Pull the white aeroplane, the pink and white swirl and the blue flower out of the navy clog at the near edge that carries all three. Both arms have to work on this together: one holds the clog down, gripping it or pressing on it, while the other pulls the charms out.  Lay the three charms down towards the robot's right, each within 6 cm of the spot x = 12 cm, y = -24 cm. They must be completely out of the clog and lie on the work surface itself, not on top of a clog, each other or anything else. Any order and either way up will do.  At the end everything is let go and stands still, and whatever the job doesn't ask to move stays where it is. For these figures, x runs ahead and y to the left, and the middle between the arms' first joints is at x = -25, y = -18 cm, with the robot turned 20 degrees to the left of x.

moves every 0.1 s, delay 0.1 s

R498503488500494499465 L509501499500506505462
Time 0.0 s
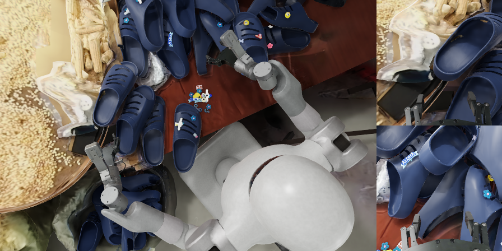C585 R524766352443560556568498573071e620755268 L418765262467558574591500540071e500758173

R497505475500489498465 L518502499501512510462
R497507469499486496476 L524505497500515511473
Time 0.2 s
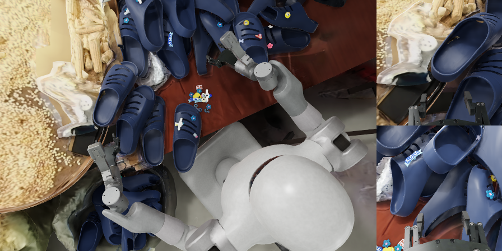C585 R524767348439561551563497578042e623754269 L421765263469555578594507532041e501757170

R496508468499486496493 L523506496500515511491
R497508469500486497500 L522505495500514512500
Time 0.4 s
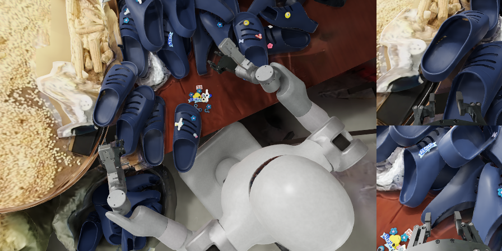C585 R523768343437562546557496582037e627752270 L425765263473553581596513524034e503757166

R496508468500486497500e528480517 L523505495500514512500
R497508469499486496500e526479520 L524505496500515511500
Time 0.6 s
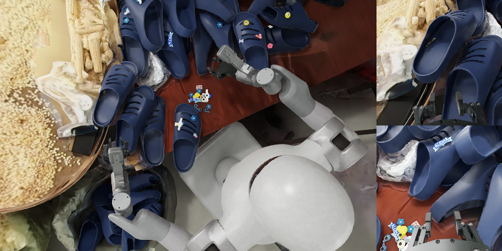C585 R522769337434563540548495587036e632749273 L429766262476550583597522514033e505755162

R497508470500486496500 L523505496500515511500
R497507469500486497500 L522505496500514512500
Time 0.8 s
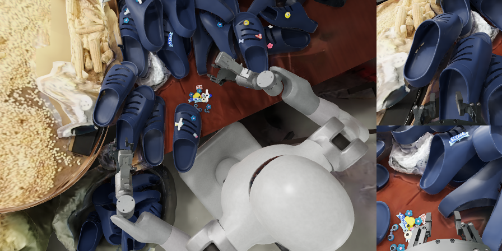C585 R521770331432565533539494592036e637745277 L434766262482547586595530504033e507754159

R497508468500486497500 L522506496500514512500
R497507469500486496500 L523506496500514511500
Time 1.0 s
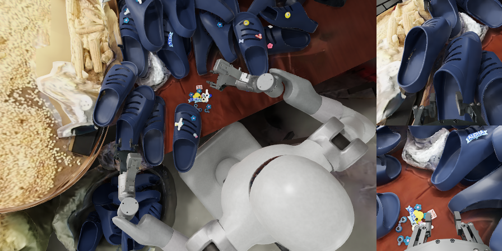C585 R520772325430567526530494595036e640742279 L439766261486545588592539495033e508753155

R497507468499486496500e509482522 L524506497499515511500
R496506470500486497500e507482523 L524507497499515511500
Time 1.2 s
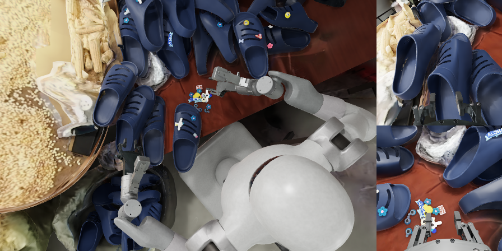C585 R520774318430569519520494598036e642739283 L443767261492544589587546485033e509751153

R496506471500486497500 L523506497500515512500
R496506470500485497500 L523506496500515512500
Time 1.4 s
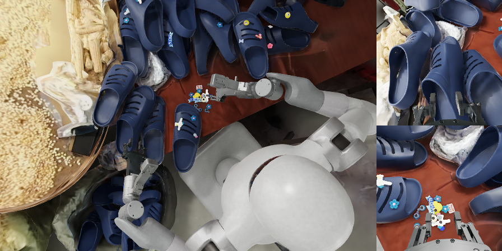C585 R519775312430570512511494599036e643735287 L448768261498543590581554476033e508750150

R496505470500486497500 L523506496500514511500
R496505470500486497500 L523506497500514511500
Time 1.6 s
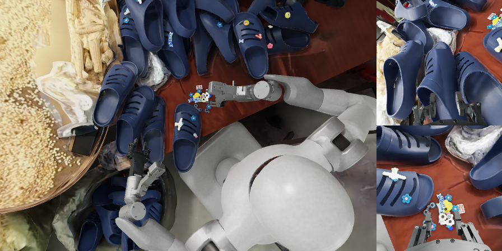C585 R518776306431572504500494600036e643733291 L453768260503543590573561468033e508748148

R496505470500486497500 L523506497500515512500
R496505471500486498500 L523505497500515512500
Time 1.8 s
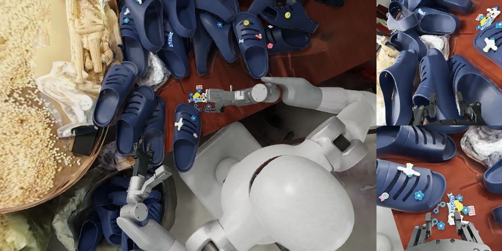C585 R518778300432574497490495599036e642732294 L457769260509543590563567461033e508747147

R496506470500486498500 L523505497500515511500
R496507471500486497500 L523504498500515511500
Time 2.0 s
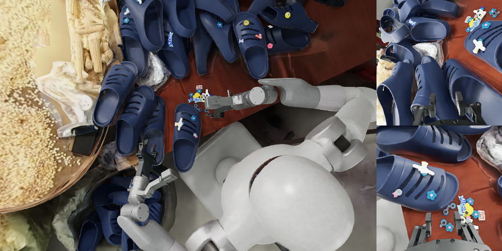C585 R517779293434575490480495598036e640732297 L462770259515544589553572455033e507746145

R496506471500486497500 L523504498500515512500
R496506472500486497500 L524504498501515512500
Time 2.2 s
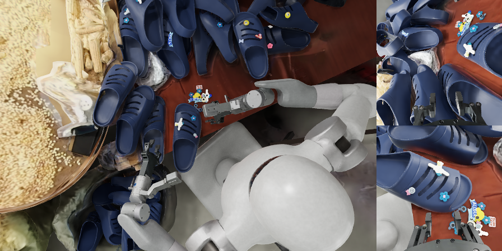C585 R516780287437576484470496595036e638731299 L467771259521545587541576450033e505745144

R496506472500487497500 L523503498501514511500
R497503483500492498500 L514502498500508507500
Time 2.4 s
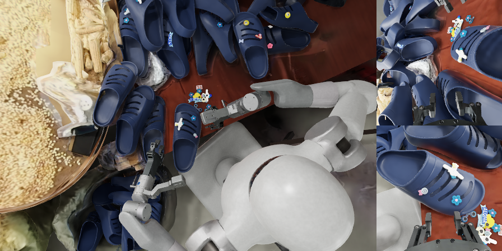C585 R516781281441577478461496592036e635732302 L471772258526547585529580447033e505745144

R497502485500493499500e489498511 L512502499500507506500
R497504485500493498500e488498511 L514502498500509506500
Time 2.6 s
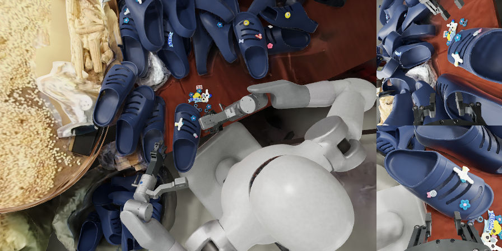C585 R515782278443578474456497590036e632732304 L474772258528548583522581446033e504744143

R498503485500493498500 L513501499500508506500
R498502489500494499500 L509501499500506505500
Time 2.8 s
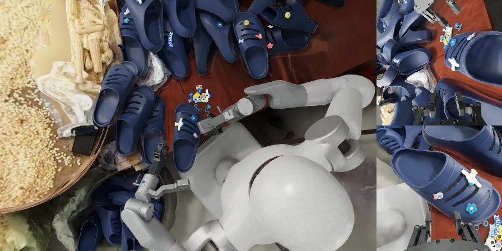C585 R515783275445579471451498587036e630732306 L477773257531549581515582444033e504744143

R499501494500497500500 L509500500501506504500
R498500498 L508500500501506505500
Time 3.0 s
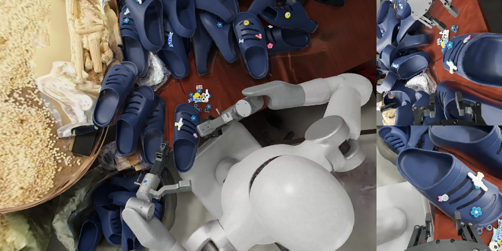C585 R515783273447579470448498586036e629732306 L479773257533550580510582444033e504744143

R499500499 L507500500501505504500
L507500500501504504500
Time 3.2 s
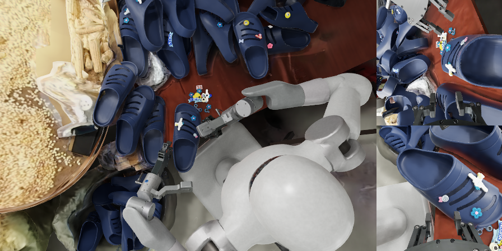C585 R515783273447579469448498586036e628732307 L480773257534551579506583444033e503744143

L506500500500504504500e493495496
L507499501500504503500e491495496
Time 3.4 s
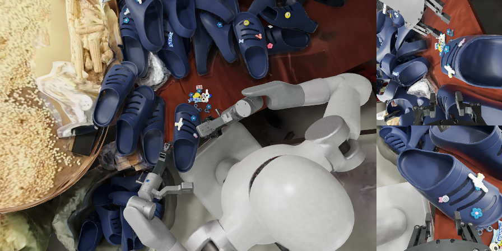C585 R515783273447579469448498586036e628732306 L481773257535552578502583445033e503744143

L506502499499504503500
L504501499
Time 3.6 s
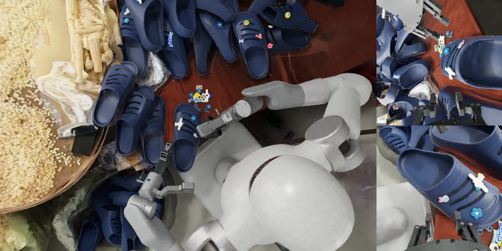C585 R515783272447579469448498585036e628732306 L482773257536553577498583444033e502743142

hold
hold
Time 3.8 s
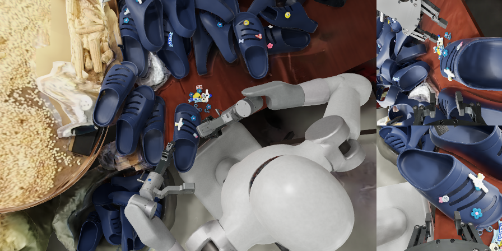C585 R515783272447579469448498585036e628732306 L483773257536553577497583444033e501743142

hold
R496504499 L509512502501500499500
R493509498 L516525503
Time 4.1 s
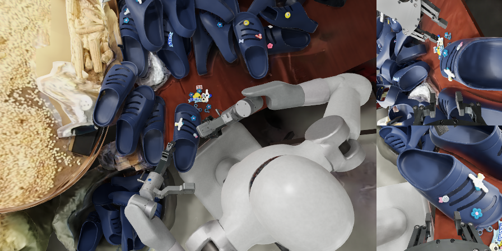C585 R514783272447579469448498585036e628733306 L483774257536553577496583444033e502743143

R491510498500500499500 L520529506501500497500
R492510498 L518525508501500497500e513506506
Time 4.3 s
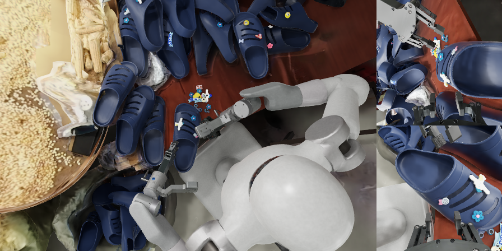C585 R513785272447579470448498585036e627734306 L487780258536552577497583445033e507745144

R495506499 L511514506e501499499
R495506499 L508510508
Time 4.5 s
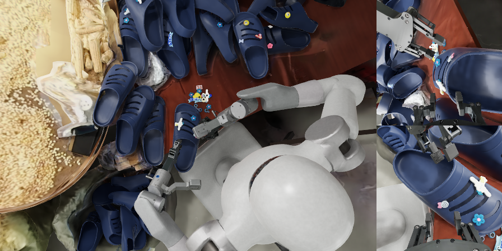C585 R512787271447579470448498585036e625735306 L490784259537551578498584446033e509747145

R493507499501500499500 L507512511
R494506498 L505507511
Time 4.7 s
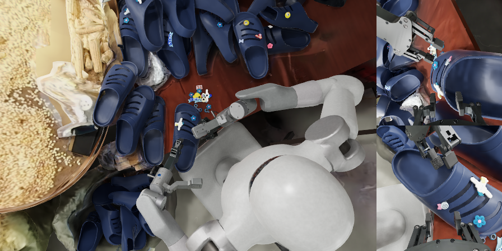C585 R511788271448580470448498585036e624736306 L491786261538552577498584445033e509747146

R497502499 L504505509e491499500
L503506509e489498498
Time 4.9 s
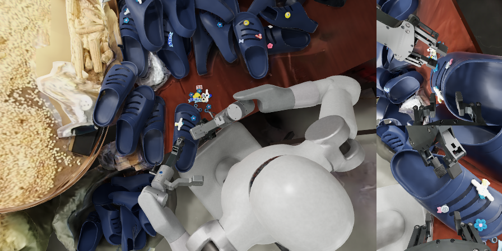C585 R509789271448580470448498585036e622737306 L492787263538551577499584446033e509748147

L504508507
L503505507
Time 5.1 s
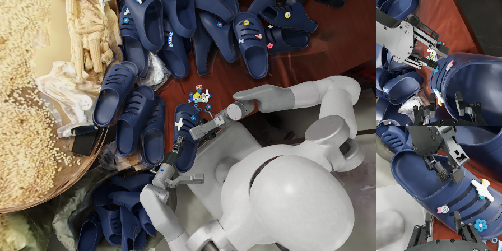C585 R509789271448580470448498585036e622737306 L493789264538551577498584445033e507748147

Re500496504 L502503505
Re500496505 L501502505e494499499
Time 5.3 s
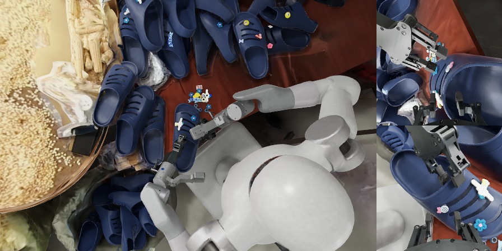C585 R509789271448580470448498585036e622737306 L493790265538551577498584445033e507748148

L502503505e492498499
L502504504
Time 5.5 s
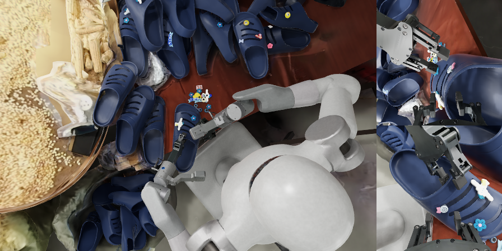C585 R509789271448580470448498585036e622736307 L494790266538551578499584446033e506748148

L502504505
L501502504
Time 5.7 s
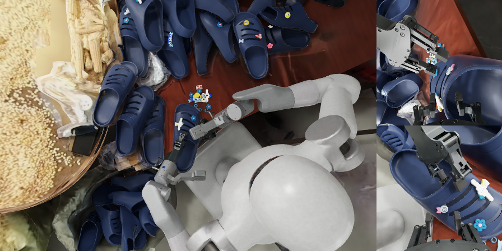C585 R509789271448580470448498585036e622736307 L494791267538551577498584445033e505748148

L500501502
hold
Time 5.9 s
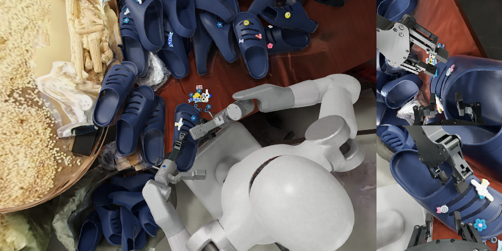C585 R509789271448580470448498585036e622736307 L495791268538551577498584445033e505748149

hold
hold
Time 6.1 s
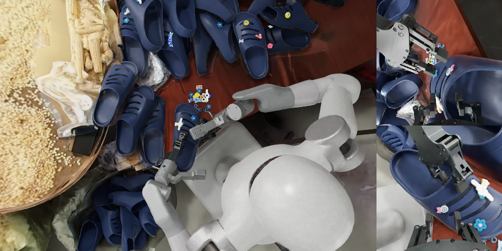C585 R509789271448580470448498585036e622736307 L494791268538551577498584445033e505748149

hold
R498504499 L500500501501500500468
R496508498 L500500501500500500468
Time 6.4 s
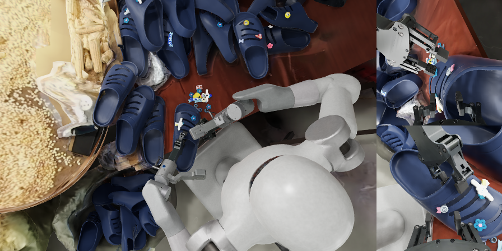C585 R509790271448580470448498585036e622736307 L494791268538551577498584446027e505748149

R495507497 L500500500500500500480
R495505497 L500501500500500500494
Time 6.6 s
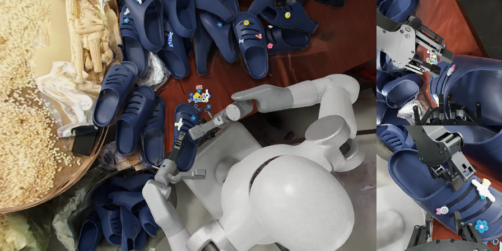C585 R509791271448580470448498585036e621737306 L494791268538551578499584446008e505748149

R495505498 L500501500500500500494
R496505498 L500500499500500500494e495497497
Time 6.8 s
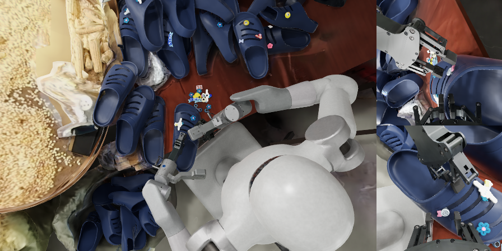C585 R508792270448580470448499585036e620737306 L494791268538551578498584446007e505748149

R497503498 L501500499e494496496
R497503498
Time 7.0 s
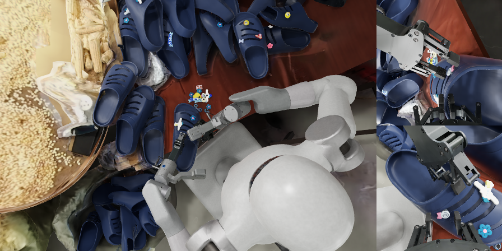C585 R507793270448580470448499585036e620738306 L494791268537551578498584446007e504748148

R496504498
R497503498
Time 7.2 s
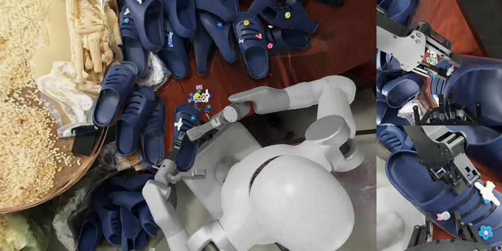C585 R507794270448580470448499585036e619738306 L494791268537551578498584446007e504748148

R498501499
hold
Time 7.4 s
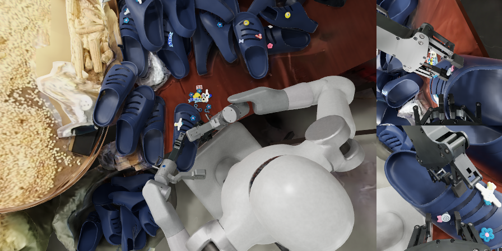C585 R506795269448580470448499585036e619739305 L494791268537551578498584446007e504748148

hold
hold
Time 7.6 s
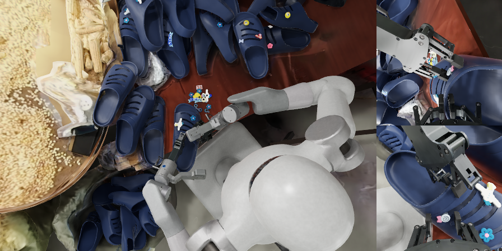C585 R506795269448580470448499585036e619739305 L494791268537551578498584446007e504748148

hold
R499500500501500501464
R500500500501500501464
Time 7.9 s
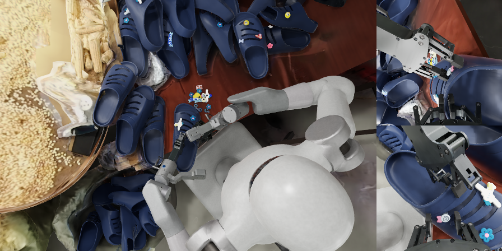C585 R506795269448580470448498585030e619739305 L494791268537551578498584446007e504748148

R500499500500500500476
R500499499500500500482
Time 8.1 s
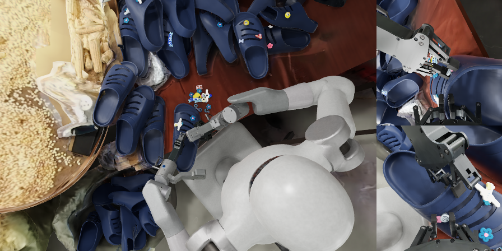C585 R506795269448580471448497585019e619739305 L494791268537551578498584446007e504748148

R500500499500500500482
R500500499500500500482
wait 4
R502495501
R505491503
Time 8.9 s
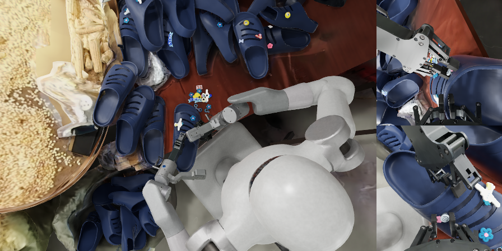C585 R506795269448580471448498585019e619739305 L494791268537551578498584446007e504748148

R512486510501500498490
R517482515503499496490 L498501500
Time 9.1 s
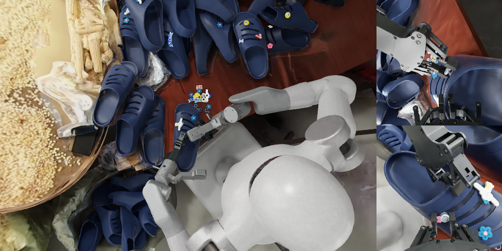C585 R508793270449581471448498585019e620737306 L495791268538550578499584446007e504748148

R521493525506499491490 L498501500
R522503530508498488490 L498501500
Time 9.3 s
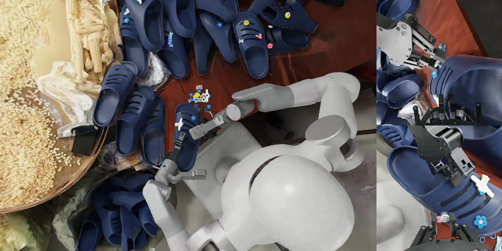C585 R512790273452583472447498585019e621735309 L495791268538550578499584446007e504748148

R516506524507499490490 L498501500
R516506525507499490490
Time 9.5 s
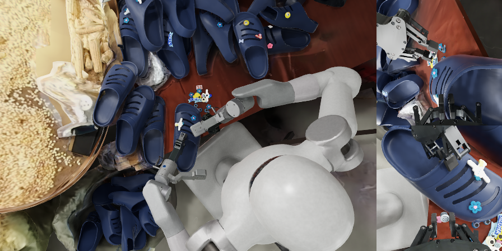C585 R516791278459588476446498584019e620732312 L495791268538550578498584446007e504748148

R521508528508498488490
R517506526507499490490
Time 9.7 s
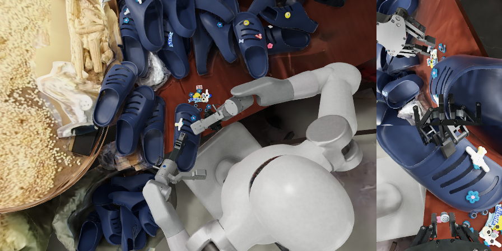C585 R520792284469593481444498583019e618728315 L495791268538550578498584446007e504748148

R517506525507499490490
R521508528508498488490
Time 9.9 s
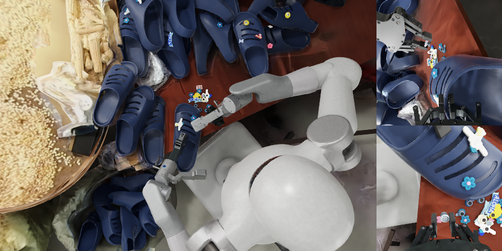C585 R522793287473595484444498583019e617726317 L495791268538550578498584446007e504748148

R517506525506499490490
R517506526506499491490
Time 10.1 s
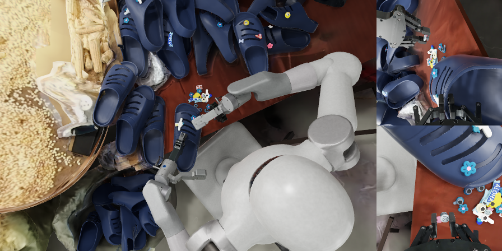C585 R526795291481597488442499582019e615723320 L495791268538550578498584446007e504748148

R521509529508499489490
R519508526507499490490e489476514
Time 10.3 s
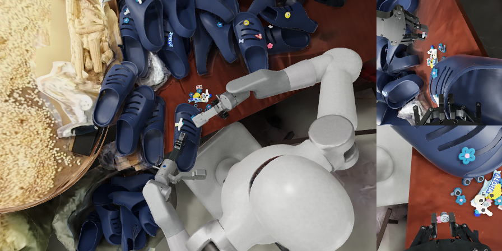C585 R530796296487599492441499581019e613719322 L495791268538550578498584446007e504748148

R516512523505500492490e491483510
R515516524505500494490
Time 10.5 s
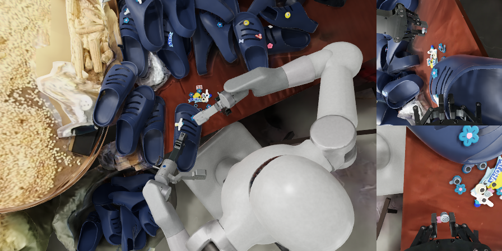C585 R533798300494600495440500580019e612716324 L495791268538550578498584446007e504748148

R514516518504500495490
R510515512502500497490
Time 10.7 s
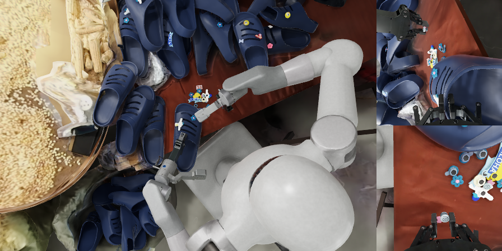C585 R536802304497600499440499580019e611714325 L495791268538550578498584446007e504748148

R507514508
R506513506
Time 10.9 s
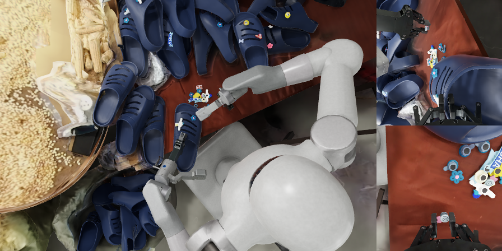C585 R537804306499600500440499580019e611714325 L495791268538550578498584446007e504748148

R507512505
R506510505
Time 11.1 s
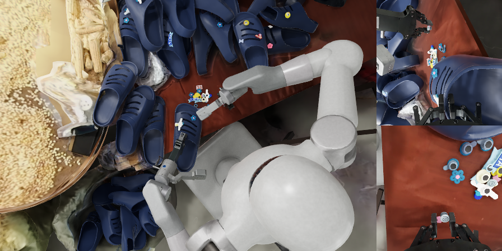C585 R538806307499600500440499580019e612715325 L495791268538550578498584446007e504748148

R505507504
R504507503
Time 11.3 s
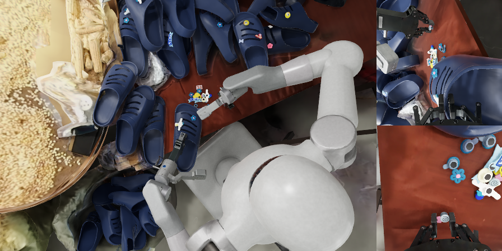C585 R538808307499600500440499580019e612716324 L495791268538550578498584446007e504748148

R503508502
R503509502
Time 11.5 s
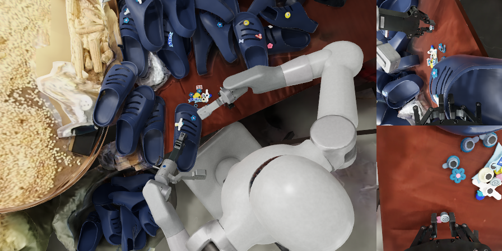C585 R538809308499600500440499580019e612716324 L495791268538550578498584446007e504748148

R502507501
R502504501
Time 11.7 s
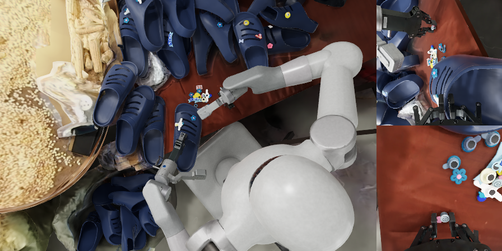C585 R539811308499600500440499580019e612717324 L495791268538550578498584446007e504748148

R502502501
R502502501
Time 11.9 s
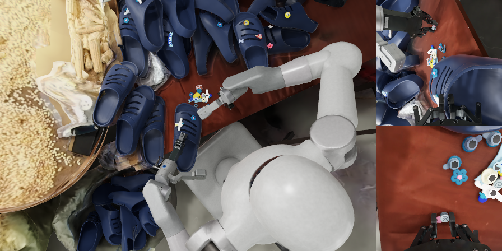C585 R539811308499600500440499580019e612717324 L495791268538550578498584446007e504748148

R502501501
R502501501
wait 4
R500500500500500500518
R500499500500500500518
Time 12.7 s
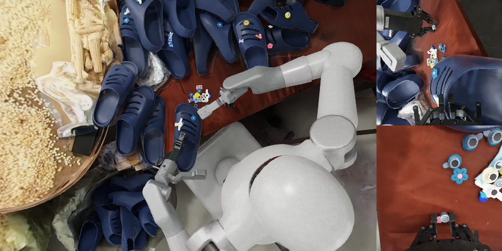C585 R539811308499600500440499580020e612717324 L495791268538550578498584446007e503748148

R499488499500500500515
R497477498
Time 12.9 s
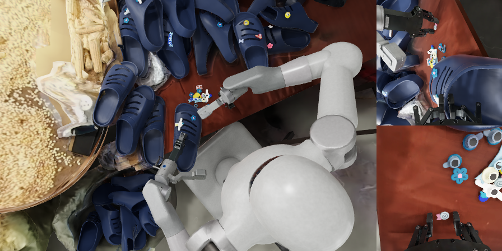C585 R539811308500600500440500580034e612717324 L495791268538550578498584446007e503748148

R488464496
R482457493
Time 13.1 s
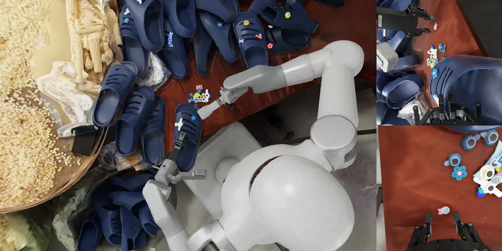C585 R539806307500600500440500580035e612714325 L495791268538550578498584446007e503748148

R471460486501498504500
R464465483503497506500
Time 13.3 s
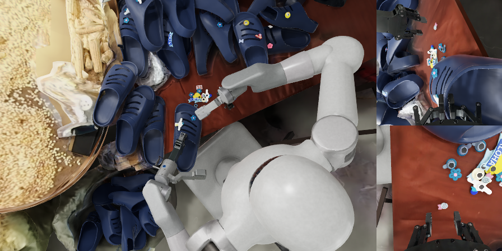C585 R535798304499600498440501580035e608710327 L495791268538550578498584446007e503748148

R462474484506497506500e451452514
R461479485507496507500e455467506
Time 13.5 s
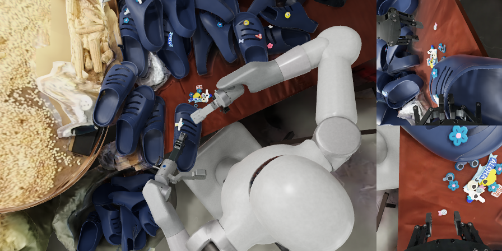C585 R529793300495600498440499580035e601702330 L495791268538550578498584446007e503748148

R465486485506496507500
R468492483504496506500
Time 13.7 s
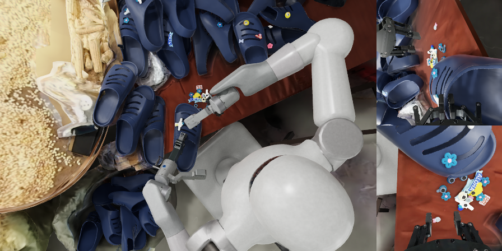C585 R522790297491600503438492578035e593697331 L495791268538550578498584446007e503748148

R469495481503497506500
R472495484502497505500
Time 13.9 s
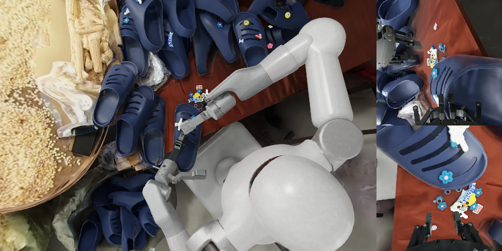C585 R515789294486599505437487577035e587696331 L495791268538550578498584446007e503748148

R478504488501498503500
R483511492
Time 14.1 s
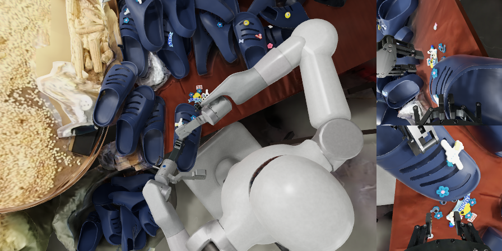C585 R510788291483598506436484575035e583697330 L495791268538550578498584446007e503748148

R487513492e478494495
R490507495e480485497
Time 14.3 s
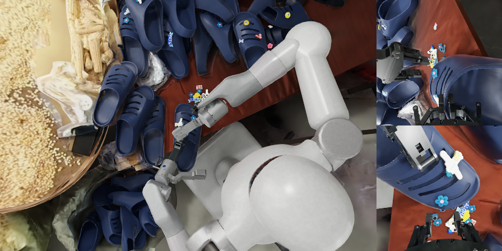C585 R507791289483598506436484575035e579699329 L495791268538550578498584446007e503748148

R493506501
R495507502
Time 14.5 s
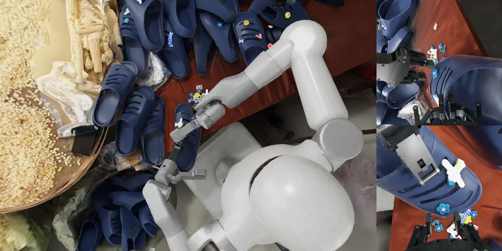C585 R506793288482598506436484575035e576696328 L495791268538550578498584446007e503748148

R496508500
R497508499e487487497
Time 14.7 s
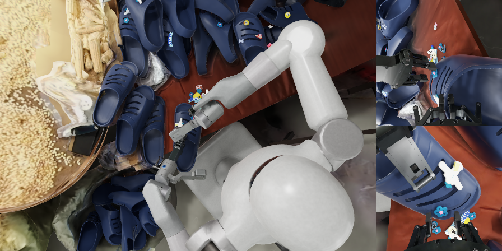C585 R505794289482598506436484575035e574696328 L495791268538550578498584446007e503748148

R498506498e486482497
R497504504
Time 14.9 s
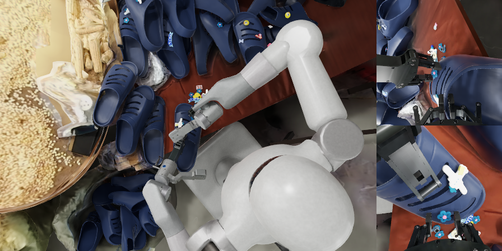C585 R505796288483598505436485575035e572695327 L495791268538550578498584446007e503748148

R498505503
R499505501e491491497
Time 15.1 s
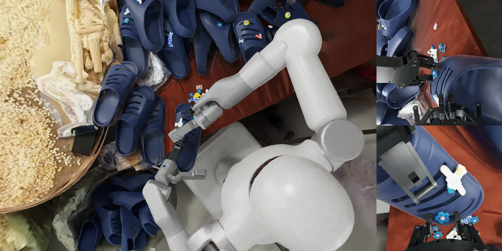C585 R504797289482598506436484575035e570693327 L495791268538550578498584446007e503748148

R500503499e492490497
hold
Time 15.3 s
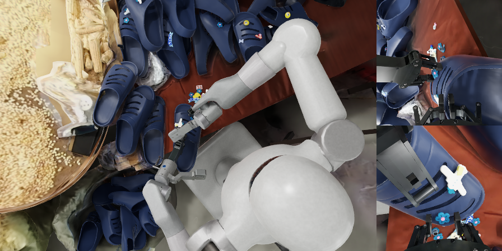C585 R504798288482598506436484575035e569692326 L495791268538551578498584446007e503748148

hold
hold
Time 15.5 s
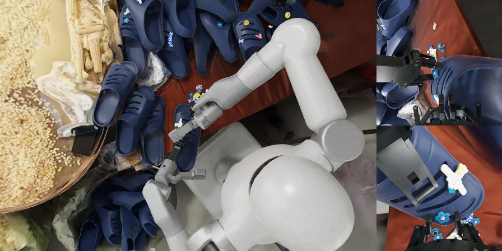C585 R504798289482598506436484575035e568691326 L495791268538551578498584446007e503748148

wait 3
R498500499500500501464
R497500498500500501464
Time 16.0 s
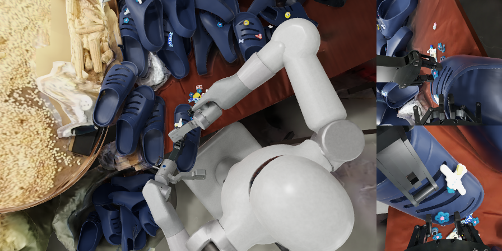C585 R504798289482598506436484575030e568690326 L494791268538551578498584446007e503748148

R498500498500500500476
R499500499500500500479e495494498
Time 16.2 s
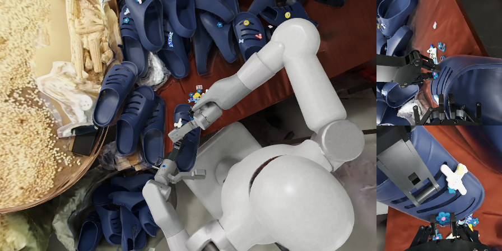C585 R504798288482598506436483575022e568690326 L494791268537551578499584446007e503748148

R499499499500500500479e496494498
R499499499500499500479
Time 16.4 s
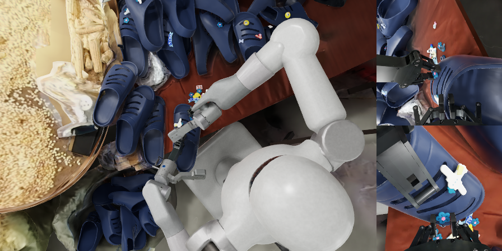C585 R504798288482598506436484575022e567690326 L494791268537551578498584446007e503748148

hold
hold
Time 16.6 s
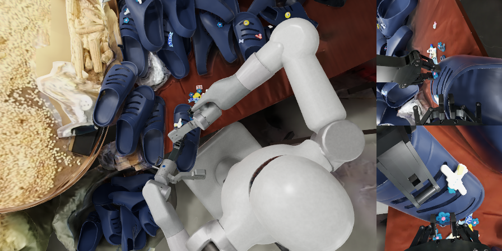C585 R504798288482598506436484575022e567689326 L494791268537551578498584446007e503748148

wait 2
R500494499
R501489499
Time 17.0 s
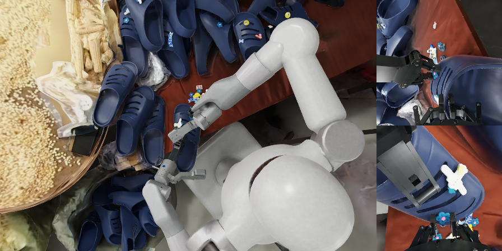C585 R504798288482598506436484575022e567689326 L494791268537551578498584446007e503748148

R510483504500497499490
R521482512500495498490e512467503
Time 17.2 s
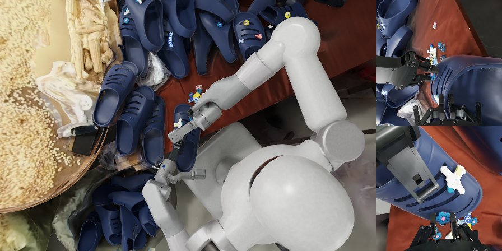C585 R504795288482598505435484574022e568687326 L494791268537551578498584446007e503748148

R528491521501492497490e515467503
R530501526501490496490
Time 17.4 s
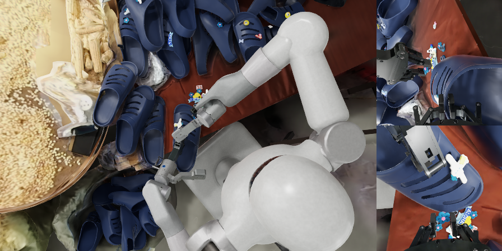C585 R508792290483598504431485571022e571681327 L494791268537551578498584446007e503748148

R533507525500491494490
R522504517501495496490
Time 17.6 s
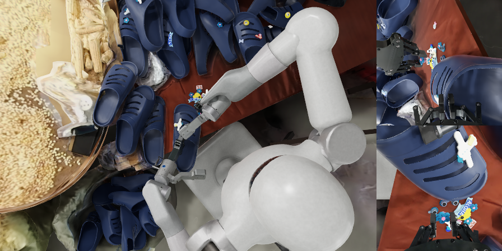C585 R514793294485599503426487566022e573676327 L494791268537551578498584446007e503748148

R522504517501495497490e519501506
R527506519500492496490e525503507
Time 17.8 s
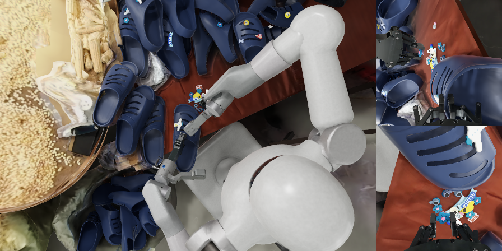C585 R517793298487599503423488562022e576674328 L494791268537551578498584446007e503748148

R534509522499492494490
R523506514499495496490
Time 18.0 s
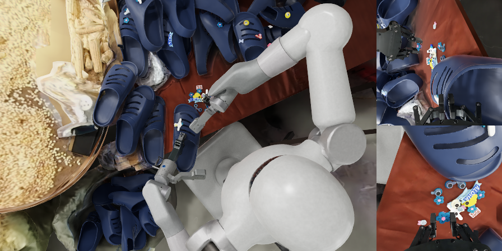C585 R523795301490599502418491557022e581675329 L494791268537551578498584446007e503748148

R522504517500495497490e521503504
R527506520500492496490e527506505
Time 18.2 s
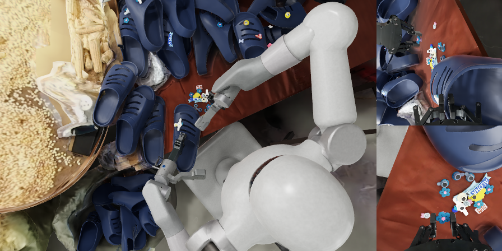C585 R527796304492600501416493553022e584674330 L494791268537551578498584446007e503748148

R533509520499492495490
R522506513499496497490
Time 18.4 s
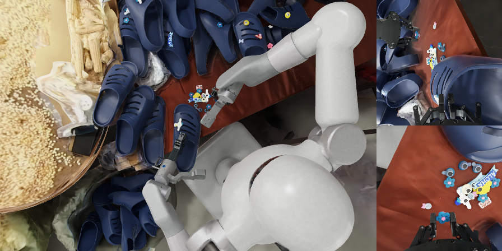C585 R532797308495600500412495547022e588675331 L494791268537551578498584446007e503748148

R520509515500497497490e519510503
R522513517500495497490e522515503
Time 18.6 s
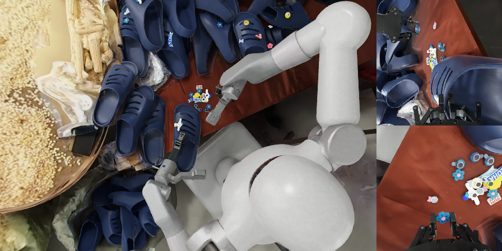C585 R536798311497600500410497544022e591675331 L494791268537551578498584446007e503748148

R524515514499497497490
R517516510
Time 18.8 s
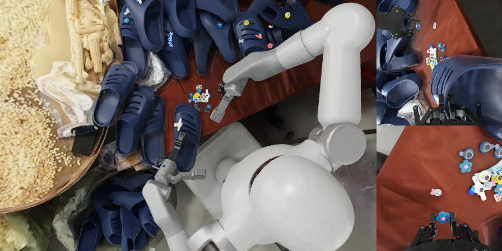C585 R540800314498600499409498541022e595677331 L494791268537551578498584446007e503748148

R513517507e513519502
R511516505e516522502
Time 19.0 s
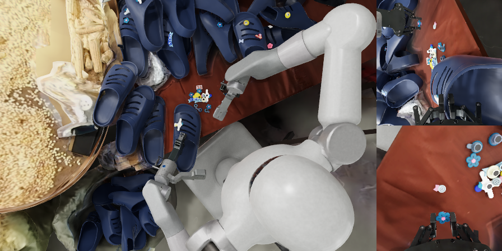C585 R542803316499600500408499539022e597679332 L494791268537551578498584446007e503748148

R509513502
R508510502
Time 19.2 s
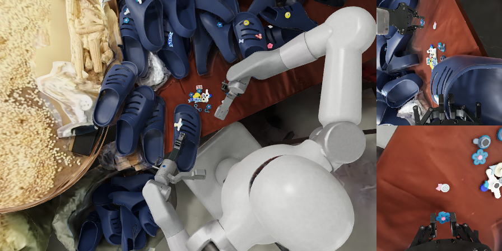C585 R544806317499600499408499540022e600683332 L494791268537551578498584446007e503748148

R505507502e511514500
R505507502e513517499
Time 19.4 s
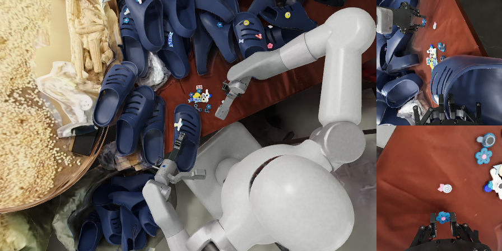C585 R545807317499600499408499540022e601685332 L494791268537551578498584446007e503748148

R504508500
R504509501
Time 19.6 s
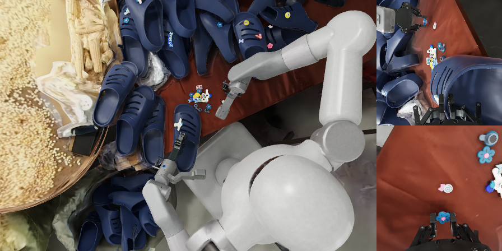C585 R545809317499600499408499540022e603688332 L494791268537551578498584446007e503748148

R503509502
R502506500e506512499
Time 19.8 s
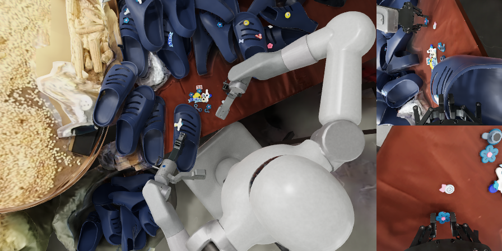C585 R545810317499600499409500540022e603689332 L494791268537551578498584446007e503748148

R502503500e507510499
R503502499
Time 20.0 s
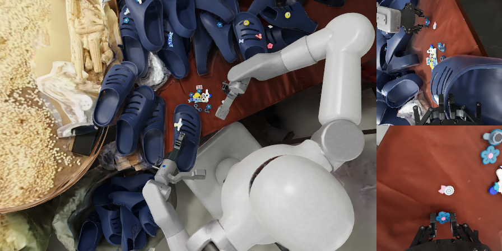C585 R545811317499600499408499540022e604691332 L494791268537551578498584446007e503748148

R503501501
R503501501
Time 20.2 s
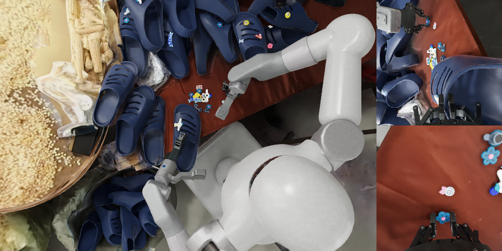C585 R545811317499600499408500540022e604691332 L494791268537551578498584446007e503748148

R503501501
R502501501
hold
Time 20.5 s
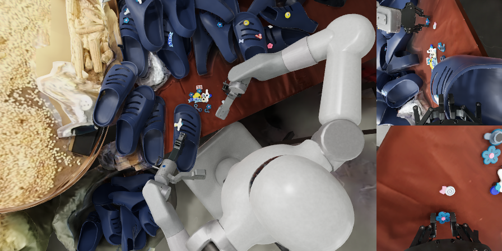C585 R545811317499600499408500540022e604692332 L494791268537551578498584446007e503748148

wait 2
R501500500500499500533
R501499500500499500533
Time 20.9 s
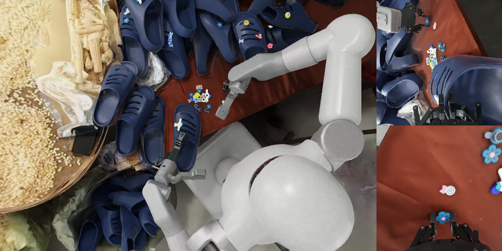C585 R546811318499600499408500540023e605692332 L494791268537551578498584446007e503748148

R498487498500500500528
R495474497500500500510
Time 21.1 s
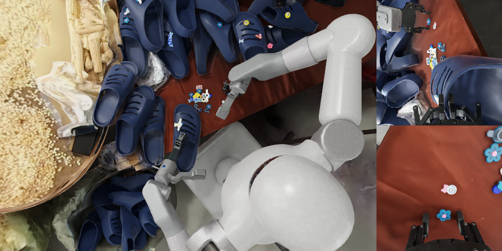C585 R546811317500600499408500540048e605691331 L494791268537551578498584446007e503748148

R487462494e508489499
R480454491e504488500
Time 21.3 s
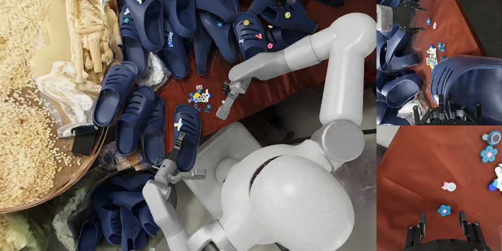C585 R546805316501600499408501540054e606689331 L494791268537551578498584446007e503748148

R472464486499497501500
R468476484498494501500
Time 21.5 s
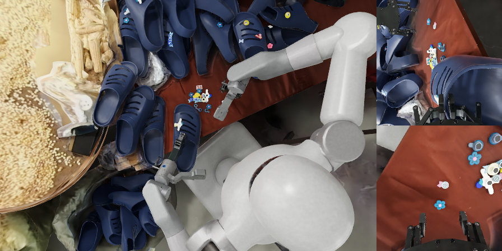C585 R542797314501600499408502540054e606687331 L494791268537551578498584446007e503748148

R469482484498494500500
R468487484497494499500
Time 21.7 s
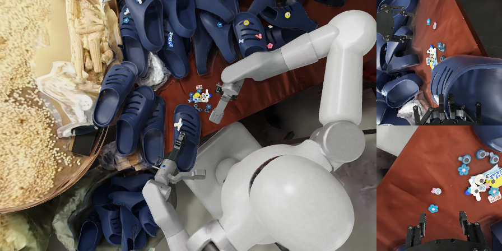C585 R536793310501600497407503536054e601686332 L494791268537551578498584446007e503748148

R466491484497493499500
R465493482497493500500
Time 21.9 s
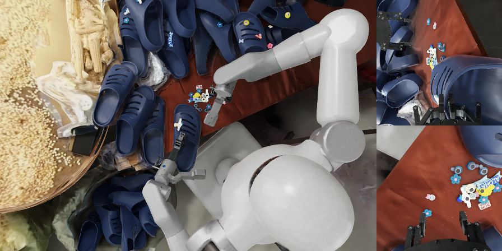C585 R530791307503600495406504532054e595685332 L494791268537551578498584446007e503748148

R478496488498496500500
R479496488497495499500
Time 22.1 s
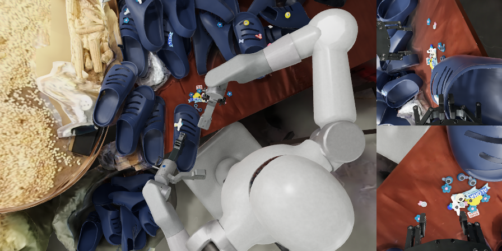C585 R524789304503600493404505529054e589685332 L494791268537551578498584446007e503748148

R473495484496494499500
R466493480497493499500
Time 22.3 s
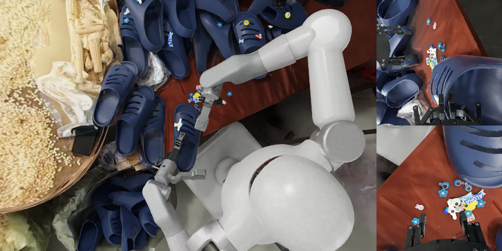C585 R520789302505599491403507525054e584686331 L494791268537551578498584446007e503748148

R479496487498496500500
R479496487498495500500
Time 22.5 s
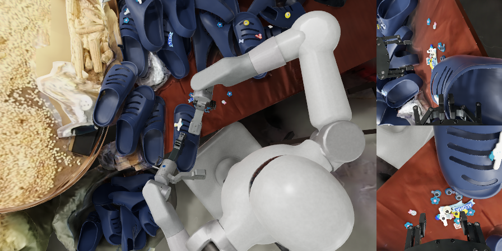C585 R514787299506599489403508521054e578686330 L494791268537551578498584446007e503748148

R473495484497494499500
R466493479496493499500
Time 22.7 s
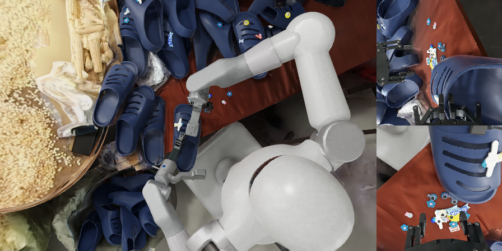C585 R510787296507599488402509518054e574686328 L494791268537551578498584446007e503748148

R479496488497496500500
R479497488498496500500e476494489
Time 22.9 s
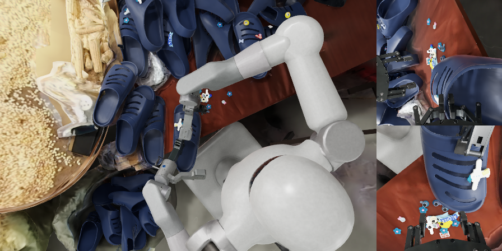C585 R504786293508599486401510514054e568687326 L494791268537551578498584446007e503748148

R473497484497495499500e468493483
R467495482498493499500
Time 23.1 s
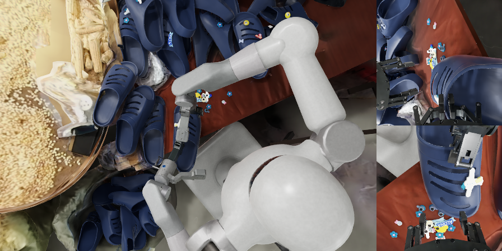C585 R500785290509598483401511511054e564686324 L494791268537551578498584446007e503748148

R474504485498495499500
R480510485498497500500
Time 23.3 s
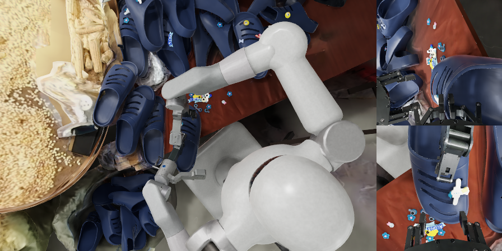C585 R494785287511598483401512507054e557686320 L494791268537551578498584446007e503748148

R486512486
R490507490499498499500e486501489
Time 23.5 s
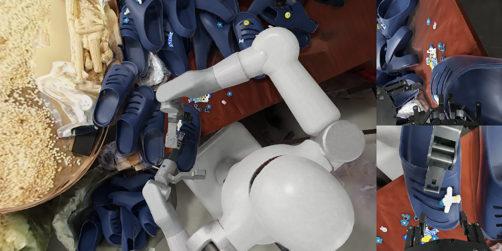C585 R491787284511598482401512505054e553688318 L494791268537551578498584446007e503748148

R495508493e490500492
R497510498
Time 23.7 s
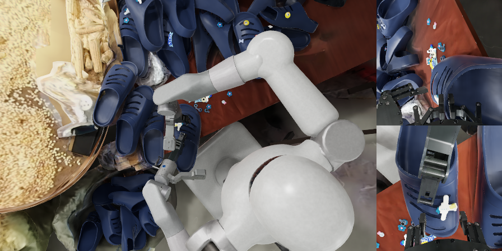C585 R489789282512597481401513504054e551689316 L494791268537551578498584446007e503748148

R499510498
R499509497
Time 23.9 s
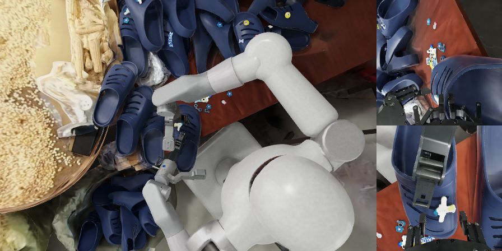C585 R489790282512597481401513504054e550689315 L494791268537551578498584446007e503748148

R499508497
R500508497
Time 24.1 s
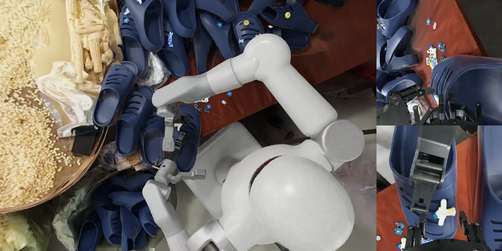C585 R489792281512597481401513504054e549690314 L494791268537551578498584446007e503748148

R501508498
R501507499
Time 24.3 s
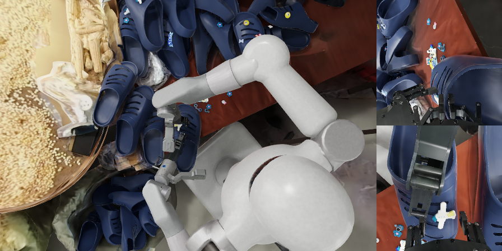C585 R489793281512597481401513504054e549691314 L494791268537551578498584446007e503748148

R500504499
R500502499
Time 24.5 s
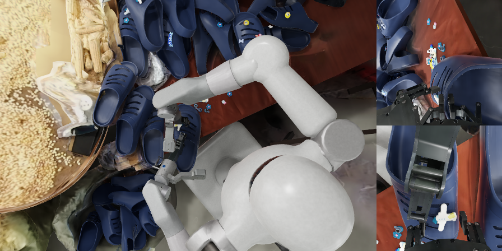C585 R489795281512597481401513504054e549692314 L494791268537551578498584446007e503748148

hold
hold
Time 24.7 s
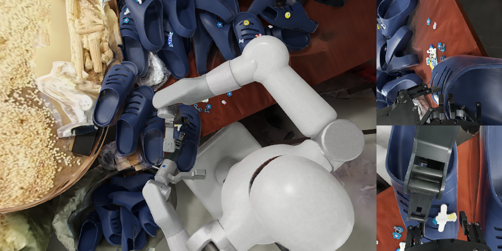C585 R489795281512597481401513504054e549692314 L494791268537551578498584446007e503748148

R498501500500500501460
R497501500500500501460
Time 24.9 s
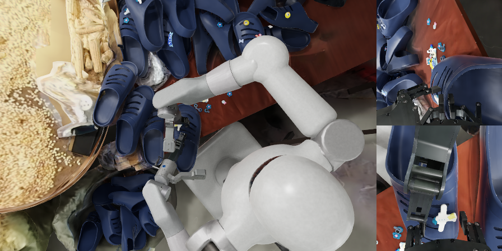C585 R489795281512597481401513504048e549692314 L494791268537551578498584446007e503748148

R498501499500500500460
R499500500500500500463
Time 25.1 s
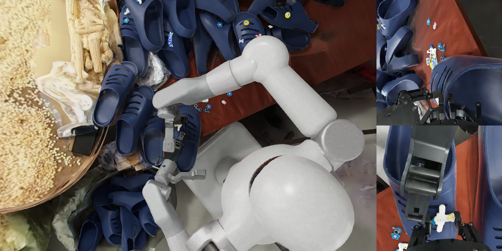C585 R488795281512598481401512504037e549692314 L494791268538551578498584446007e503748148

R499500500500500500463
R499500499500500500463
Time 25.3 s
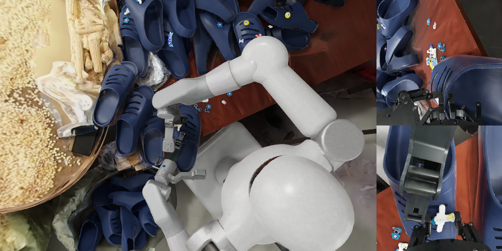C585 R488795281512598481401513504037e549692314 L494791268537551578498584446007e503748148

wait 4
R499495501
R499490502
R504480508
R509473513
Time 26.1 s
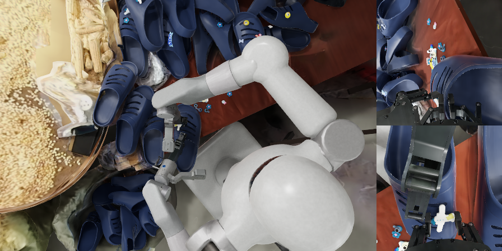C585 R489793281512597481401513504037e549691314 L494791268538551578498584446007e503748148

R518481521
R525490524
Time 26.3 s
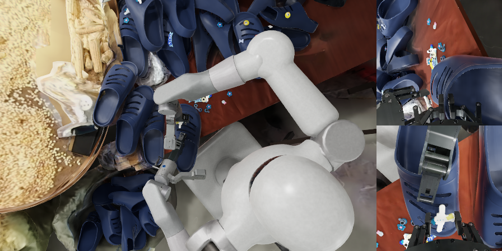C585 R491788284512597481401513504037e552688317 L494791268538551578498584446007e503748148

R529495526501501500490
R529499526503505501490e526484515
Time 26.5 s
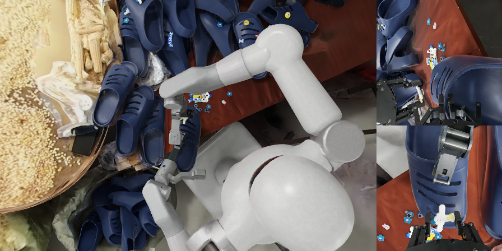C585 R496787288511597481401512504037e557685320 L494791268538551578498584446007e503748148

R528503526504509501490e527486514
R528504524504509500490
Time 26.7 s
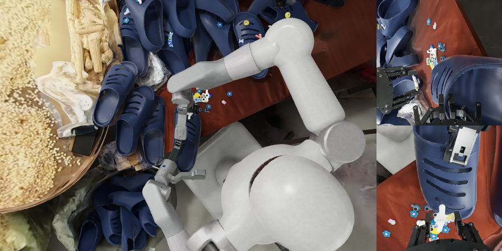C585 R501787293509598483401511509037e563683323 L494791268538551578498584446007e503748148

R528507522504512501490
R528509523505514501490
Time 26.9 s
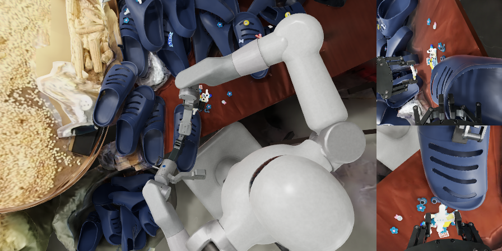C585 R506789298507599485402510517037e568682326 L494791268538551578498584446007e503748148

R523507518504511500490
R522507517504511501490
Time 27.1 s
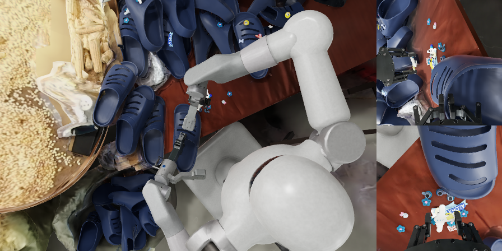C585 R511791302505599488404509526037e573682328 L494791268538551578498584446007e503748148

R526508520505513501490
R524507517504511500490
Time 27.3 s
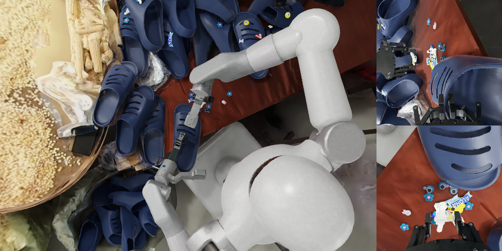C585 R515792306503600491406506534037e578682329 L494791268538551578498584446007e503748148

R523508515503510501490
R526511518504512501490
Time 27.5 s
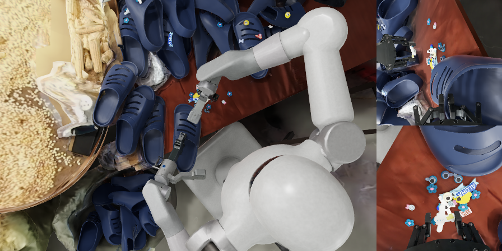C585 R519793310502600494409504541037e583682331 L494791268538551578498584446007e503748148

R525511516503511500490
R521516512502508500490
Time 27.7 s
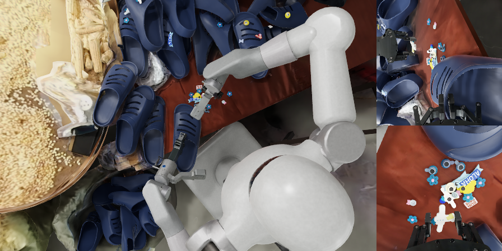C585 R524796314500600497413502549037e587683331 L494791268538551578498584446007e503748148

R519519512502507500490
R519518510501506499490e516514501
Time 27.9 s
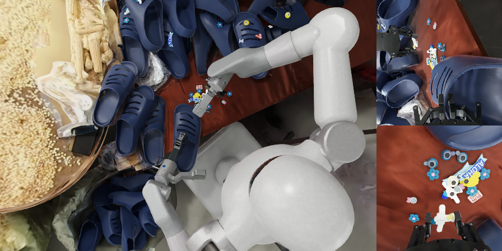C585 R527799316499600498416500553037e591685332 L494791268538551578498584446007e503748148

R513516508e511514501
R508515505
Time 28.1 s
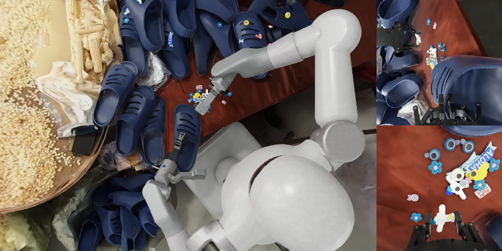C585 R531802319500600500417500556037e593687332 L494791268538551578498584446007e503748148

R506513503
R505511503
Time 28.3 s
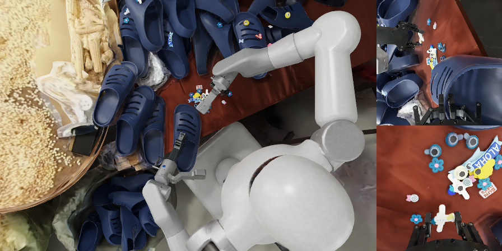C585 R532805319500600499418500557037e594689332 L494791268538551578498584446007e503748148

R505509503
R504506502
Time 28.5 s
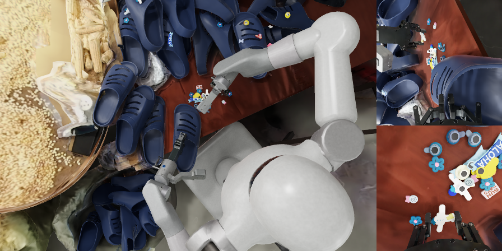C585 R532807320500600499418500557037e594690332 L494791268538551578498584446007e503748148

R503506501
R502507500
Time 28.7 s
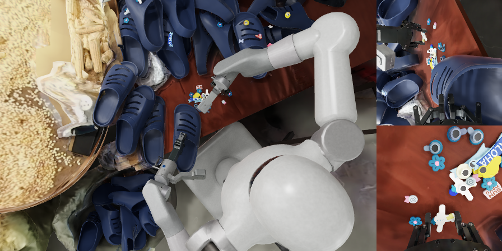C585 R533808320500600499418500557037e594691332 L494791268538551578498584446007e503748148

R502508500
R502507500
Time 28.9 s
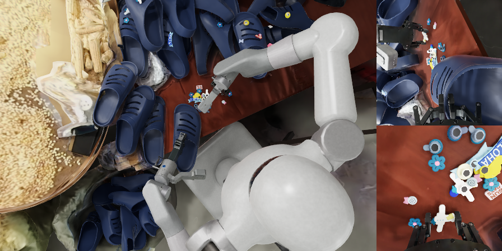C585 R533810320500600499418500557037e594692332 L494791268538551578498584446007e503748148

R502504500
R501502500
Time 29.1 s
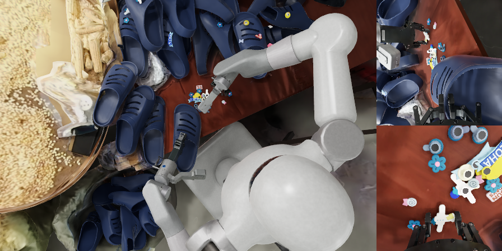C585 R533811321500600499418500557037e593693332 L494791268538551578498584446007e503748148

hold
hold
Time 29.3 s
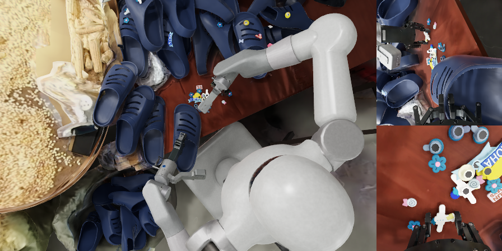C585 R533811321500600499418500557037e593693332 L494791268538551578498584446007e503748148

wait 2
R501499500500500500514 L500500500500500500530
R501499500500500500512 L500500500500500500530
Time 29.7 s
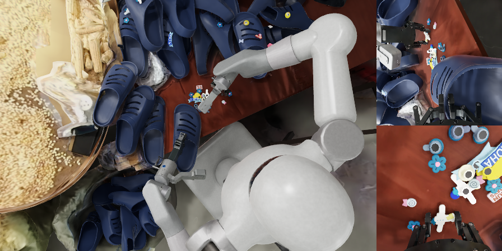C585 R533811321500600499418500557038e593693332 L494791268538551578498584446010e503748148

R501490500500500500510 L500500500500500500524
R500480500 L500500500500500500507
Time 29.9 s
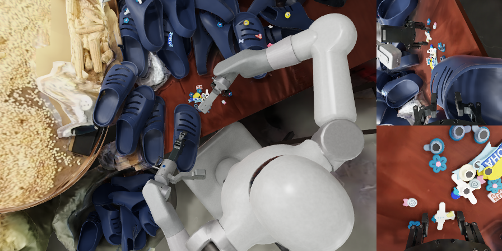C585 R533811320500600499418501557047e594692332 L494791268538551578498584446033e503748148

R499472501 L497496494
R499468501 L494492487
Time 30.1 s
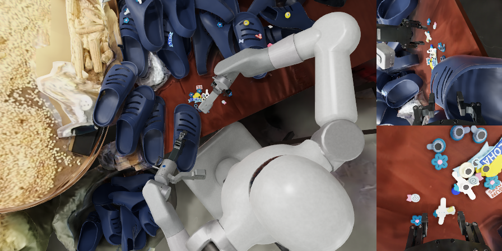C585 R534805320500600499418501557048e595689332 L494790267538550578499584446036e503747147

R498466501 L492490483
R498466502 L492490483
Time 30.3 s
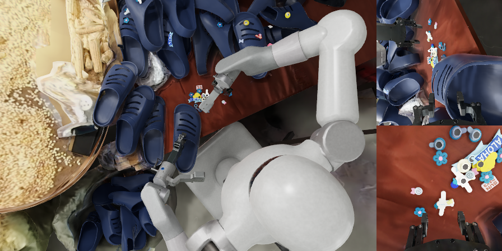C585 R534801320501600499418501557048e597686332 L493789265538550578499584446036e503746145

R497479502e510493500 L495494489e492489488
R497479501e510494499 L494489490e489487488
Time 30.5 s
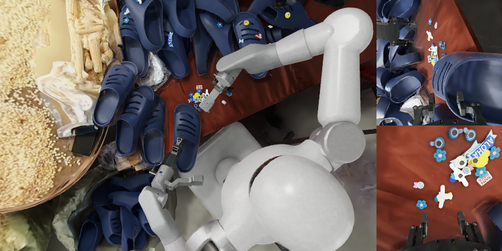C585 R534795320500600499418501557048e599684332 L491787262538550578499584446036e502743143

R499473499 L492481488
R498479501 L492483489
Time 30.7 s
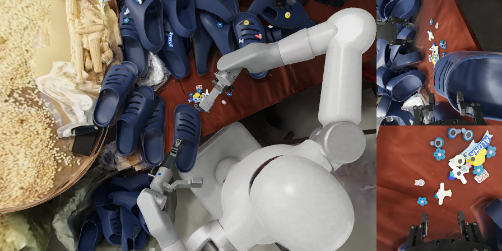C585 R534791320501600499418501557048e601683332 L491784260538550578499584446036e500741141

R497491502 L494489493
R499498500 L496492496
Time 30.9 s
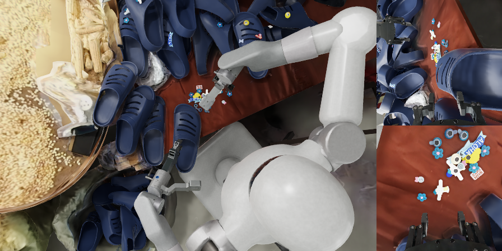C585 R533788320500600499418501557048e602681332 L489781259538550578499584446036e498739139

L497494497
L497495497
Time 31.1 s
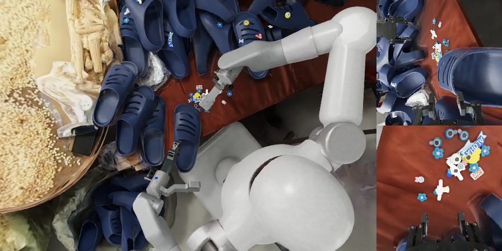C585 R533788320500600499418501557048e602681332 L489779258538550578498584446036e498738138

L497495497
L497494497
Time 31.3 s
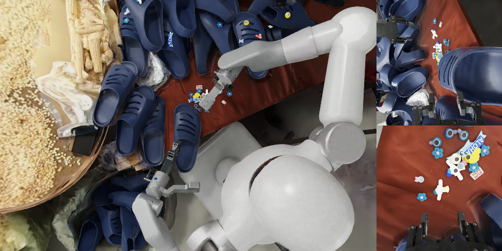C585 R533788321500600499418500557048e602681332 L488778257538550578498584446036e497737137

L498494497
L498497498
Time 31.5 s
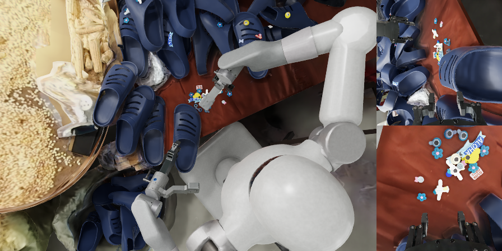C585 R533787320500600499418500557048e602681332 L488777257538550578498584446036e497736137

hold
hold
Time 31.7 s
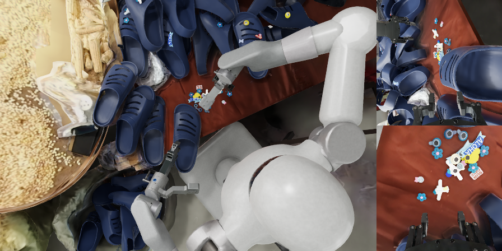C585 R533787320500600499418500557048e602681332 L488776257538550578498584446036e496736136

hold
hold
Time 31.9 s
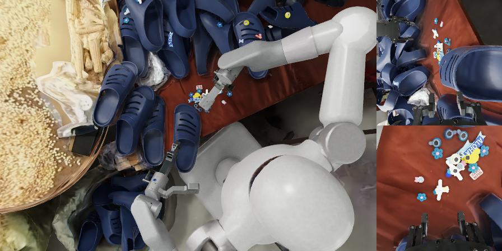C585 R533787320500600499418500557048e602681332 L488776257538550578498584446036e496736136

hold
hold
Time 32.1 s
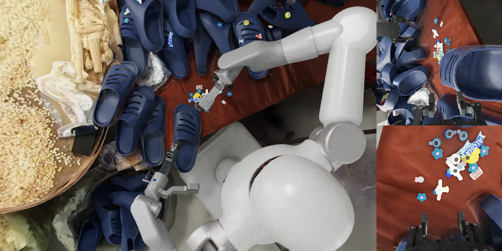C585 R533787320500600499418500557048e602681332 L487776257538551578498584446036e496736136

hold
hold
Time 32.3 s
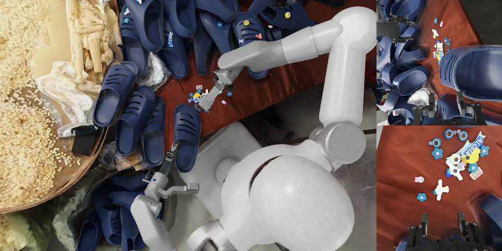C585 R533787320500600499418500557048e602681332 L487776257538551578498584446036e496736136

hold
hold
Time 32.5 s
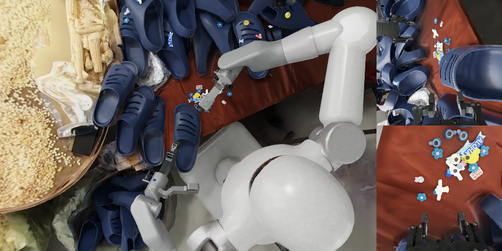C585 R533787320500600499418500557048e602681332 L487776257538551578498584446036e496736136

hold
hold
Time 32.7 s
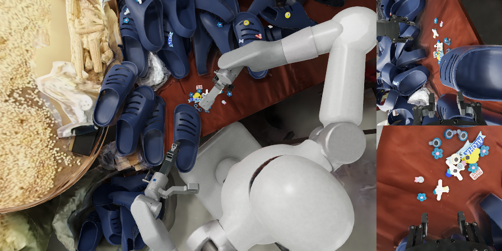C585 R533787320500600499418500557048e602681332 L487776257538551578498584446036e496736136

done
